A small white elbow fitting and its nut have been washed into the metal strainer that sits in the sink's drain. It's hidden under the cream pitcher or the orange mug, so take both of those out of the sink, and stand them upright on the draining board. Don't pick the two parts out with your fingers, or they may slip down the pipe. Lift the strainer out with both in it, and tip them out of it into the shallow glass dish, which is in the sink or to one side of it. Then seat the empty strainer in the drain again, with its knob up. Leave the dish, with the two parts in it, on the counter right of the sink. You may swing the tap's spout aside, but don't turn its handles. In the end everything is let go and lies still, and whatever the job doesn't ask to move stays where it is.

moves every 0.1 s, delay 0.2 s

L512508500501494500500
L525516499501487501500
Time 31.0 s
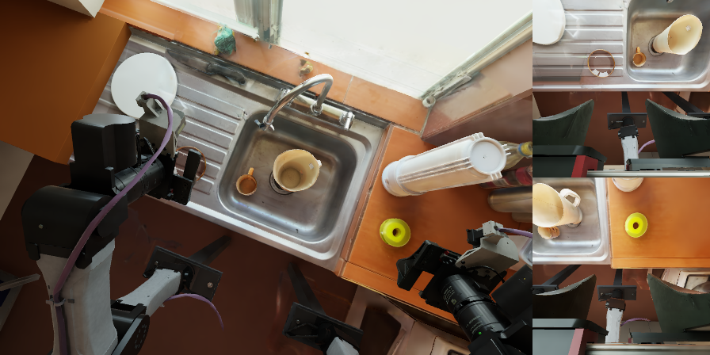C583 R577640219515589542593501463087 L452637270520587545593499462087

L527516498502484501500
R504503495500503500500 L524516499502481501493
R507506490501505501500 L522517502503479501493
R510509485501507501500 L525521503502479501495
R515510479503511500494 L526522503503478500487
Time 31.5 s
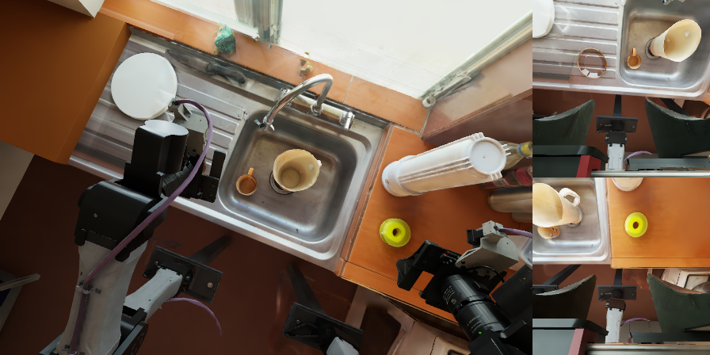C583 R577641218515590541593501462087 L463646270514588545596499472082

R517511474504513499494 L528525504504477500488
R519513471503514500500 L528527504504478500494
R519515470502514500490 L528527504505478500488
R520517471502514500490 L527526504507478499488
R519517472501513500494 L526524504508478499493
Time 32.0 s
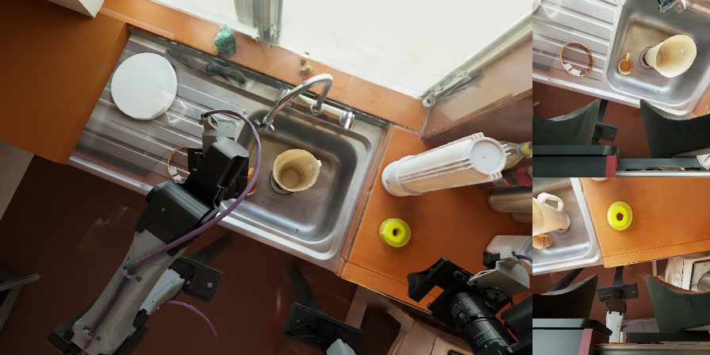C583 R584647209521590538585502448081 L475655269506588548599499490068

R520517472500513499491 L524523504508479499490
R521518473499512499491 L524522505509480498490
R520517473498512499495 L522521505509482498494
R520518472498513499490 L523522504510482498491
R521519470498513498491 L525523504511482497491
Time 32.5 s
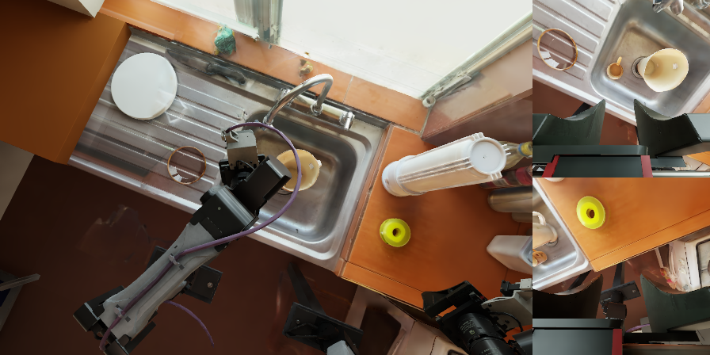C583 R593655197528591531571502430063 L487666269496585553599498511047

R519518471499513498495 L524523504511483497495
R519517469499514498495 L523525504511483497500
R518516470500515497495 L522525504512483496500
R517515471500515497500 L521525504512485497500
R509508481500509498500 L512515504509489498500
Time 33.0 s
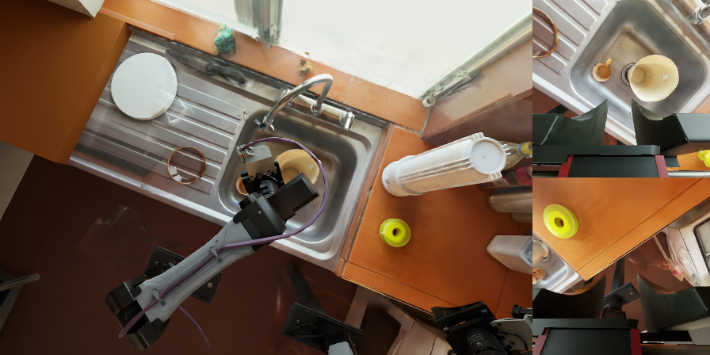C583 R603665184533592522553502415051 L500677268489579560595491529039

R507505484501508498500 L505514506506493499500
R508505486501507497500 L502514507504496500500
R508506485501508497500 L501517505501498502500
R507505487501507497500 L499518504500498503500
R506503489501506497500 L500515504500499503500
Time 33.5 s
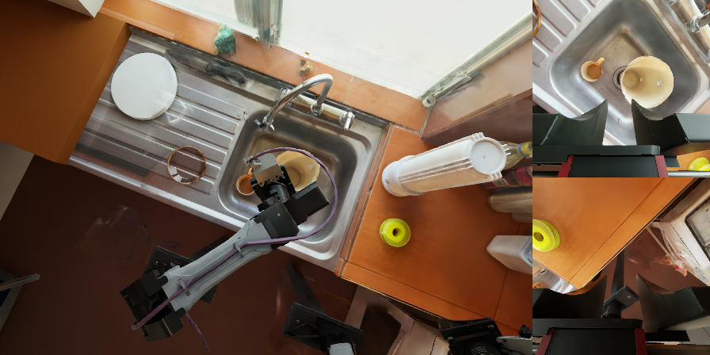C583 R607670176536592517541501409050 L505685268486576563592486538039

R504502492501504497500 L500511504
R504500493501504497500 L500509504
R505499493501504497500 L500507504
R506499492502504497500 L501507504
R506499492502504497500 L501508504
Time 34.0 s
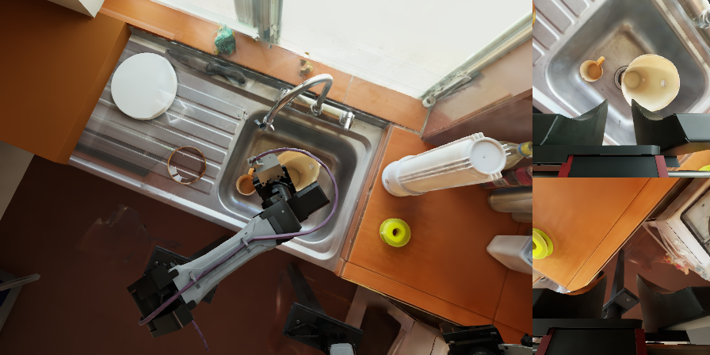C583 R609672172538591516536501407050 L505689268484577562592488538039

R504500494501503497500 L501506504
R502500498501501498500 L500505503
L499504503
L499503503
L499503503
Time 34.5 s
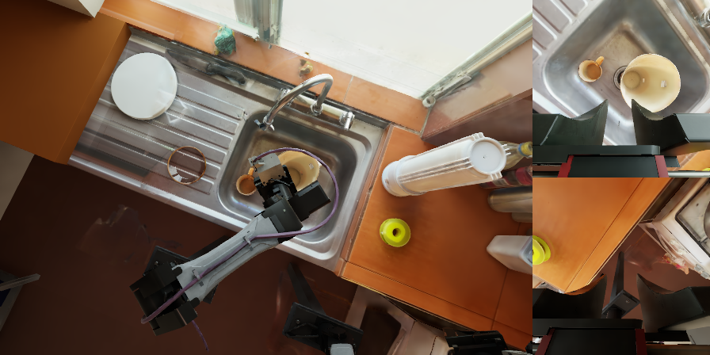C583 R611672170541590514532501405050 L506690269484577562592488538039

L499503503
L499503503
R499498500 L498501503
R500497501 L498500502
R500498501 L498499502
L498500502
L499500501
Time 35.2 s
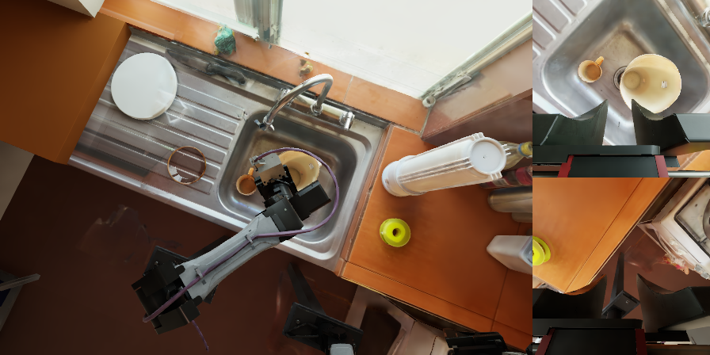C583 R611672169542590514531501405050 L506691269484576563592488538039

hold
hold
L499514506499500499500
L499528512
L496539515497501501500
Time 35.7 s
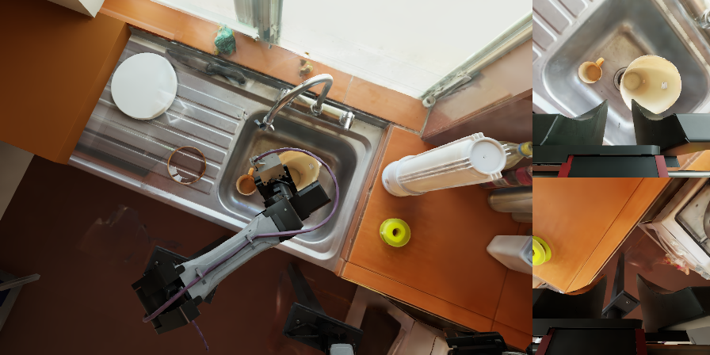C583 R611672170542590515531501405050 L506691269483576563592488538039

L495530508496501502500
L497520503496502502500
L502512502497502499500
L503509501498502499461
L501507498497501499461
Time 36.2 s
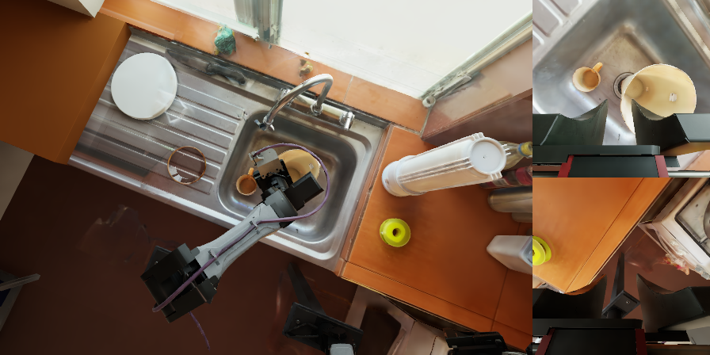C583 R611672170542590515531501405050 L505702275483575563592488539039

L502504497497501499483
L501503497497501499495
L501503497497501499495
L501503496497501499495
L503480498499501498495
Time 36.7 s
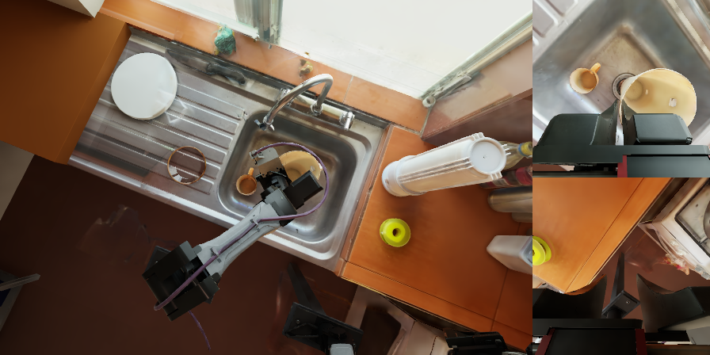C583 R611672170542590515531501405050 L505703276484575563592488538005

L506456499500501496495
L497436498500500495495
L490421499503498492495
L484426500504497490496
L481437500505496490496
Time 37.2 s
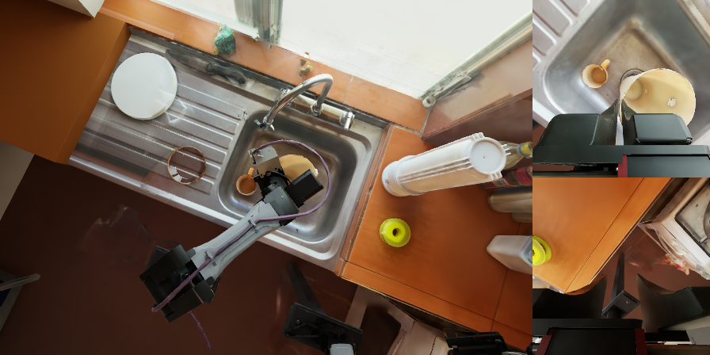C583 R611672170542590515531501405050 L501698272479579557592497538005

L476451495503495492496
L472460491501495494496
L473464491501495494496
L466455492503494494496
L459446492504492493496
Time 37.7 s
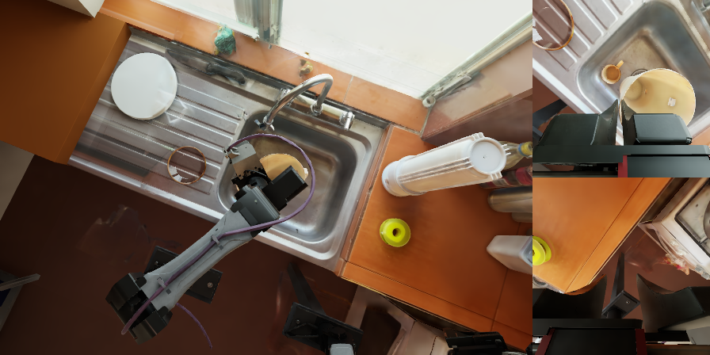C583 R611672170542590515531501405050 L489682269478581554590496543005

L454440499507490494496
L456437506510489494496
L462445514510489495496
L464453516509489498496
L466463523508488499496
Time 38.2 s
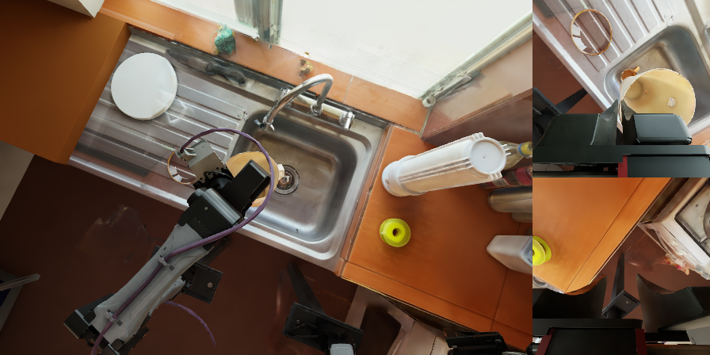C583 R611672170542590515531501405050 L470667267472582549584496554005

L468467529508488500496
L470471533507487500496
L472476536506488501496
L475478538507489501496
L477478540507489501496
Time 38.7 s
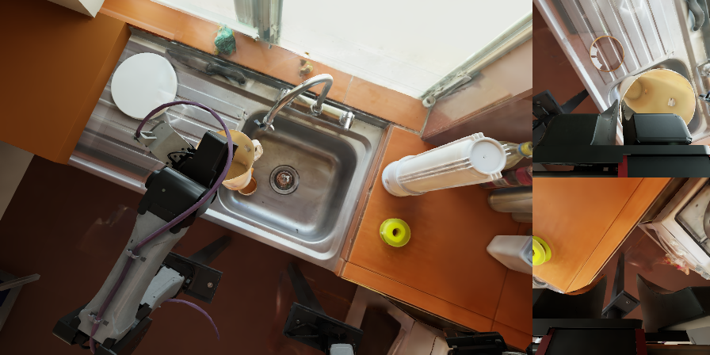C583 R611672170542590515531501405050 L457659276464581546573495568005

L480478542509490500496
L481479543510491500496
L483479540511492500496
L489479529510495500496
L489486522507495501496
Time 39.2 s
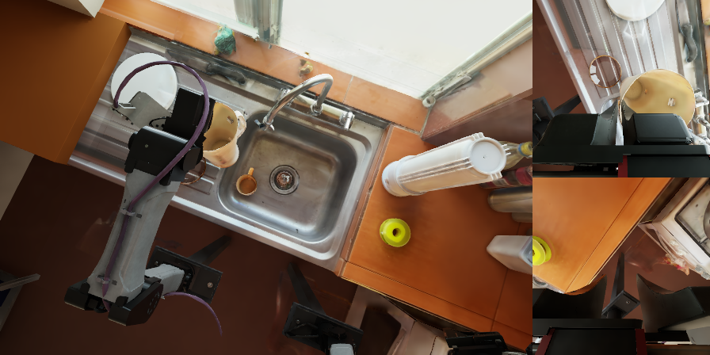C583 R611672170542590515531501405050 L449657290458581541564495576005

L488490519506496501496
L487493519505495501496
L488492518505496501496
L492488515506496501496
L493485514507497501496
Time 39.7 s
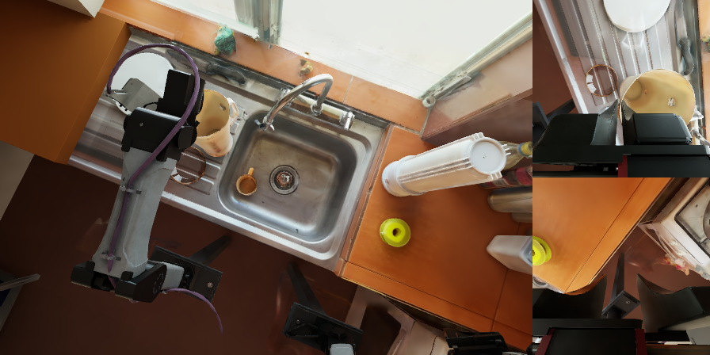C583 R611672170542590515531501405050 L444659299455580539560495580005

L493483514509497500496
L492482515510497500496
L492483515509496500496
L492484513508496500496
L494484512508497500496
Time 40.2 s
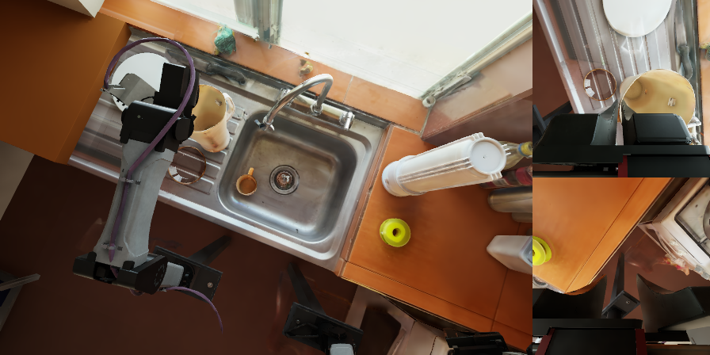C583 R611672170542590515531501405050 L442660302454580539558494581005

L495483510508497500496
L497482509508498500496
L498482508508498501496
L498482508508498501496
L498482508508498501496
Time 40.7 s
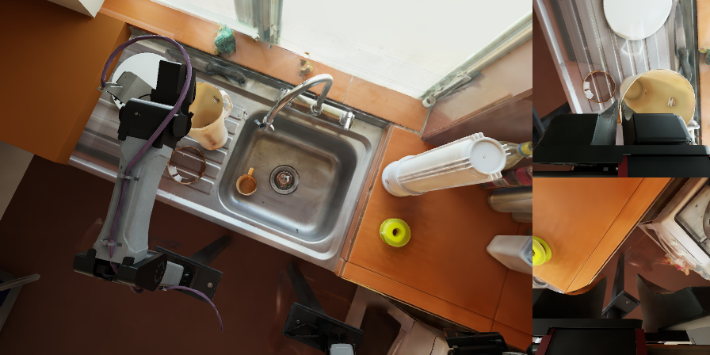C583 R611672170542590515531501405050 L441661304453580539557494582005

L498484506507498500496
L498489503505498500496
L499493501503499500496
L499494500
L500495500
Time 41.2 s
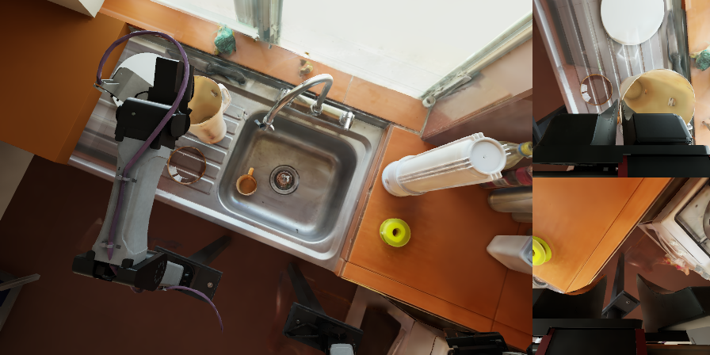C583 R611672170542590515531501405050 L441658306453577542557490582005

L500495499
L500496499
L500496499
L500496499
L500496499
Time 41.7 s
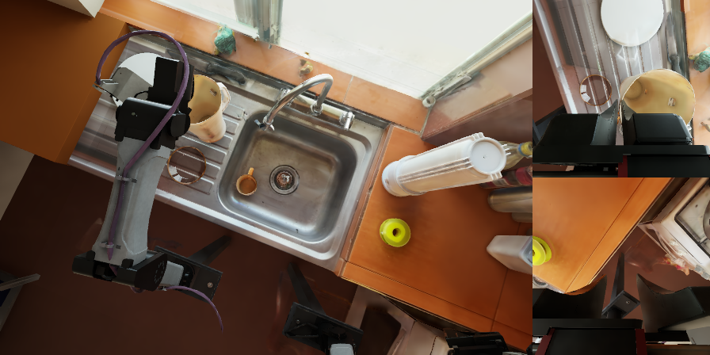C583 R611672170542590515531501405050 L440658306452577542556490582005

L500497499
L500498499
hold
hold
hold
hold
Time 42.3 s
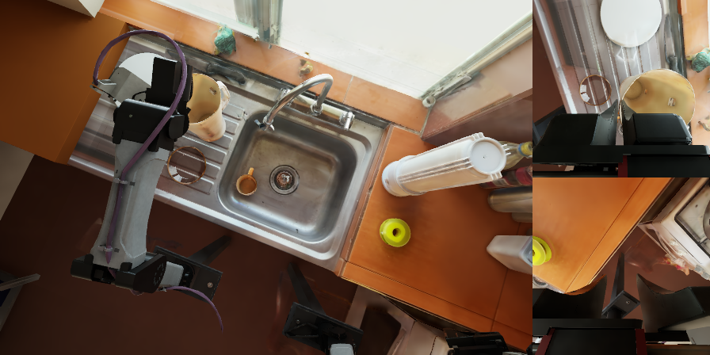C583 R611672170542590515531501405050 L440656306452576543556488582005

L498503515499505498496
L496505530499510497496
L496507529498511497496
L496519530493513499496
L498526530491515499496
L498525533492515499496
L500522523493512499496
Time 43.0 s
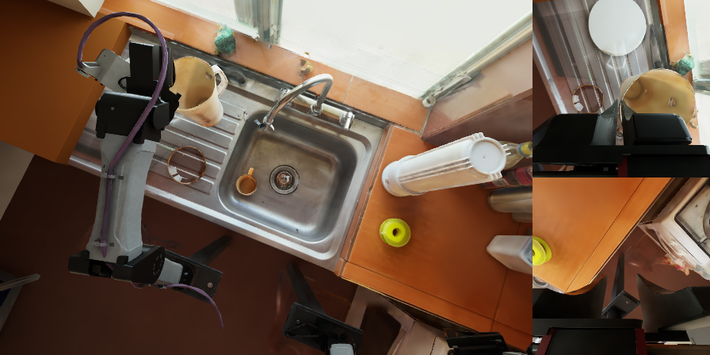C583 R611672170542590515531501405050 L437652314457575551560482578005

L502525515493510500496
L503528510493508500496
L501532508492506500496
L500537505490505501496
L500540504489505501496
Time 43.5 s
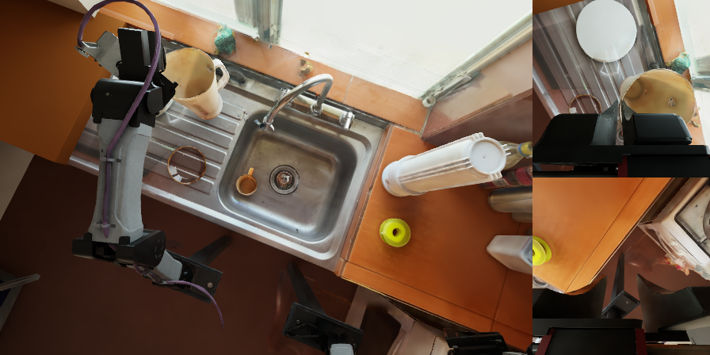C583 R611672170542590515531501405050 L435654323462575555568482571005

L501540503489504500496
L501539504491504500496
L502537506493503499496
L503536505494503499496
L503533502494503499496
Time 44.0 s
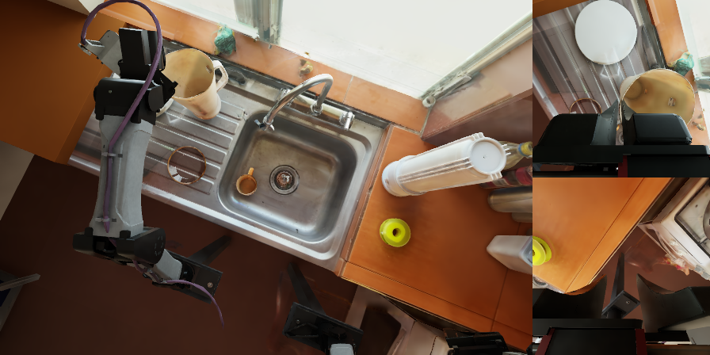C583 R611672170542590515531501405050 L434657325462575555569484570005

L503530499493503499496
L503525497492503499496
L503521498493503499496
L503521498494503499496
L503521498494503499496
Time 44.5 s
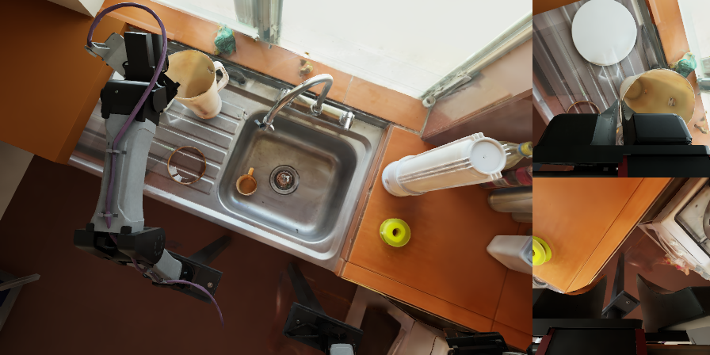C583 R611672170542590515531501405050 L434661326462574555570484570005

L503520498494503499496
L502515500496502500496
L502511500497501500496
L501509500
L500504501
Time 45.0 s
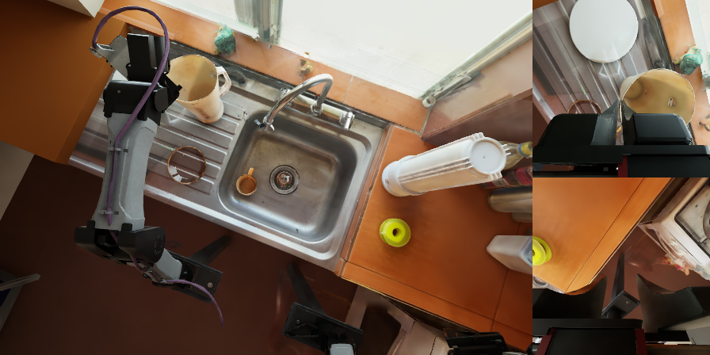C583 R611672170542590515531501405049 L434664326464577553571486569005

hold
L500501500500500500532
L500501500500500500532
L500502499499500500522
L500502499
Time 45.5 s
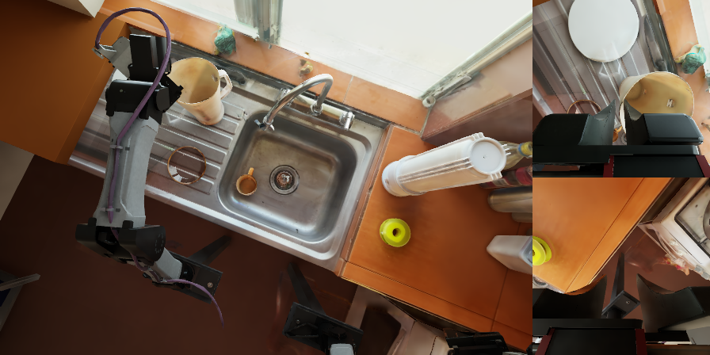C583 R611672170542590515531501405049 L435665326464577553571486569013

L500502499
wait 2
L503487495498498501500
L505472491498497502500
L506469499503497501500
L510463496506501500500
L518465486503507499500
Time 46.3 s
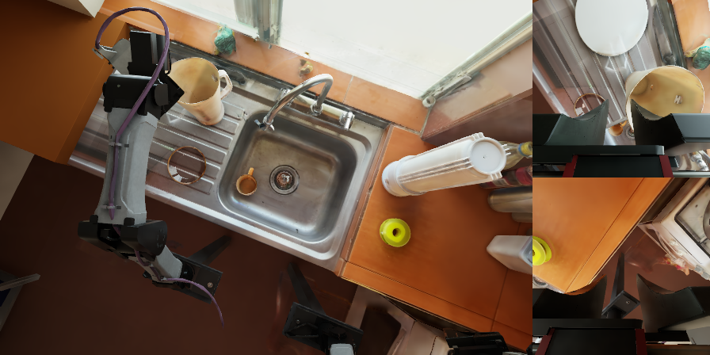C583 R611672170542590515531501405049 L434664323463581546571492570036

L523463480502510498500
L527473477500512496500
L528483472498514495500
L527492471496514495500
L530500470496515496500
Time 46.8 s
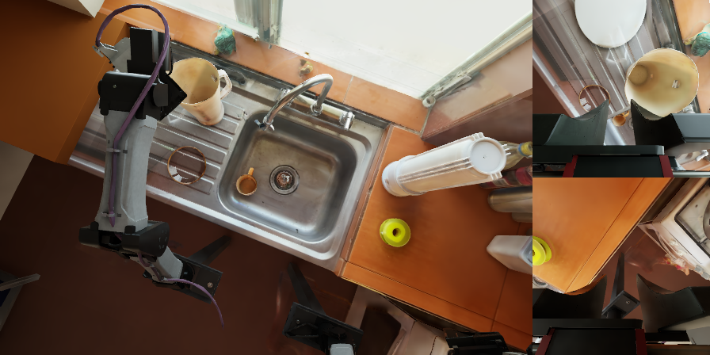C583 R611672170542590515531501405049 L439660317468584544575494566036

L534505472496517496500
R494502506499495501500 L536508473498517498500
R489504511498489502500 L534509474499516500500
R485505514498485503500 L529508476499513501500
R481507518497480504500 L526508479501510502500
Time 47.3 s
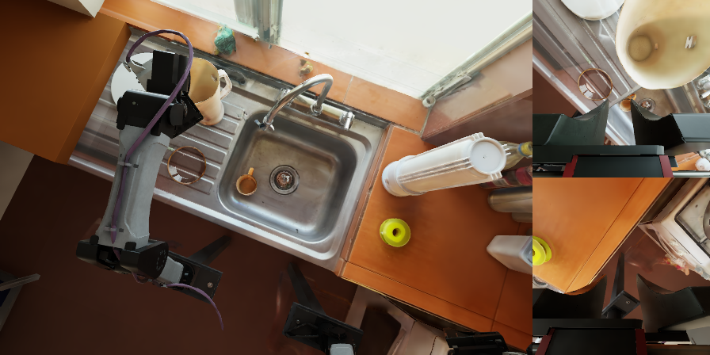C583 R611672170542590515531501405049 L448666307477589540584497554036

R479508522496477504500 L524509483503508502500
R478511524496474505500 L523510483503507503500
R479514523496474506500 L522511484504506503500
R479517522495475507500 L521511485505505504500
R479520522495475508500 L520511485506504504500
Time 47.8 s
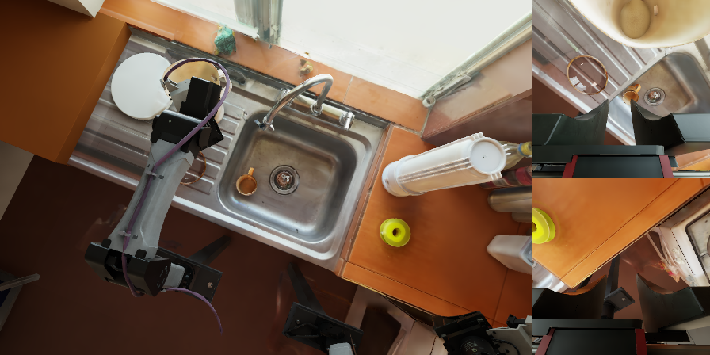C583 R606673178534592521555498417049 L459678298481591537591502541036

R477520523494474508493 L521511485507504504500
R476518523494472507493 L521513484507504504500
R476515523495473505494 L521514484507503503500
R479513522496474504500 L520515485506502503500
R482509521497476503500 L518517486505501502500
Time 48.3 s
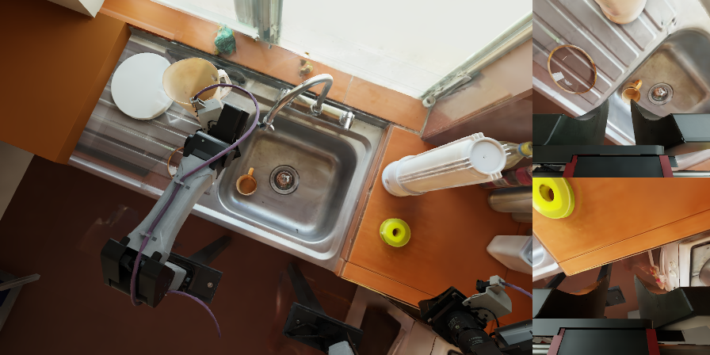C583 R600676188522594524579497439042 L468690291480590539594507533036

R485506522497477503500 L517520487504501502500
R484506522497476503495 L519522485502502500500
R483506523497475502495 L522524483501502499500
R480508524496474502494 L524528482499502498500
R479509525496473503500 L524531481498502497500
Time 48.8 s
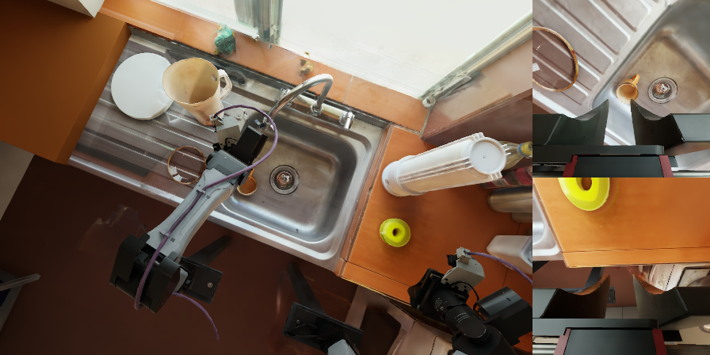C583 R594678197513596526594496466038 L476701285481589542596507529036

R479510525495472503500 L524533480496502496500
R479509524495472503500 L524533479494503496500
R479509525496472502500 L523533480493504496500
R482509524497474502500 L520531481494504496500
R486507517498480502500 L514522485495503496500
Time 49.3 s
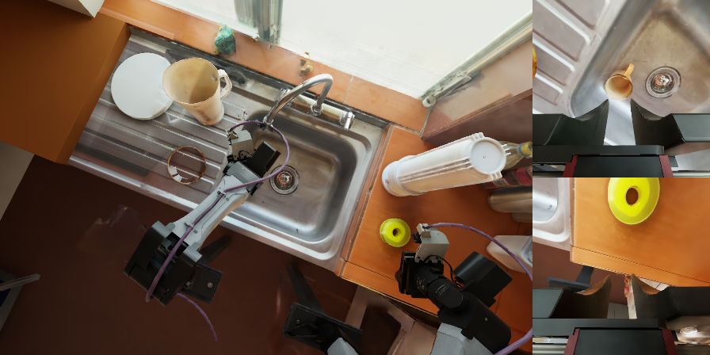C583 R588680207504597523600497496033 L483713279484591538597506525036

R487507514498483502500 L510518488496502497500
R487507512498484502500 L509516491497501497500
R487508512497484502500 L508517492498501498500
R488508510497486502500 L507516491498501498500
R490507508498489502500 L507511493
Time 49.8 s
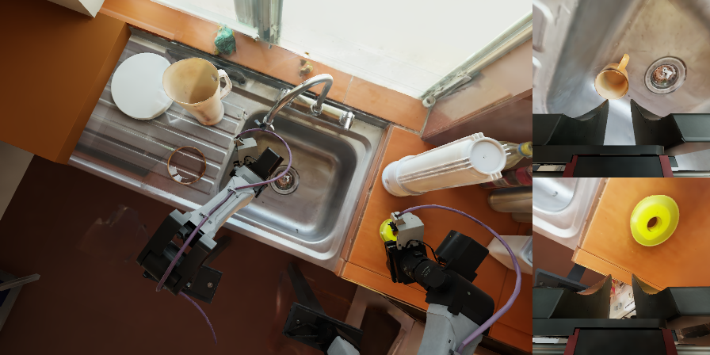C583 R582683214498598520597498524033 L487724274488594532597505522036

R491505506498491502500 L507507495
R491504506499491502500 L508505497501501498500
R489504506499491502500 L508505497501501497500
R488504506499490502500 L508505497501501497500
R489504505498491502500 L508505496
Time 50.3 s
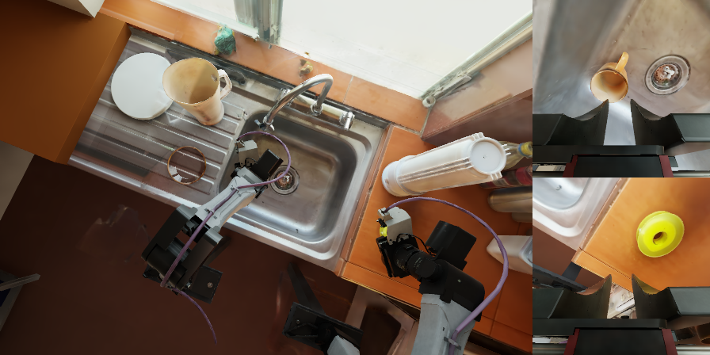C583 R580684217495598518594498535033 L487728274490594531598503522036

R492504504498494502500 L507503496
R494504502499496502500 L506502496
R495503501499497502500 L506501497
R495503500499497502500 L506501497
R495503500499497502500 L506501497
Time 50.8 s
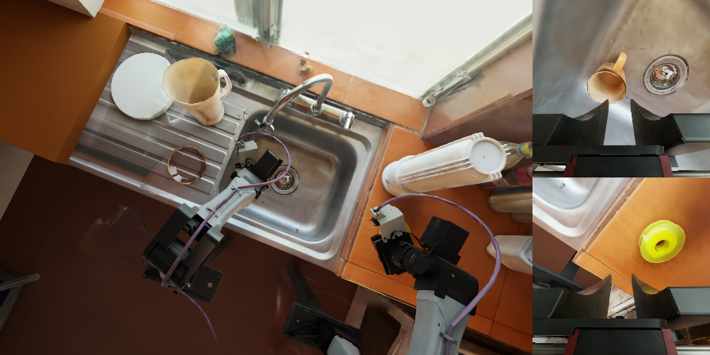C583 R578685219494598517592498540033 L488729274491595532598502521036

R495503500499497502500 L504500497
R495503500499498502500 L502500498
R496503500
R498502499
R499501499
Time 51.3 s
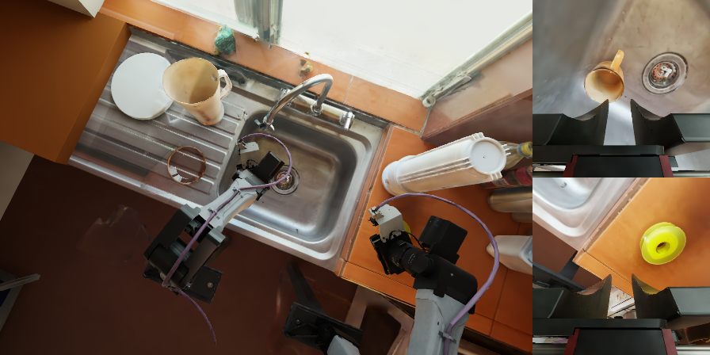C583 R578685219493598517591499542033 L489729273492595532598501521036

hold
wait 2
L499514504
L499529507500501500500
L495541507499502502500
L491532501497502503500
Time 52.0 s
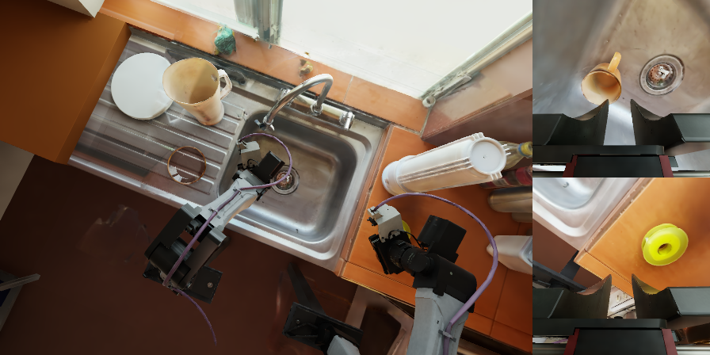C583 R577685219492598516590500543033 L491731274494594534598499521036

L491520501497502503500
L494511505
L495507506500500501464
L495504506500500501464
L496501507501500500485
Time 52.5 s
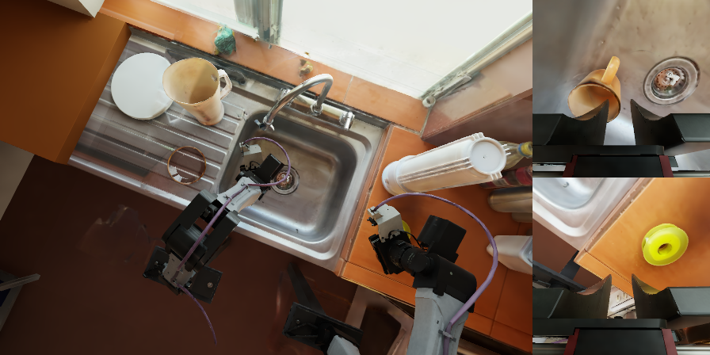C583 R577685219492598516590500543033 L490742274493595532598501519026

L495500506500499500494
L495500506500499501494
L495500506500499501494
L498486510502499500494
L501471513503499499494
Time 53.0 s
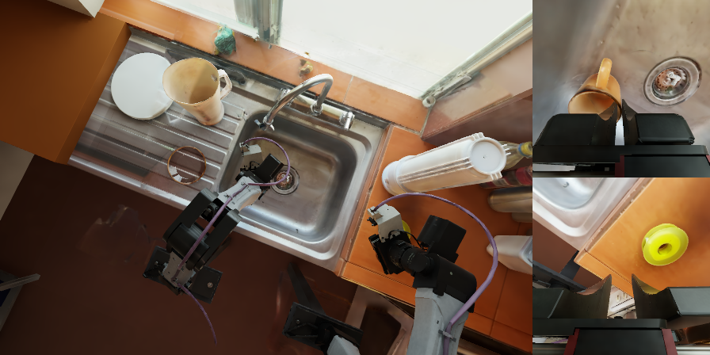C583 R577685219492598516590500543033 L490742274493595532598501518007

L505457517505500498494
L511457521507500496494
R495505508500495500500 L512447523512498495494
R490509516500491500500 L505442516514496497494
R488511521501487499500 L499440509514494500494
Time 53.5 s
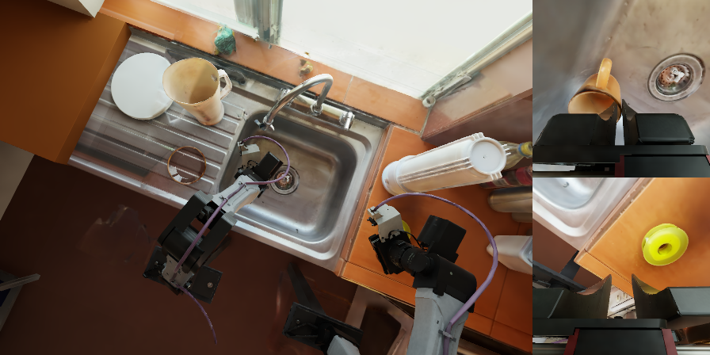C583 R577685219492598516590500543033 L489737273492595529598503519007

R486512523501485499500 L496439509517492500494
R485511522501484499500 L493442507519491500494
R486511520500485500500 L494449505518492500494
R487509519501486499500 L492448509515494500494
R487508520502486499500 L489448513513496500494
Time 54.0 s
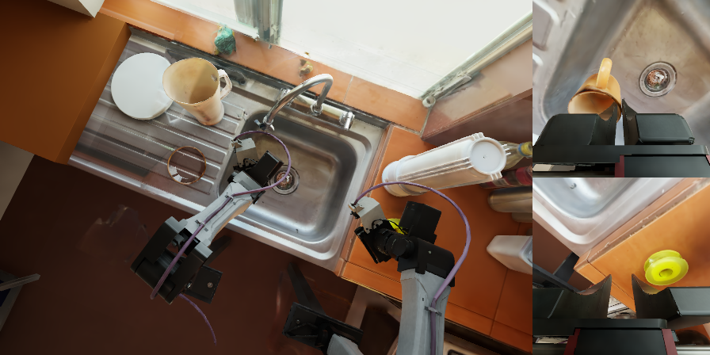C583 R571691225489599511582503557033 L488719275491590542597498526007

R486507522502486499500 L488444516512497499494
R490505518502489499500 L493451517511498498494
R491506518502489499500 L488450521508501499494
R491507519502487498500 L484447524506504500494
R488509521502485498500 L479442525505506500494
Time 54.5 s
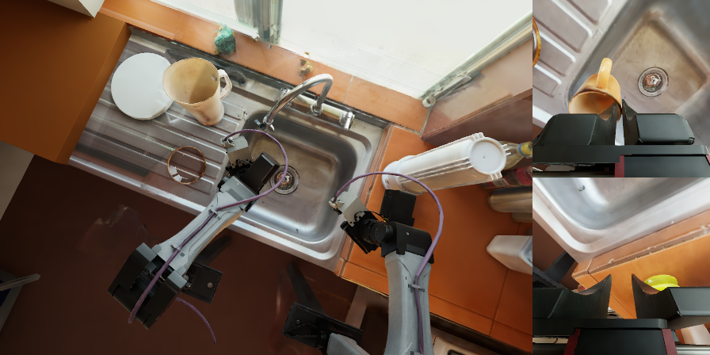C583 R565696230487599507572505569033 L484707276489587548596497529007

R492506516502489498500 L489450521506506498494
R492506517502488497495 L487453518504509499494
R490508520502486496495 L480456515500511500494
R487511523501484496500 L474455516498511500494
R484515523500482496500 L472453519501512498494
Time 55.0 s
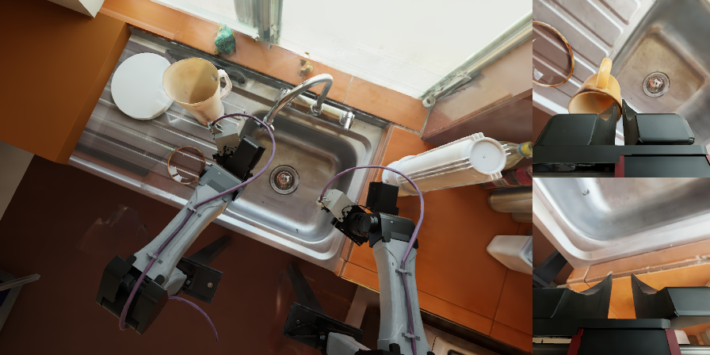C583 R561700235486599504561505579030 L476696281488588546597500525007

R483516526501481495500 L473454518502513496494
R479518528501479495500 L469459515504512495494
R477520528501478495500 L466464515506511494494
R477521529501478495494 L464471514510508493494
R478522529501478494494 L463477514513506493494
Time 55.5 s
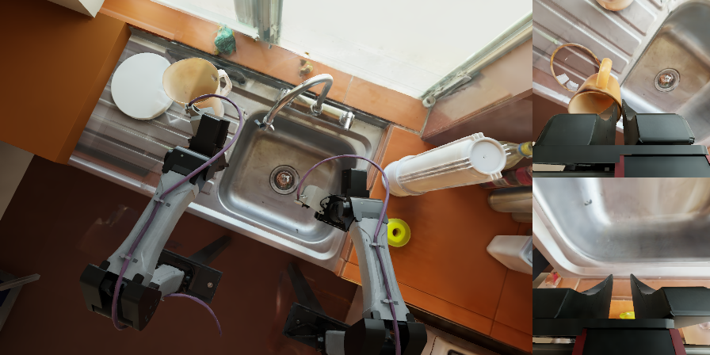C583 R552708243488599498540506592029 L461688286493592539599500516007

R482518525502481495500 L469484508512505494494
R483518524503481495500 L470489504510504496494
R483517525503480496500 L471490506510503497494
R480519527503478497500 L468488511510502498494
R479521527502476498500 L466486514509502500494
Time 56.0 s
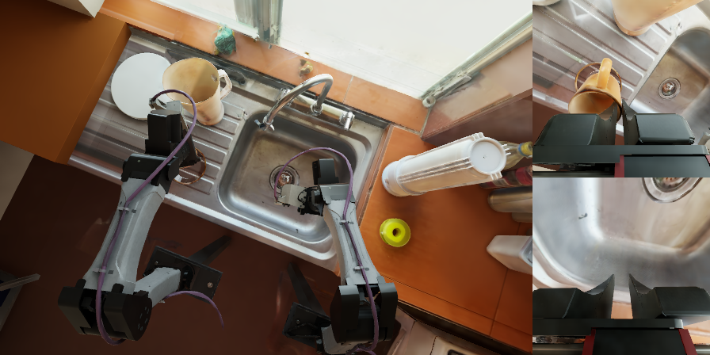C583 R542717252493600494515507599023 L446686292500587549598491515007

R480521526503475498500 L466487517506503501494
R481521526503475499500 L467490520502503502494
R483520525503474499495 L467493521498504503494
R483520526504474499495 L467493519496504504494
R482521526504473499500 L465494519495504504494
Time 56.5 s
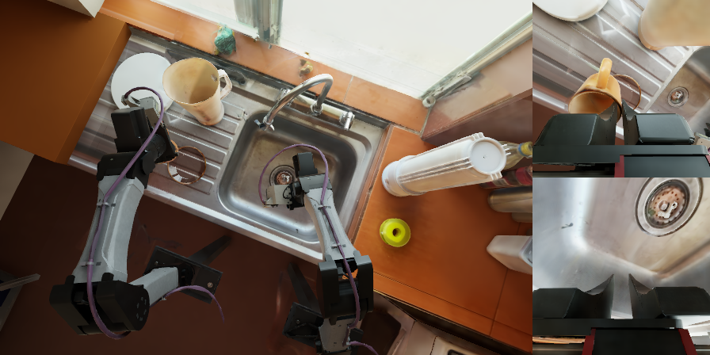C583 R533727260494600493486506599022 L430687297498586550598492518007

R480523525504472499500 L463495522494505505494
R478526525504472499500 L463500522494505504494
R479527523503473499500 L465503520495505503494
R485519517503480499500 L476499515498504502494
R490516513503487499500 L487501512501504502494
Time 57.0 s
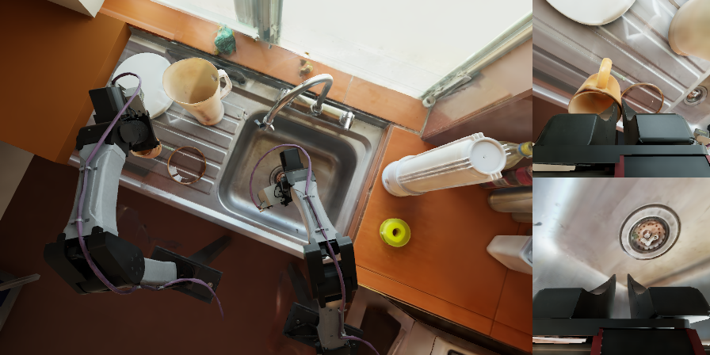C583 R526737268495600494456503590019 L416693302496593536599498517007

R492513511503493499500 L495502510502503501494
R493513511502495499500 L497505509503502501494
R493514507501497498500 L498507507502502500494
R494512506501497498500 L499507504
R495509506502498498500 L499508501
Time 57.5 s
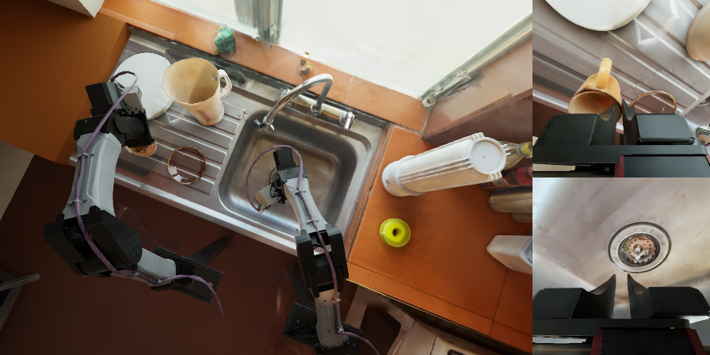C583 R522744272495600494444502583019 L412698305495594533599500514007

R496507507 L499508500500501499494
R497507507 L499507500
R497507506 L499506501
R497508506 L499505501500500499494
R497506506 L499503501
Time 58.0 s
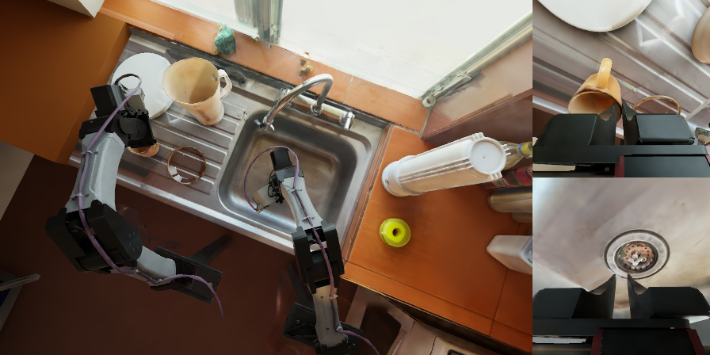C583 R520747272495600494443503582019 L411702305496594532599500514007

R498504506
R499502505 L499497501
R499501505 L499496502
R499501505 L499496502
R499501505 L499496502
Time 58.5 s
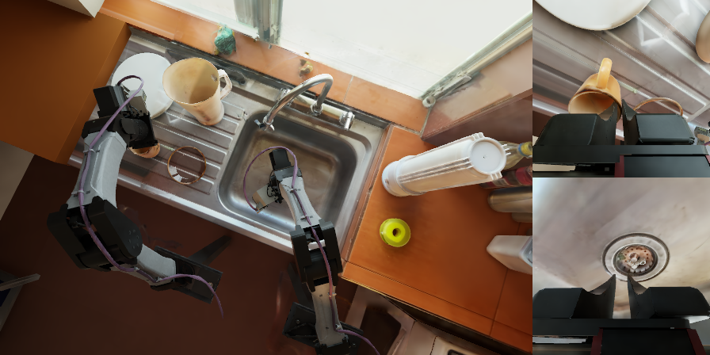C583 R519749272495600493443503582019 L411704305496595531599500514007

R500501503 L499496502
R500501502 L499496502
L499496502
L499496502
L499496502
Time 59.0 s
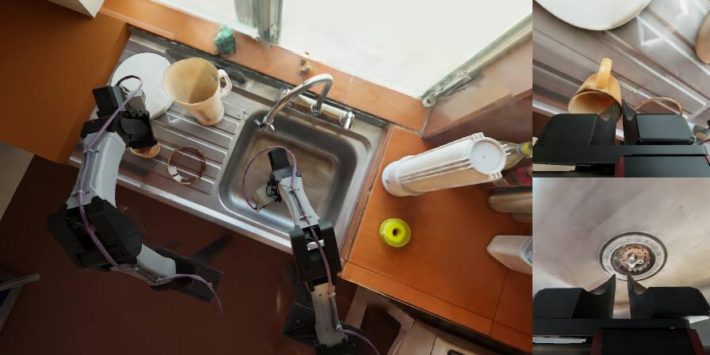C583 R519749274497600495442502582019 L411704305497595531599499514007

L499496502
L499497501
L499497501
L499497501
L500497501
L500497501
L500497500
L500497500
L500497500
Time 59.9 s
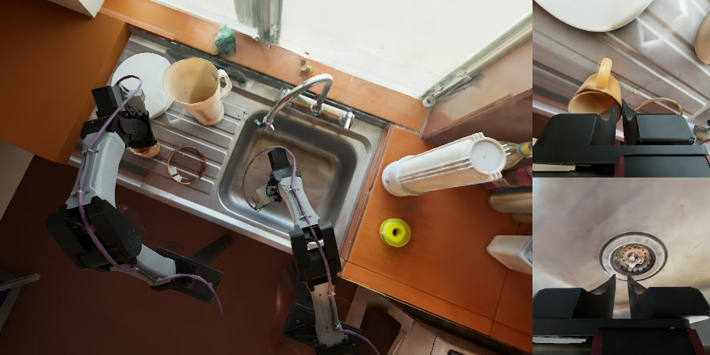C583 R519749274497600495442502582019 L411704305497595532599499514007

L500497500
L500497500
L500498500
L500498500
L500498500
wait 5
L500504500500500498494
L500508501499500496494
L500508500499500496530
L500507501499500497530
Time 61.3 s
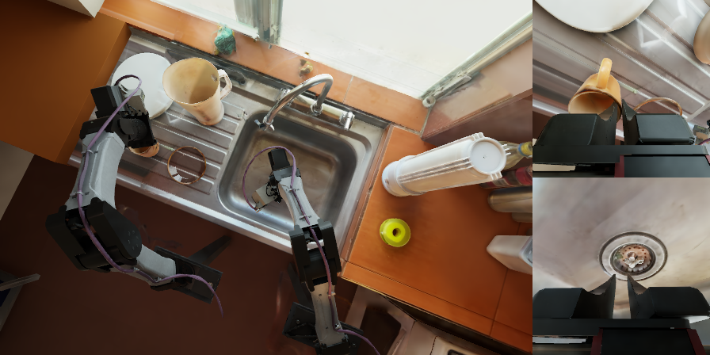C583 R519749274497600495442502582019 L411704305497594533599498514007

L502507501499501497522
L502507501
L502507501
L502507501
L502507501
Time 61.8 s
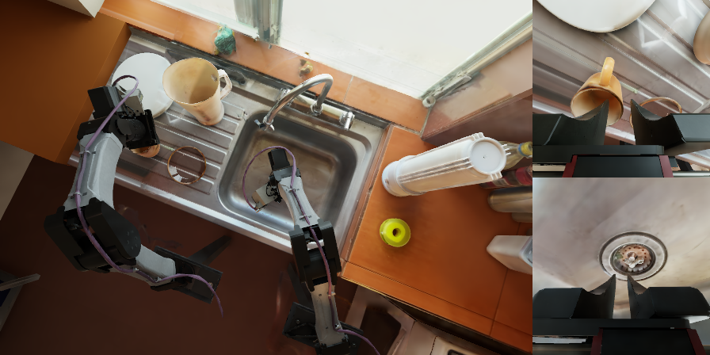C583 R519749274497600495442502582019 L411704305498594533599497514036

R497504501499498501500 L501493501500500499500
R494508502499496501500 L501479500501500500500
R491513502499495500500 L500466498
R489516500498494500500 L500456497504499500500
R491511499499495500500 L499462500506499501500
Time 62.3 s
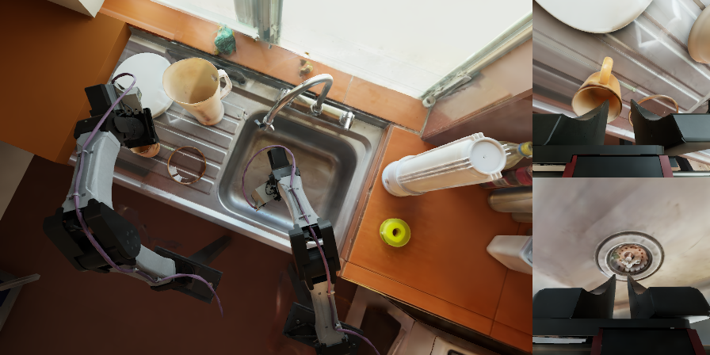C583 R519750275497600496442501582019 L411702305500594533599495514036

R491513500499497500500 L499468490505494497500
R490515502 L501477476501489493500
R492513502 L499484472504485488500
R496509498 L497489474508482486500
R499503498 L498495473509481484500
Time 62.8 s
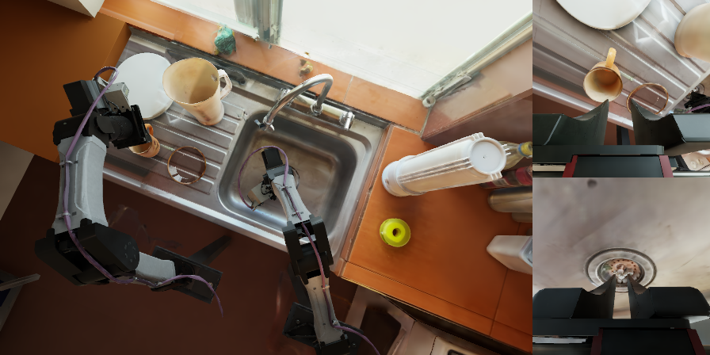C583 R515755276497600496439501579019 L410689303501594535598493517036

L502499470507481483500
L505500466506482482500
L505499466507482482500
L504498466508482482500
L504498466508482482500
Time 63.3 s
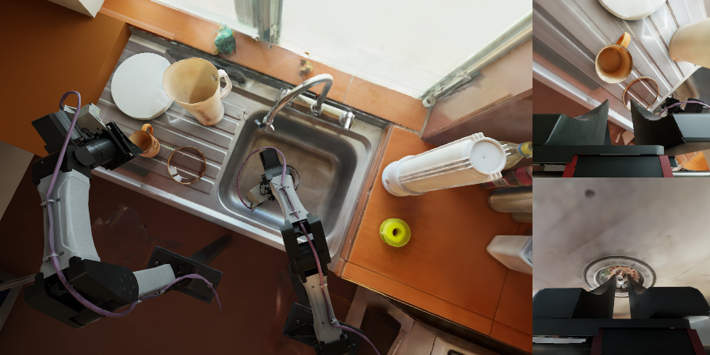C583 R513757276497600495438502578019 L406685291506587548588472539036

L505498466508482481500
L506499468508483481500
L508501478505488486500
L509502481505490487500
L508503482505491488500
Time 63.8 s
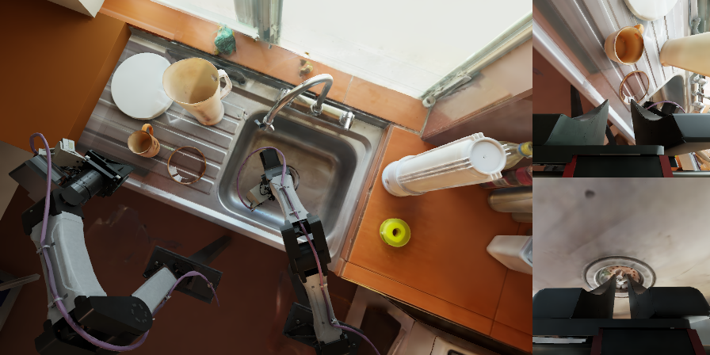C583 R513757276497600495438502578019 L403683278508579560568452555036

L506504480504490488500
L507503485503493490500
L507505488502495492500
L507508489501496492500
L507510489501496493500
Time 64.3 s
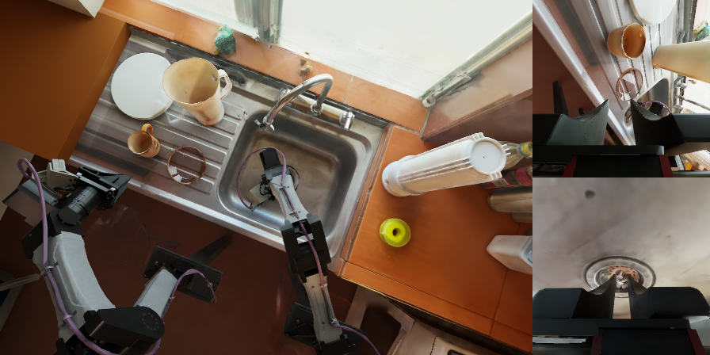C583 R513757276497600495438502579019 L402681272509574566556441559036

L507511490501497493500
L507510489500497493500
L507509490500497494500
L507508493500498495500
L508507495500499496500
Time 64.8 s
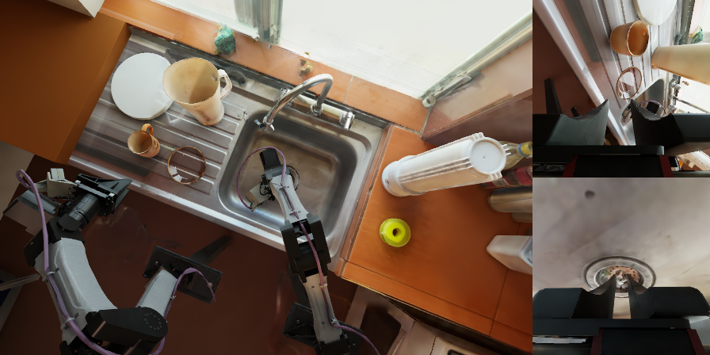C583 R513757276497600495438502579019 L402683268509573568550437560036

L507507496500499496500
L507507496499499496500
L507507496499499497500
L506505497
L504503499
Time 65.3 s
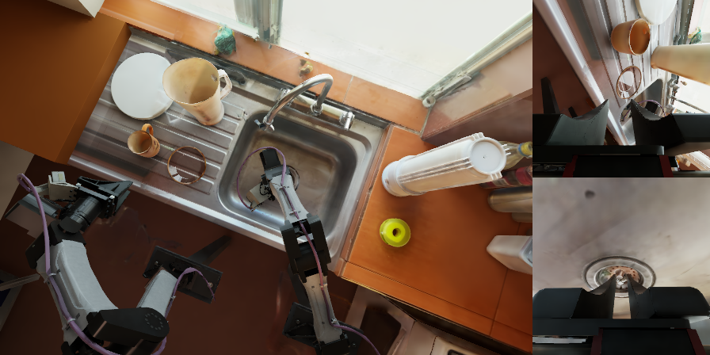C583 R513757276497600495438502579019 L403684267510572568548436560036

L502501500
hold
hold
hold
hold
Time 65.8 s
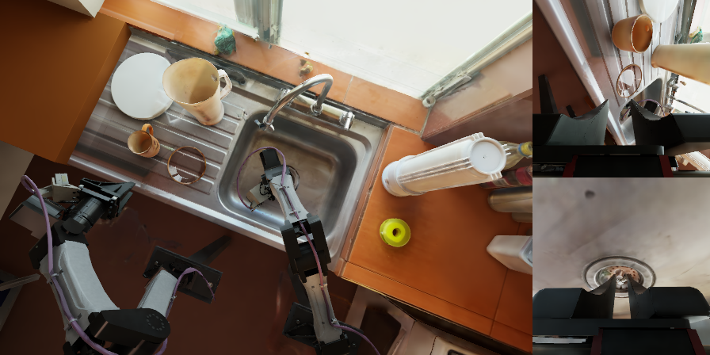C583 R513757276497600495438502579019 L404685267511572568546436561036

R505505495498499500500
R508510492497499499500
R508513488496498499500
R510515487496498499500
R509513490497498499500
R506510497
R502506501500499500500
R500504504
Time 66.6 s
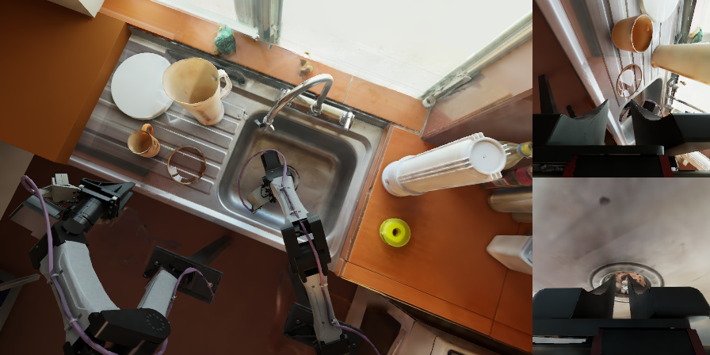C583 R514759273498600492438505578019 L404685267511572568546436561036

R498502507502500501500
R496501510503500501500
R496500510503500501500
R496500509
R497500507
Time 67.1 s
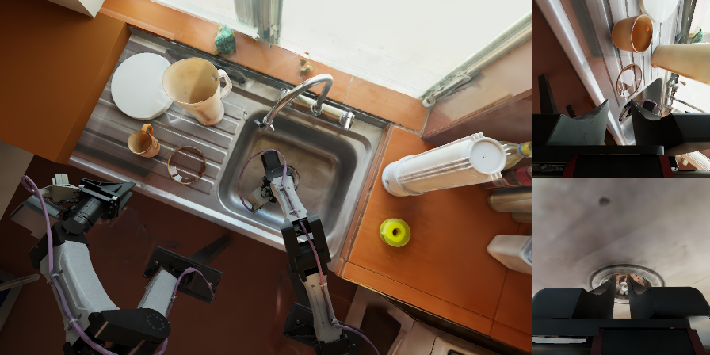C583 R514760273498600492438505578019 L404685267511572568546436561036

R498501507
R498501506
R498501505
R499501502
hold
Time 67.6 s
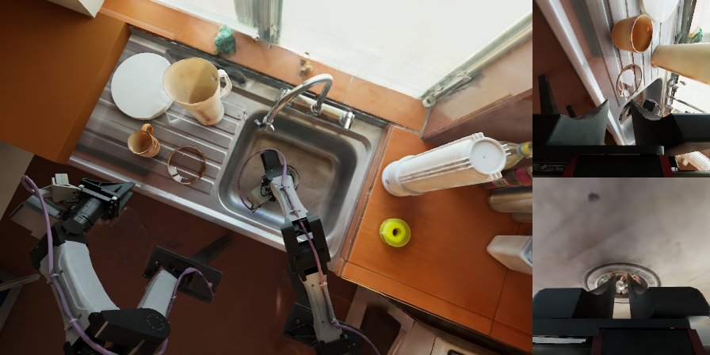C583 R514760275497600494437503578019 L404685267511572568546436561036

hold
R500500501500500500481
R500500500500500500481
R500500500500500500489
R500500499500500500489
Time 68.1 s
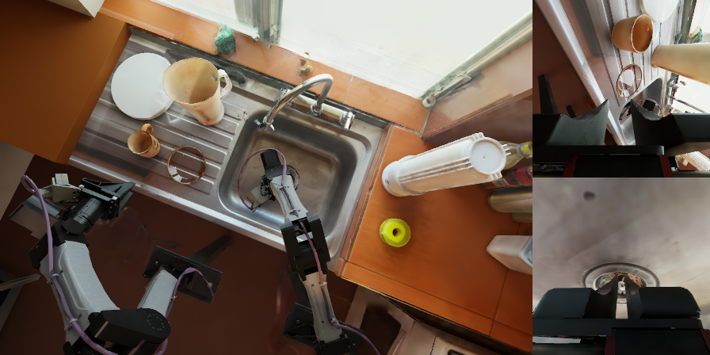C583 R514760276497600495438502578011 L404685267511572568546436561036

R500500499500500500489
R502488493498500499490
R505477486496500499490
R502464494498500499490
R498451506502500501490
R497456508503501501490
R497466511505501501490
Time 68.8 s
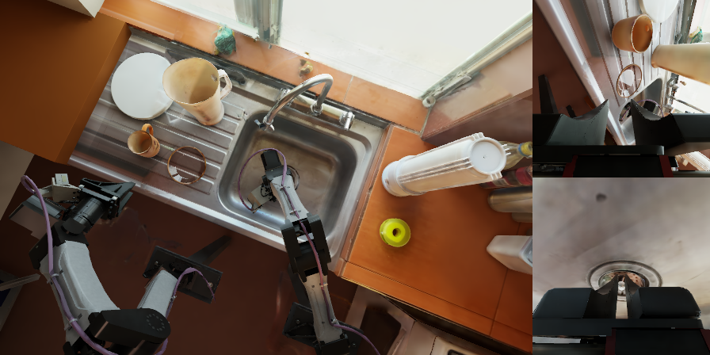C583 R514758274498600492437505578011 L404685267511572568546436561036

R497474511505500501490
R498477509504500501490
R498477509504500501490
R498477509504500501490
R498479509504500501490
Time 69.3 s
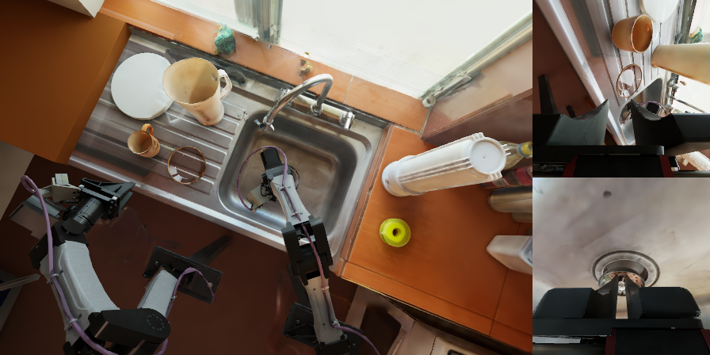C583 R514754274498600492438505578011 L404685267511572568546436561036

R498486506
R500495501
R501501498
R502503497
R501503498
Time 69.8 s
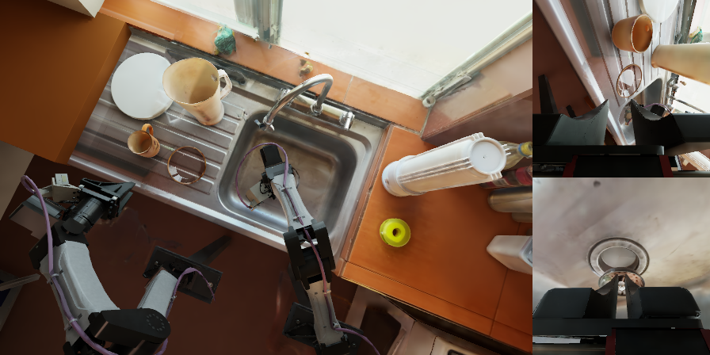C583 R513747277496600496438501578011 L404685267511572568546436561036

R501503498
R501503498
R501503498
R501503498
R501502498
R501503498
R501503498
R499490489500503501490
R498477480500507503490
R491472485503514506490
R480470500508519509490
R474475504508523511490
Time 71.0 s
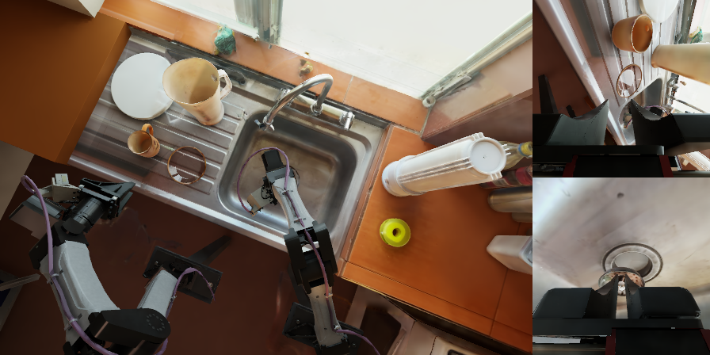C583 R515746270497600492441505581011 L404685267511572568546436561036

R473481497505525511490
R473482495503526512490
R473479496502526513490
R471474498502526514490
R470471499502526514490
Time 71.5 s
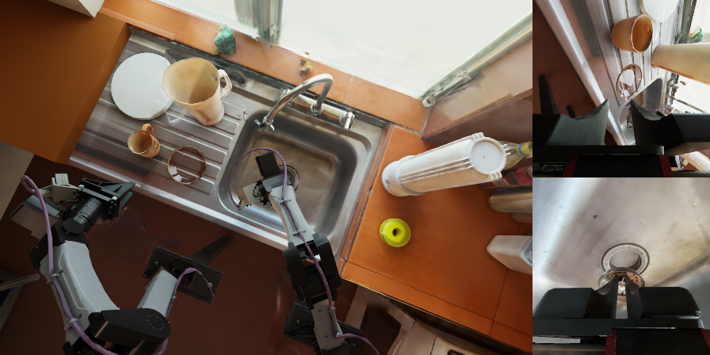C583 R507738271487599504466491593011 L404685267511572568546436561036

R467467501502526515490
R465465504501526516490
R464467504499526516490
R463469506499526516490
R461470508497527515490
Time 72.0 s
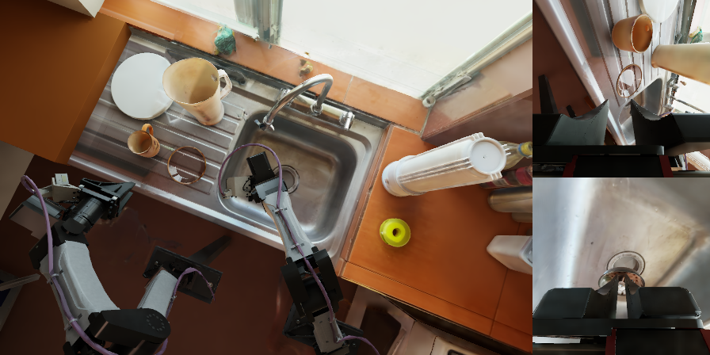C583 R498729270476596513498486599011 L404685267511572568546436561036

R460470509496527515490
R457465511496527515490
R458465509495526515490
R457467509495526515490
R456471508495525516490
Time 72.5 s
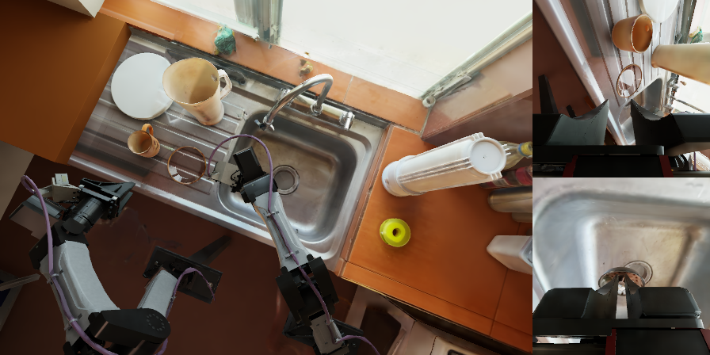C583 R487721272469593518529491595011 L404685267511572568546436561036

R457476509496525516490
R458481510496525516490
R458485511497525517490
R457488512497525517490
R459492510495525516490
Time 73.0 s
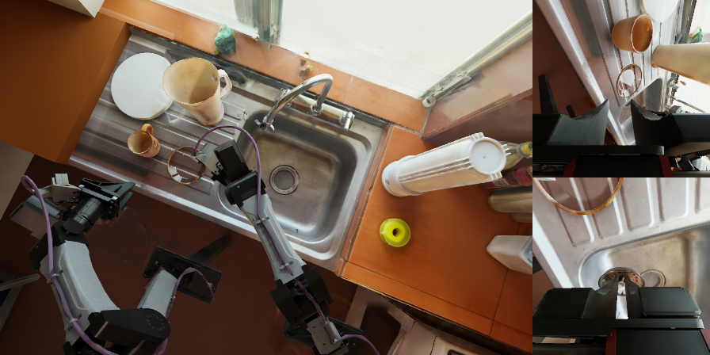C583 R473708275460588527557500582011 L404685267511572568546436561036

R459493512496525516490
R460495514496526515490
R461496514496526515490
R461498515495527514490
R462499515495527513490
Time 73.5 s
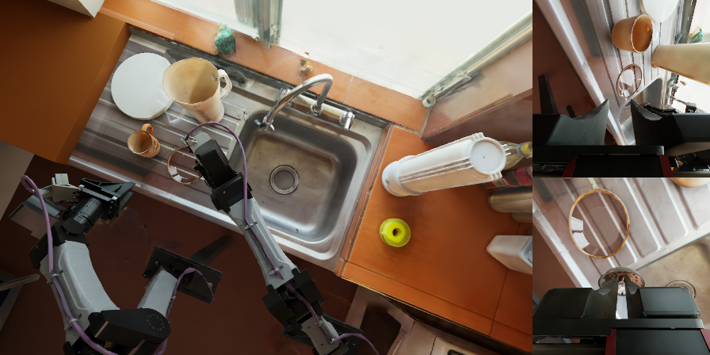C583 R458701279453579539577515562011 L404685267511572568546436561036

R461500515495527512490
R462501515495527512490
R474503512496520508490
R480506517501513509490
R484507522506508509490
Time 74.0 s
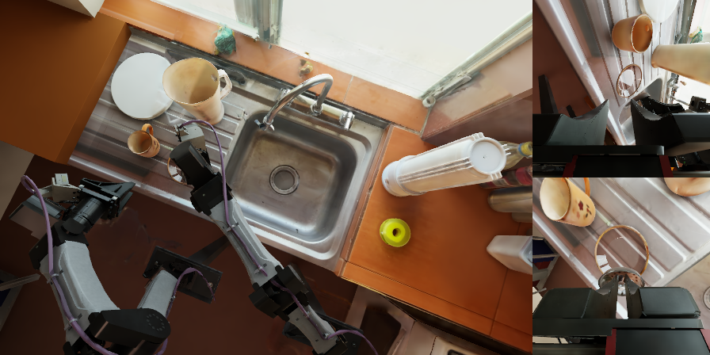C583 R441698283455574550589532533010 L404685267511572568546436561036

R485507523509505509490
R492515514504504504490
R496521509502503501490
R495517510503502502490
R495516510504502503490
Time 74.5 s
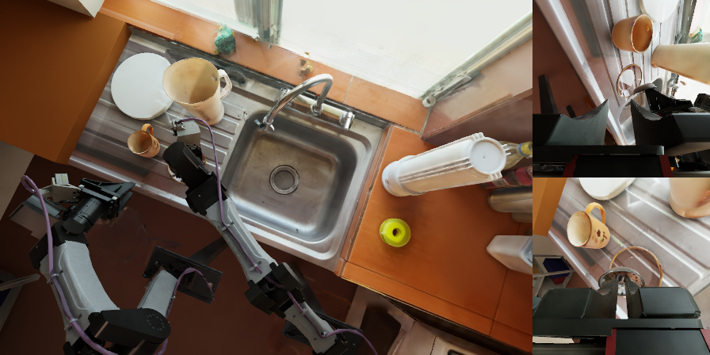C583 R435695289450563560587541529010 L404685267511572568546436561036

R497518508503502502490
R497518507502501501490
R496513508503501502490
R496511509504501502490
R498516506
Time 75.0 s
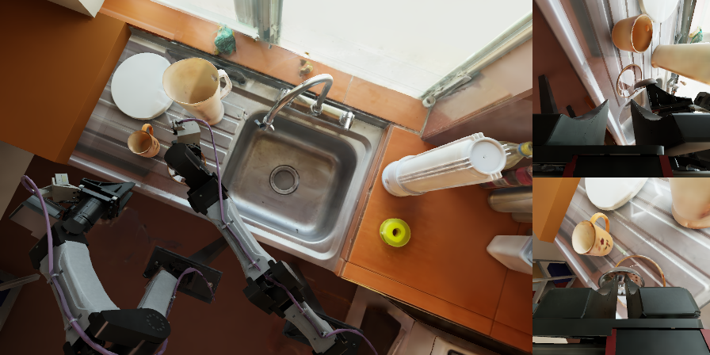C583 R433695292448557564585543531010 L404685267511572568546436561036

R500519503
R500519503
R500518503
R500518503
R500518503
R501517502
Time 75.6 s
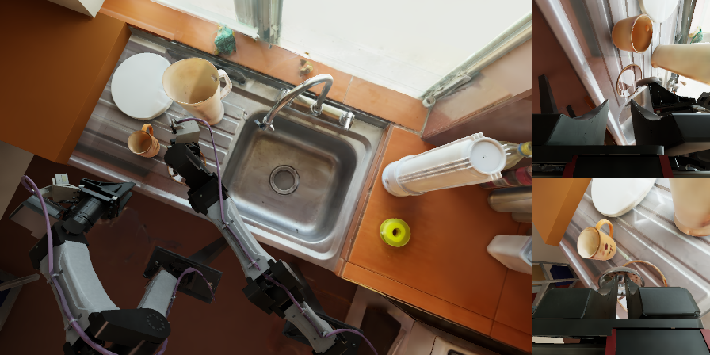C583 R431694294446552566583544533010 L404685267511572568546436561036

R501511501
R500503501
hold
hold
hold
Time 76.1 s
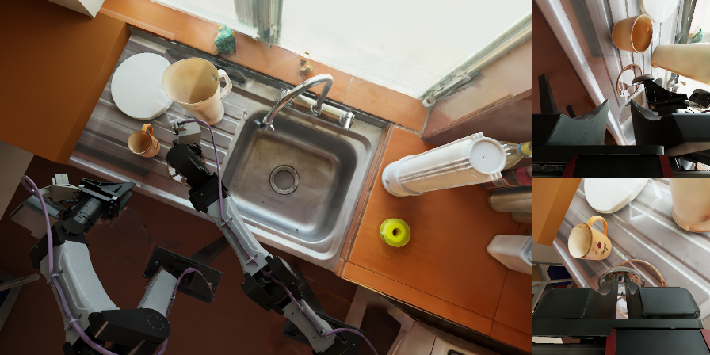C583 R432699294447554566584543532010 L404685267511572568546436561036

R496495503506500506490
R493492505512499512490
R498499501512499512490
R503494498513499512490
R503482497515499514490
R503475494516499514490
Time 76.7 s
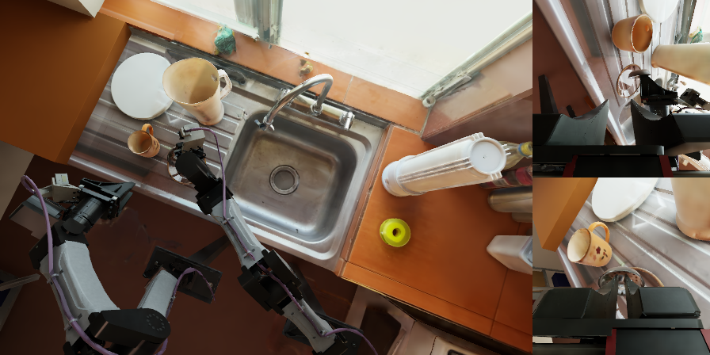C583 R430703297443540572580547537010 L404685267511572568546436561036

R504476493513499512490
R504480493510498509490
R504483494508498508490
R503485495507498507490
R504487495509499508490
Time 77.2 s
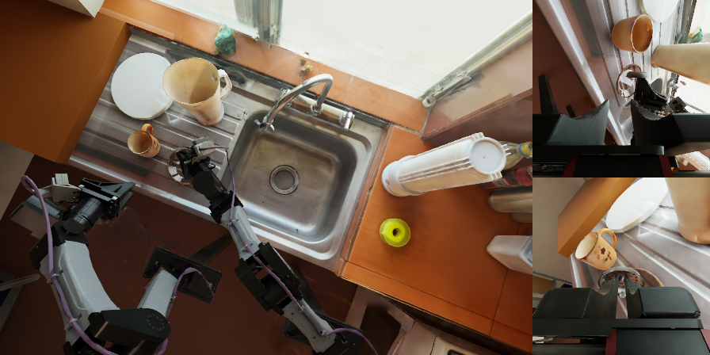C583 R431704295439515578572551547010 L404685267511572568546436561036

R504491493511499510490
R504499493508499507490
R503513495
R501515496497499499490
R500506497
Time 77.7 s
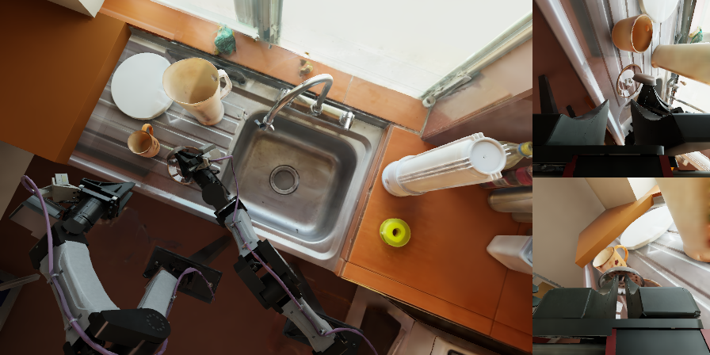C583 R432697294438491578564552556010 L404685267511572568546436561036

R500502498
R500502498
R500501498
hold
hold
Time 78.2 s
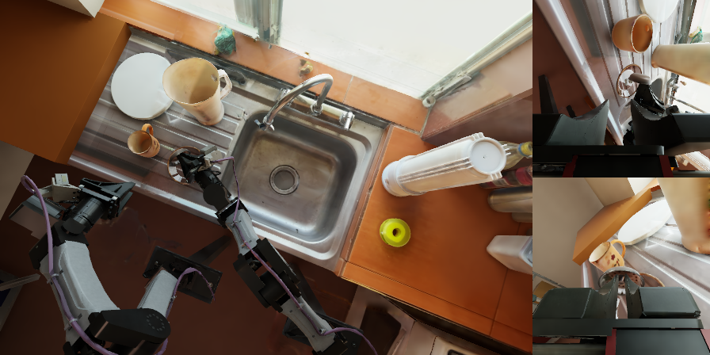C583 R432699293438493578564553555010 L404685267511572568546436561036

R499497500
R499497500
R500497500
R500497500
R500497500
R502485501501500498490
R505473502502499495490
R508458502503499493490
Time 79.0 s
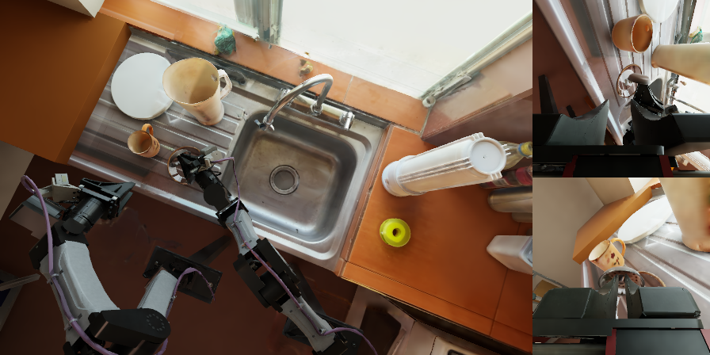C583 R432700293438494578564553555010 L404685267511572568546436561036

R510437504508498493490
R514442503509497489490
R518457499509496485490
R522476494507495481490
R524487491506494478490
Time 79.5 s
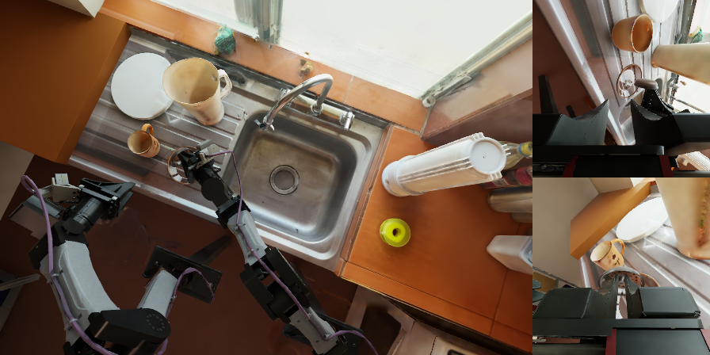C583 R435693293435505576569546556010 L404685267511572568546436561036

R526488488506493477490
R528483487508491477490
R529480486509489478490
R530482485509488478490
R531487483508488477490
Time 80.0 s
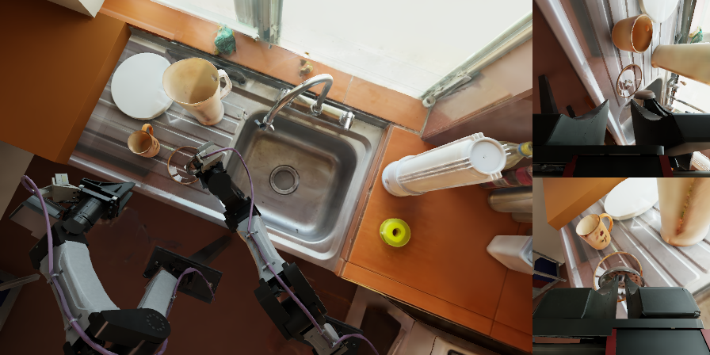C583 R446696286434528570575526561010 L404685267511572568546436561036

R531491482507487477490
R530493483506487477490
R530494485506487477490
R529489494508489477490
R529483502510491477490
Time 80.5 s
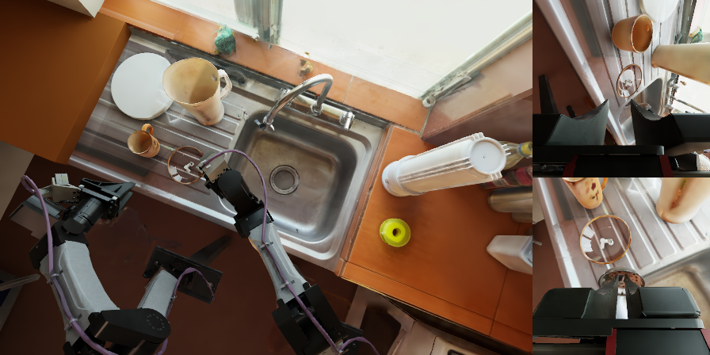C583 R458699278436549559571507570010 L404685267511572568546436561036

R529485505510490477490
R529483509510490478490
R527488510510489480490
R526495510508489481490
R525502506506488482490 L505505501500503499500
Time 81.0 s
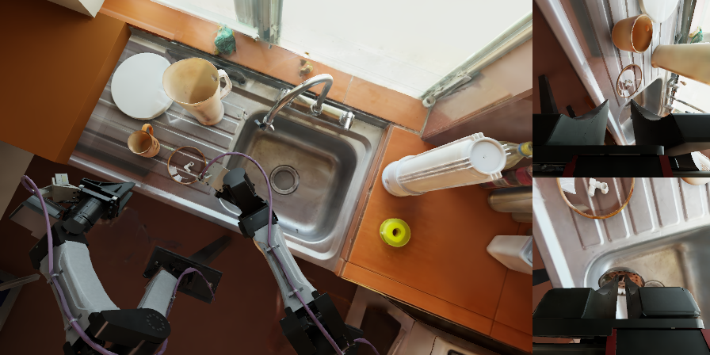C583 R472707270450573546558489581010 L404685267511572568546436561036

R525508504505488483490 L510511502499506499500
R522511504504489486490 L513513502499507499500
R524517501502489485490 L522521503498511498500
R528525497499488483490 L528526504498514497500
R530528501498485481490 L534531505497516496491
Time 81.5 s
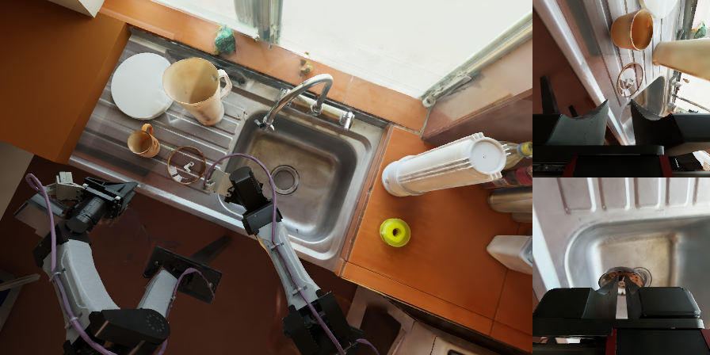C583 R482711268459582540543478588010 L405687267513573568550436559036

R531527507499483480490 L536531505498516497491
R529526514499481480490 L531529507499512497491
R527521520499479481490 L526529507499508497500
R526521521497478482490 L517522507500504497500
R526524520495478483490 L512515506500501496500
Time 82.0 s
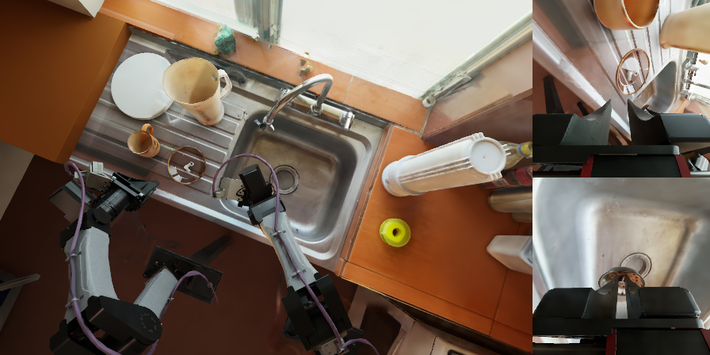C583 R493722265473593526521480596010 L416697270524573564560437549025

R526526520494478484490 L508508504499499496500
R526527520493478484490 L507506501498499496500
R526527519493478486490 L506506499498500496500
R523526519494480489490 L505506499498500497500
R519521517496483491490 L505506499498500497500
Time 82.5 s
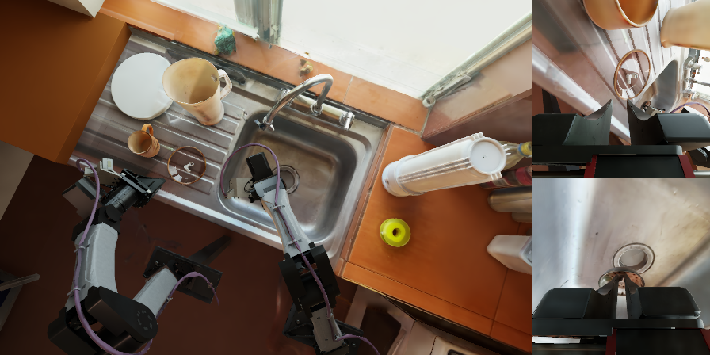C583 R504734268488599506494494600010 L419701273525572565561436547024

R513518516498487494490 L505506498498500497500
R508516514500491496490 L504504499498500497500
R506515512501493498490 L503502500
R506514510500495498490 L502500500
R506512509500496498490
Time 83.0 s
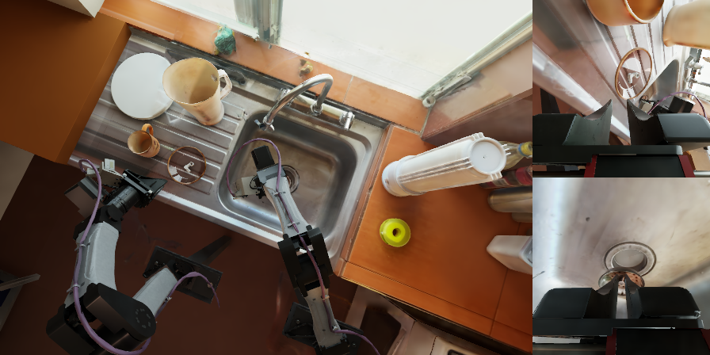C583 R509742272496600498478501598010 L420702272526573564560436548024

R505510509501497498490
R504510508501497498490
R504510509501497498490
R504511509501497498490
R504508508501498498490
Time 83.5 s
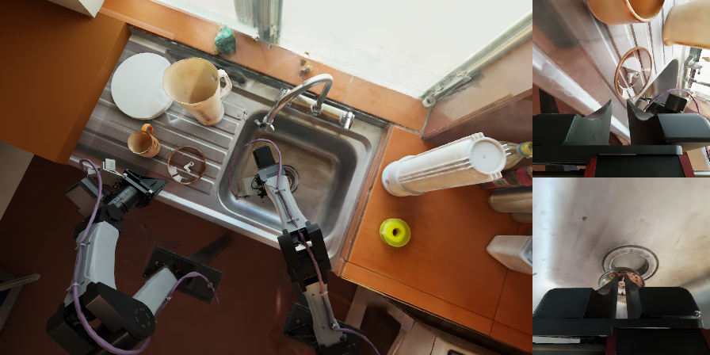C583 R510746272496600496475503597010 L420702272527572563559436548024

R504504508
R503502509
R503501508
R504502507
R504503506
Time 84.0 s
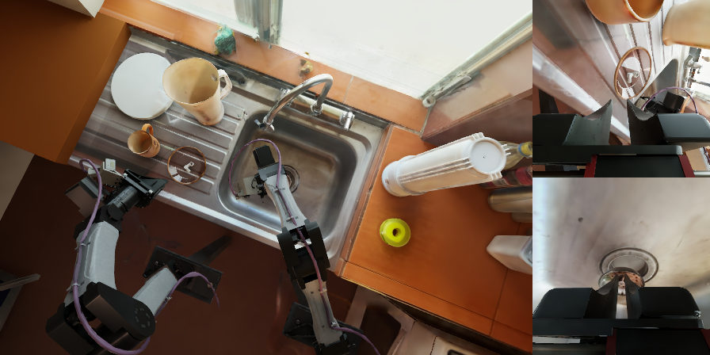C583 R510748273497600496475503597010 L420702272527572563559435548024

R504503504
R503501502
hold
hold
hold
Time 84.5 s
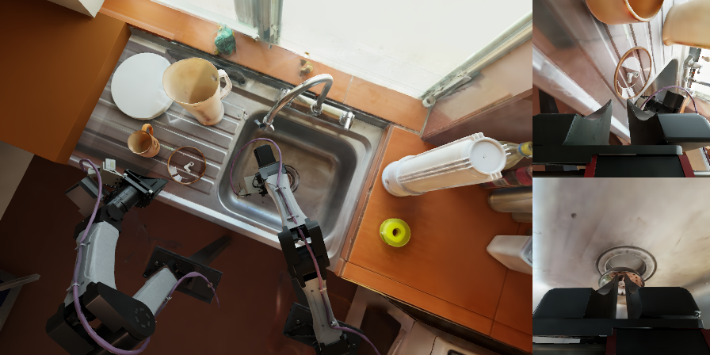C583 R511749275498600497474503596010 L420702272527572563559435548024

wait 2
R500512502500500502490 L503512508
R501525504499500503490 L507525515
R501535503498500504490 L512537517
R500529501498500504490 L511534507495498498500
R497519500499500504490 L506525503495497498500
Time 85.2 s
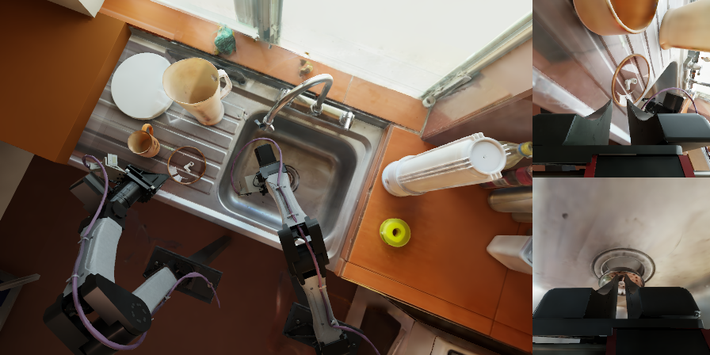C583 R512753276498600497474502596010 L421705277528570566562434544024

R494511501500499504490 L502518503497497500500
R495508500500500504516 L500514502497497500476
R496506500500500503516 L501511498496497500476
R496502500500500503513 L499508498497498501491
R496502500 L499507498498498501500
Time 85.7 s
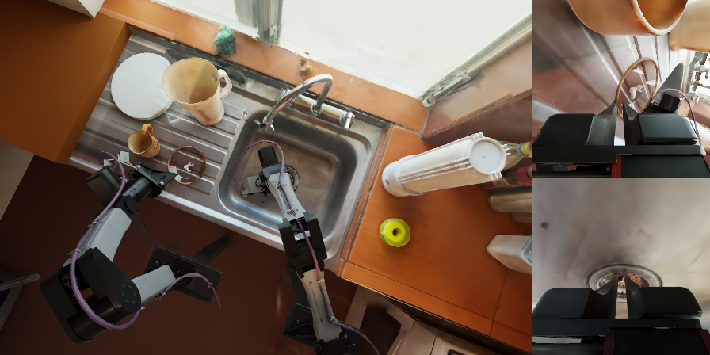C583 R513760276497600496473503596012 L424712279529571565560434545009

R496502500 L499507498
R496502500 L499507498498498501500
R499483493497500501500 L496488502500499503497
R501465486495500500500 L493469507502499504497
R503460487498500500500 L494466507503500504497
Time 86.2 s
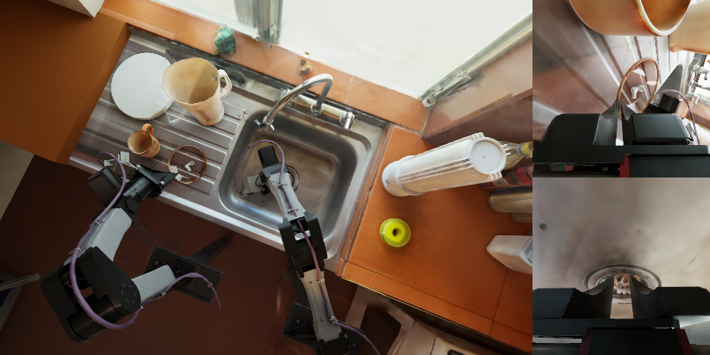C583 R513760276495600496473503596025 L424713280529571565559434546004

R501459492 L492468511506500504497
R503465492502501499500 L495472511506501503497
R504474492 L497475509505501502497
R504477493502501498500 L497475511506501502497
R504476496503501498500 L496474512507501502497
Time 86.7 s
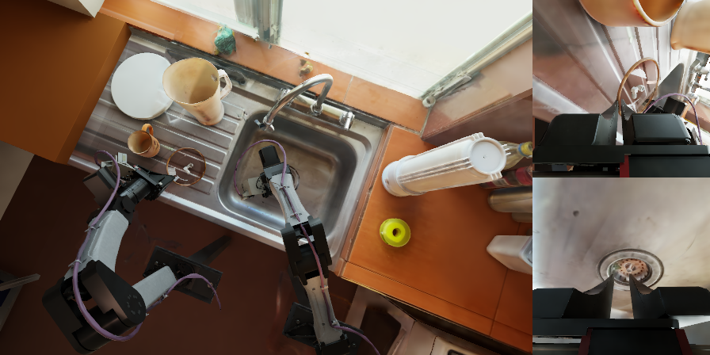C583 R513752272495600493472505596026 L424709277527575560558437552004

R503473499504501499500 L497475512507502502497
R503472501505501499500 L497475511507502501497
R503474501505501498500 L497476511507502501497
R503478502504501498500 L497476512508502502497
R502481502503501498500 L496477513508502502497
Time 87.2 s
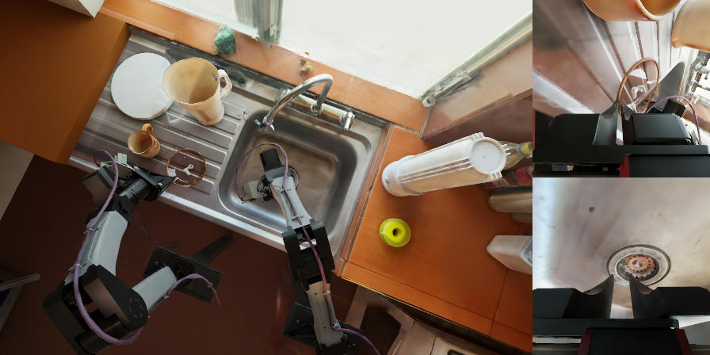C583 R514750270495600493472506596026 L424708276527576559558438553004

R502483501503501498500 L496478513508501502497
R502483502503501499500 L496478513508501502497
R502483501503501499500 L496479513508502502497
R501485502503501499500 L497482511507502501497
R500490502 L500489506504502500497
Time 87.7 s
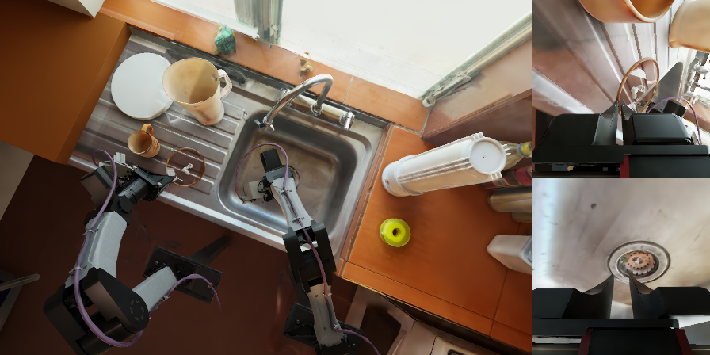C583 R515748270496600494472504596026 L424706277526575560559438552004

R500497500 L502495501
R500501498 L502498500
R500502498 L501498501
hold
hold
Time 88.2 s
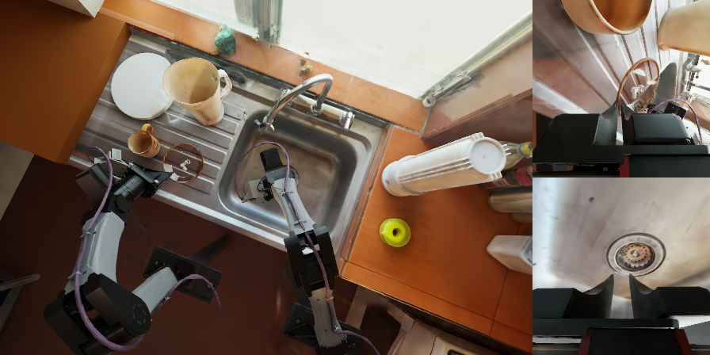C583 R515744271497600497473502596026 L423702279527573563560436549004

hold
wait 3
R506490491498503499500 L507502495
R513479483497505499500 L515504491
R517468479496508499500 L522508486
R514470489499507499500 L519514484496498498497
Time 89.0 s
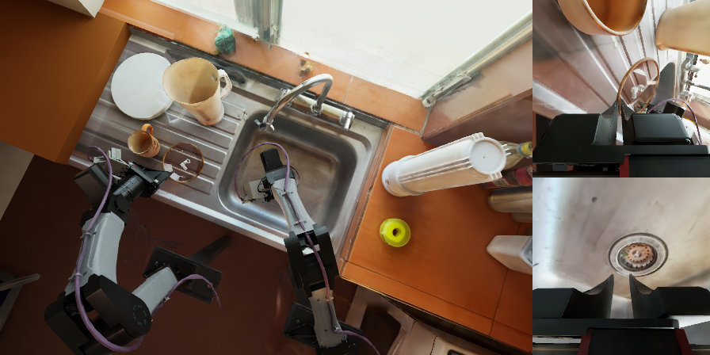C583 R516744269497600495474504597026 L424701279527572564561436546004

R518471491499510499500 L520516480494498497497
R523474485497513498500 L521515478493497498497
R525476482496514497500 L523513478493498498497
R526473484497516497500 L523511479494498499497
R527471483497518496500 L524513477493498499497
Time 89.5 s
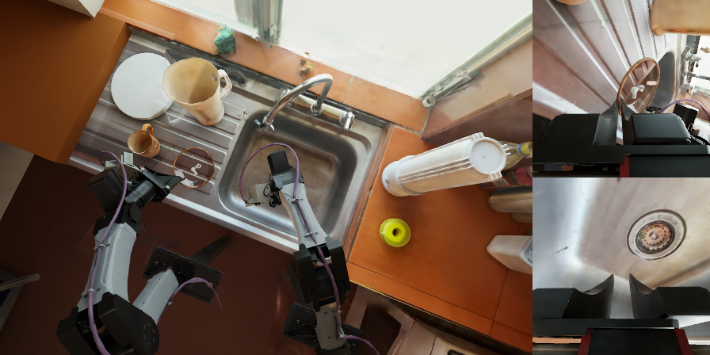C583 R522732262499600491485509599026 L433701275530571564562435544004

R527471481497518496500 L524513476493498499497
R527471481497519496500 L523513477493498499497
R528471479497519496500 L522513477493498500497
R526473479497518496500 L521513478493498500497
R527474478498519496500 L520513478493498500497
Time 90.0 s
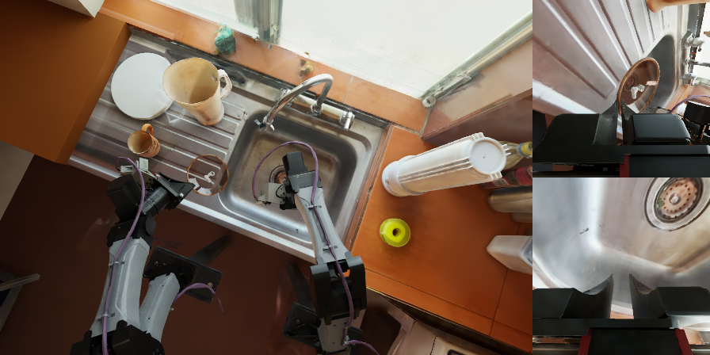C583 R532721254501599486507514599026 L444700269533571562564435541004

R527474477498519496500 L520513479493498500497
R527475477498518496500 L519514480493498501497
R527475477499518496506 L522513479494500501497
R528475476499518497506 L524513478494501502497
R528475474499518497500 L526513478494501502497
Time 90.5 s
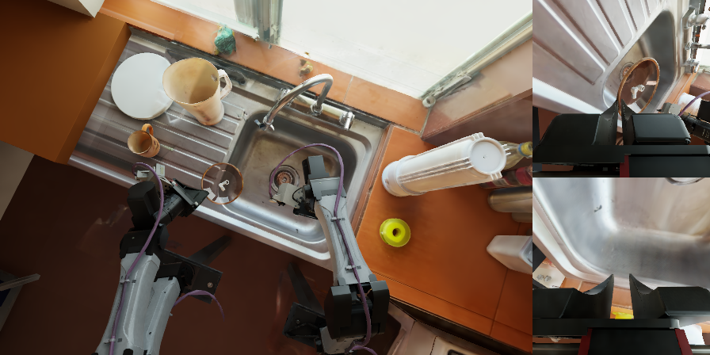C583 R542710245502598483531516594026 L455698263537571559566435537004

R529476474500519497500 L527510480494501502497
R529478473500518497500 L528507482495500502497
R529479472500518497500 L528505484496500502497
R529481471500518497507 L529503488498499502497
R529482470501518497507 L530503491498499503497
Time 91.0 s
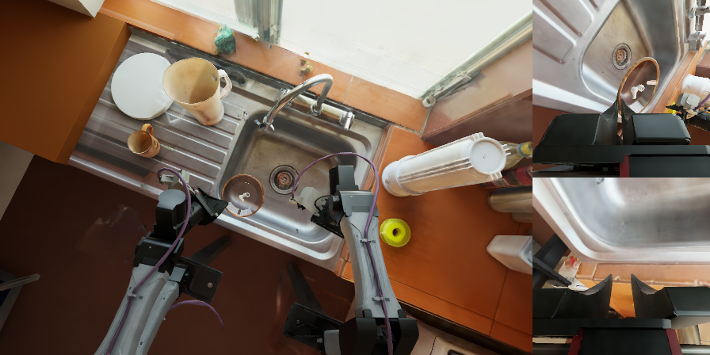C583 R553700234500599483553514584031 L470696255545572553570435528004

R528483470502517498500 L531501494499499503497
R529484469502517498500 L531499496500498502497
R529485469502517498500 L531498495501497502497
R529486468502517498500 L531499494501497502497
R529488468502516498506 L532499494501496502497
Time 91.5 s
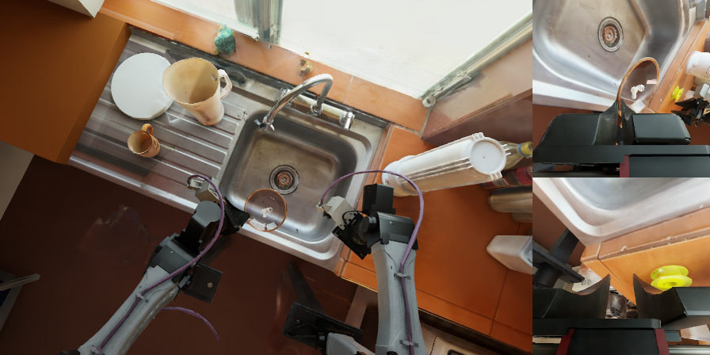C583 R565692223499599488572509569038 L486695246551573545574436520004

R529489469503514497506 L533499495501496502497
R529489469503513497500 L533499495502495502497
R531490472504513497500 L533499495502495502497
R533491474505514496500 L534499495503495501497
R527494479504511497500 L528499499503494501497
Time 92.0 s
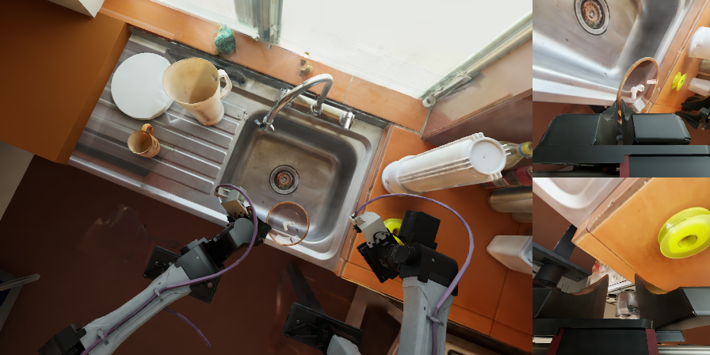C583 R577687210501600494586502551043 L502694237554574540576437514004

R526493477504510496506 L529500500503494501497
R527493474504511496506 L531500499503494501497
R527492472504511496500 L533500498503494501497
R527492472505512497500 L533502496503494502497
R527492472506512498500 L534503495503494504497
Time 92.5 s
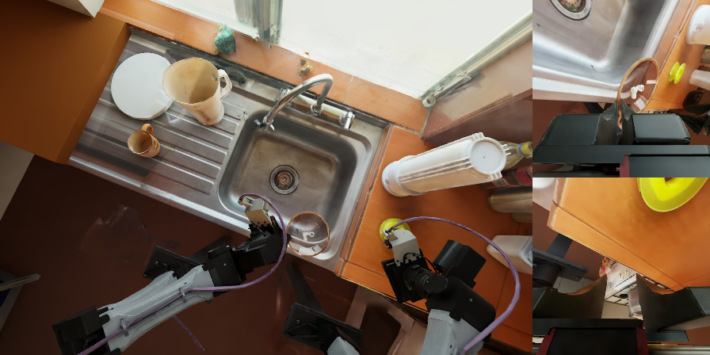C583 R587683200505600500594495534049 L515692231556574538577437511004

R530489473507512496500 L533504496503494504497
R531485477507511494500 L532504498503493503497
R530483482508509494500 L529504500504493502497
R532483481508509493500 L530505499504493502497
R534482479508510492500 L532506498504493502497
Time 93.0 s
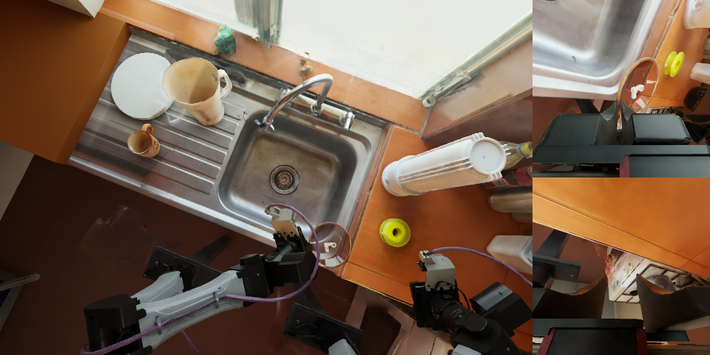C583 R599679187513599505598487511049 L530691224555575536578438509004

R532483478507510493500 L532506498504493502497
R531485476507510493500 L533506496504493502497
R530486475507509493500 L534507495504493502497
R526488475505508493500 L535508491505493501497
R522489478504506494500 L533510491505493501497
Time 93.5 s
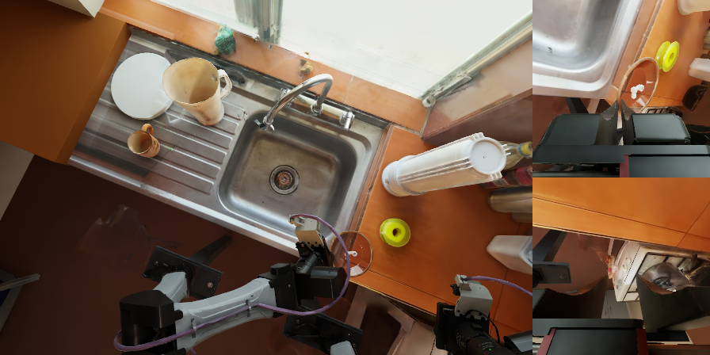C583 R610675173523597508597478489049 L546690217555576535579439508004

R519490483503505494500 L528511492505492502497
R517490488503503495500 L521511498505492502497
R513491495502501496500 L512517504505492501497
R510491500502499497500 L506522508505493501497
R510492502502498497500 L502525509505493501497
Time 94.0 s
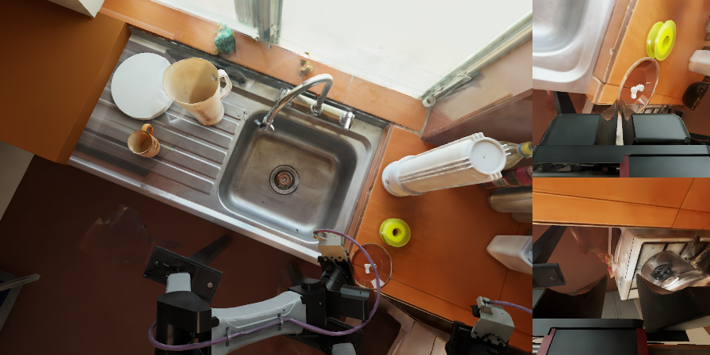C583 R615674164528596508594474477049 L558690209555576535579439508004

R510492502502498497500 L500527508505494502497
R510492502502498497500 L497527507505494503497
R509492503502499497500 L494530508505494504497
R507495502 L493531509505494504497
R504499502 L494527510505494503497
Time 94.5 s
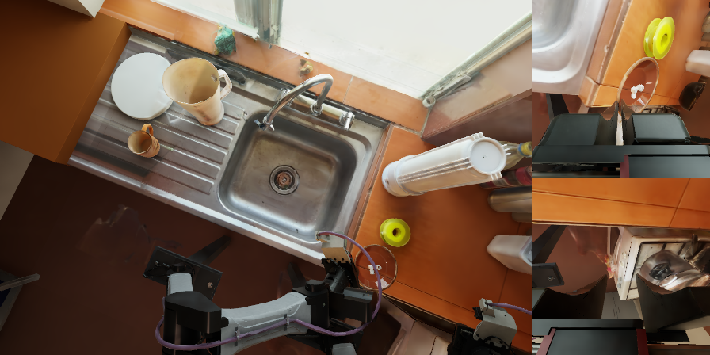C583 R616673163529595508594473478049 L561692208556574536577437509004

R502501501 L496524510505494502497
R502501500 L496522510505494502497
R501502500 L493522510505494503497
L491524510505495505497
L491525511505495505497
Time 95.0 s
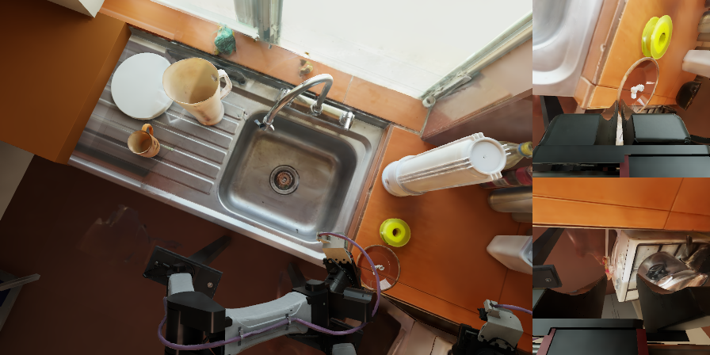C583 R617672164532594510593471478049 L563693207559572536575434510004

L491524511505495505497
L491524510504494505497
L492521509504495505497
L495511507503496502497
L498503505502498500497
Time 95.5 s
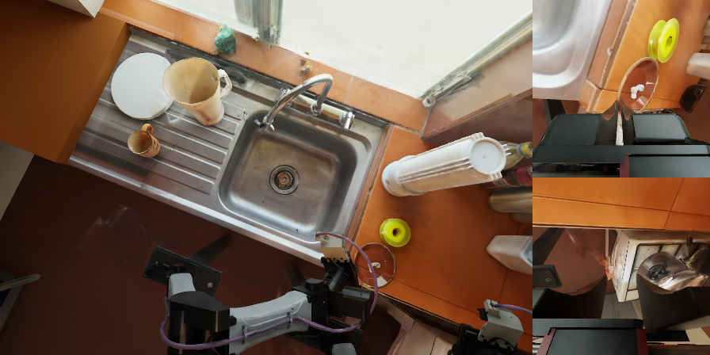C583 R618672164531594510593471478049 L562696208557573538576436510004

L498502503
L498501501
hold
hold
hold
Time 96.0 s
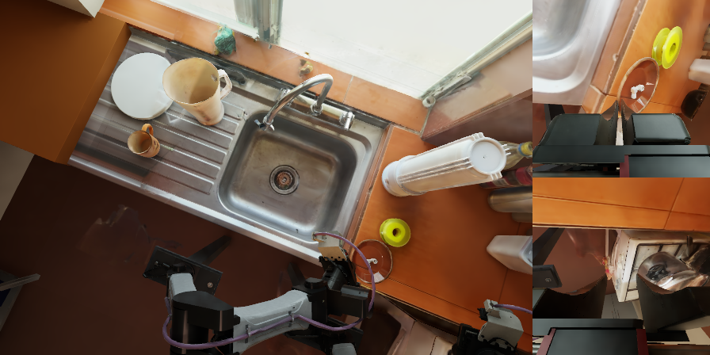C583 R618672164531594510593471478049 L561698210555573542576436511004

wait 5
L500505493497501499497
L501510487495502497497
L500509487495502498521
L499507488496503500521
L500504489496503501515
L502501491497502500500
L502501492497502500500
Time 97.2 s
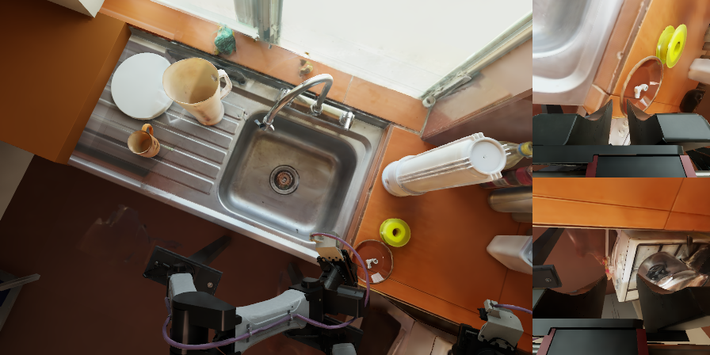C583 R618672164531594510593471478049 L561701209556572541575435512023

L502501492497502500500
L501476491498501498500
L500452492500500495500
L498441491500500493500
L502434493500499490500
L502429495500498489506
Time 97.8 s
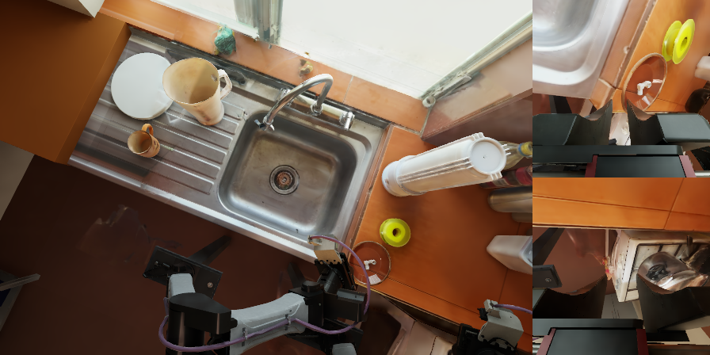C583 R618672164531594510593471478049 L557699206553575539578439512023

L500429496501498490506
L500437498501497493514
L501445500502497495511
L505459504502496494506
L507468506502497493500
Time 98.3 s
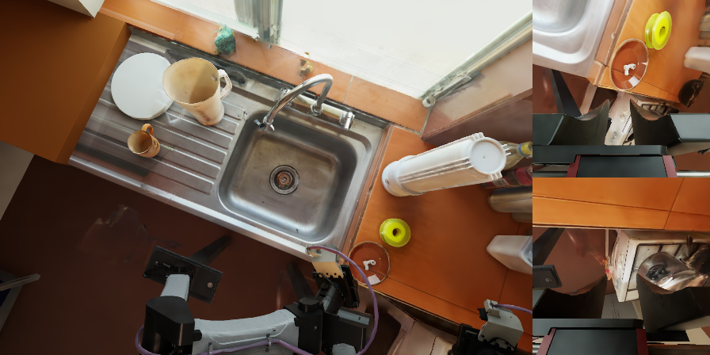C583 R618672164531594510593471478049 L553684202554576537578439511034

L507473507502497493500
L507474507502497493500
L507474507502497493500
L507474507502497493500
L505478506502497494500
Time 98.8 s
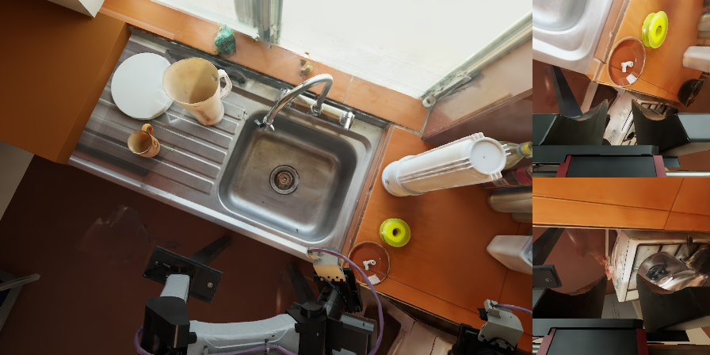C583 R618672164531594510593471478049 L553679201553576537579440511040

L503484505501498495500
L501492504501498498500
L500498502
hold
L500502501
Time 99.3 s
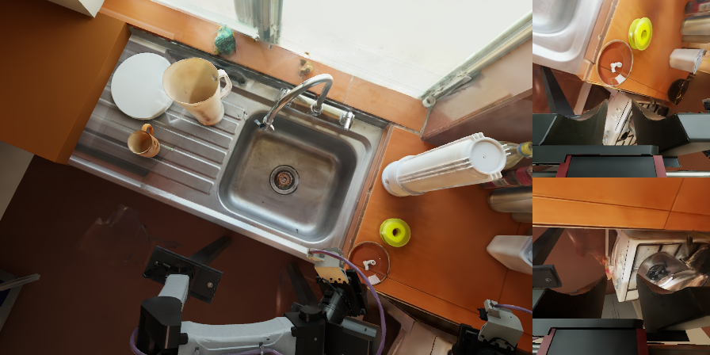C583 R618672164531594510593471478049 L555673202556572540575435512040

L500503500
L500503500
L500502500
L500502500
L500502500
L501502499
L501502499
L501502500
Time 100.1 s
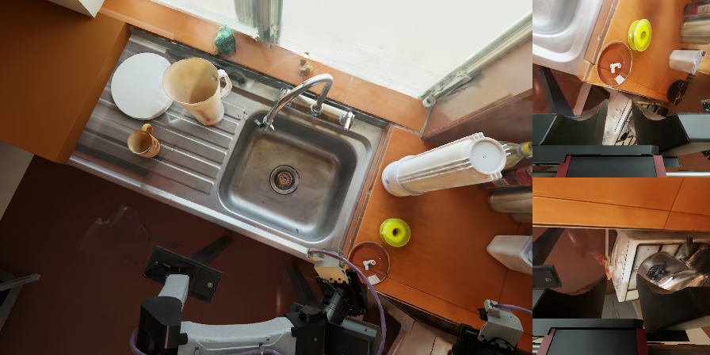C583 R618672164531594510593471478049 L555673203556572541575435513040

L500502500
L500503499
L500502499
L500502500
L500502500
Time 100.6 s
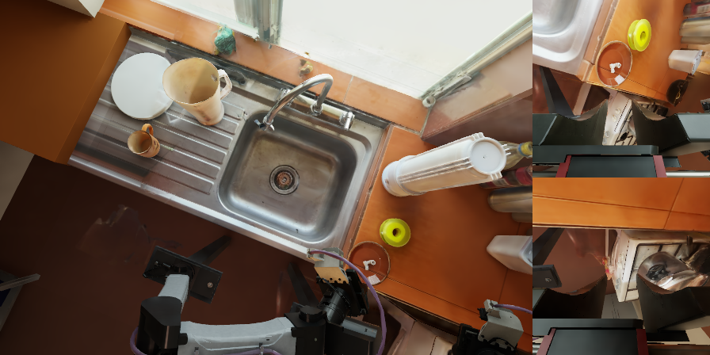C583 R618672164531594510593471478049 L555672203556572541575435513040

L500502500
L500502499
L500502499
L500502500
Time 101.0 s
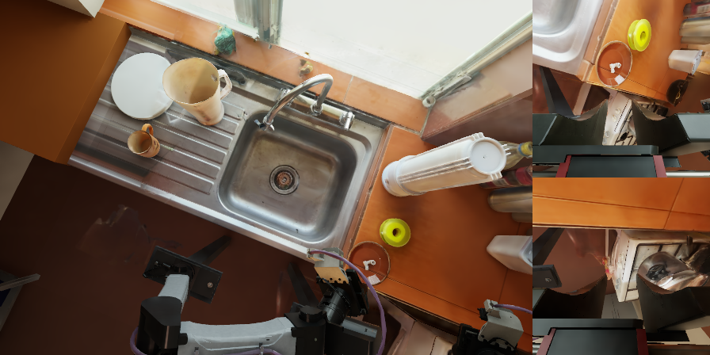C583 R618672164531594510593471478049 L555672203556572541575435513040

done
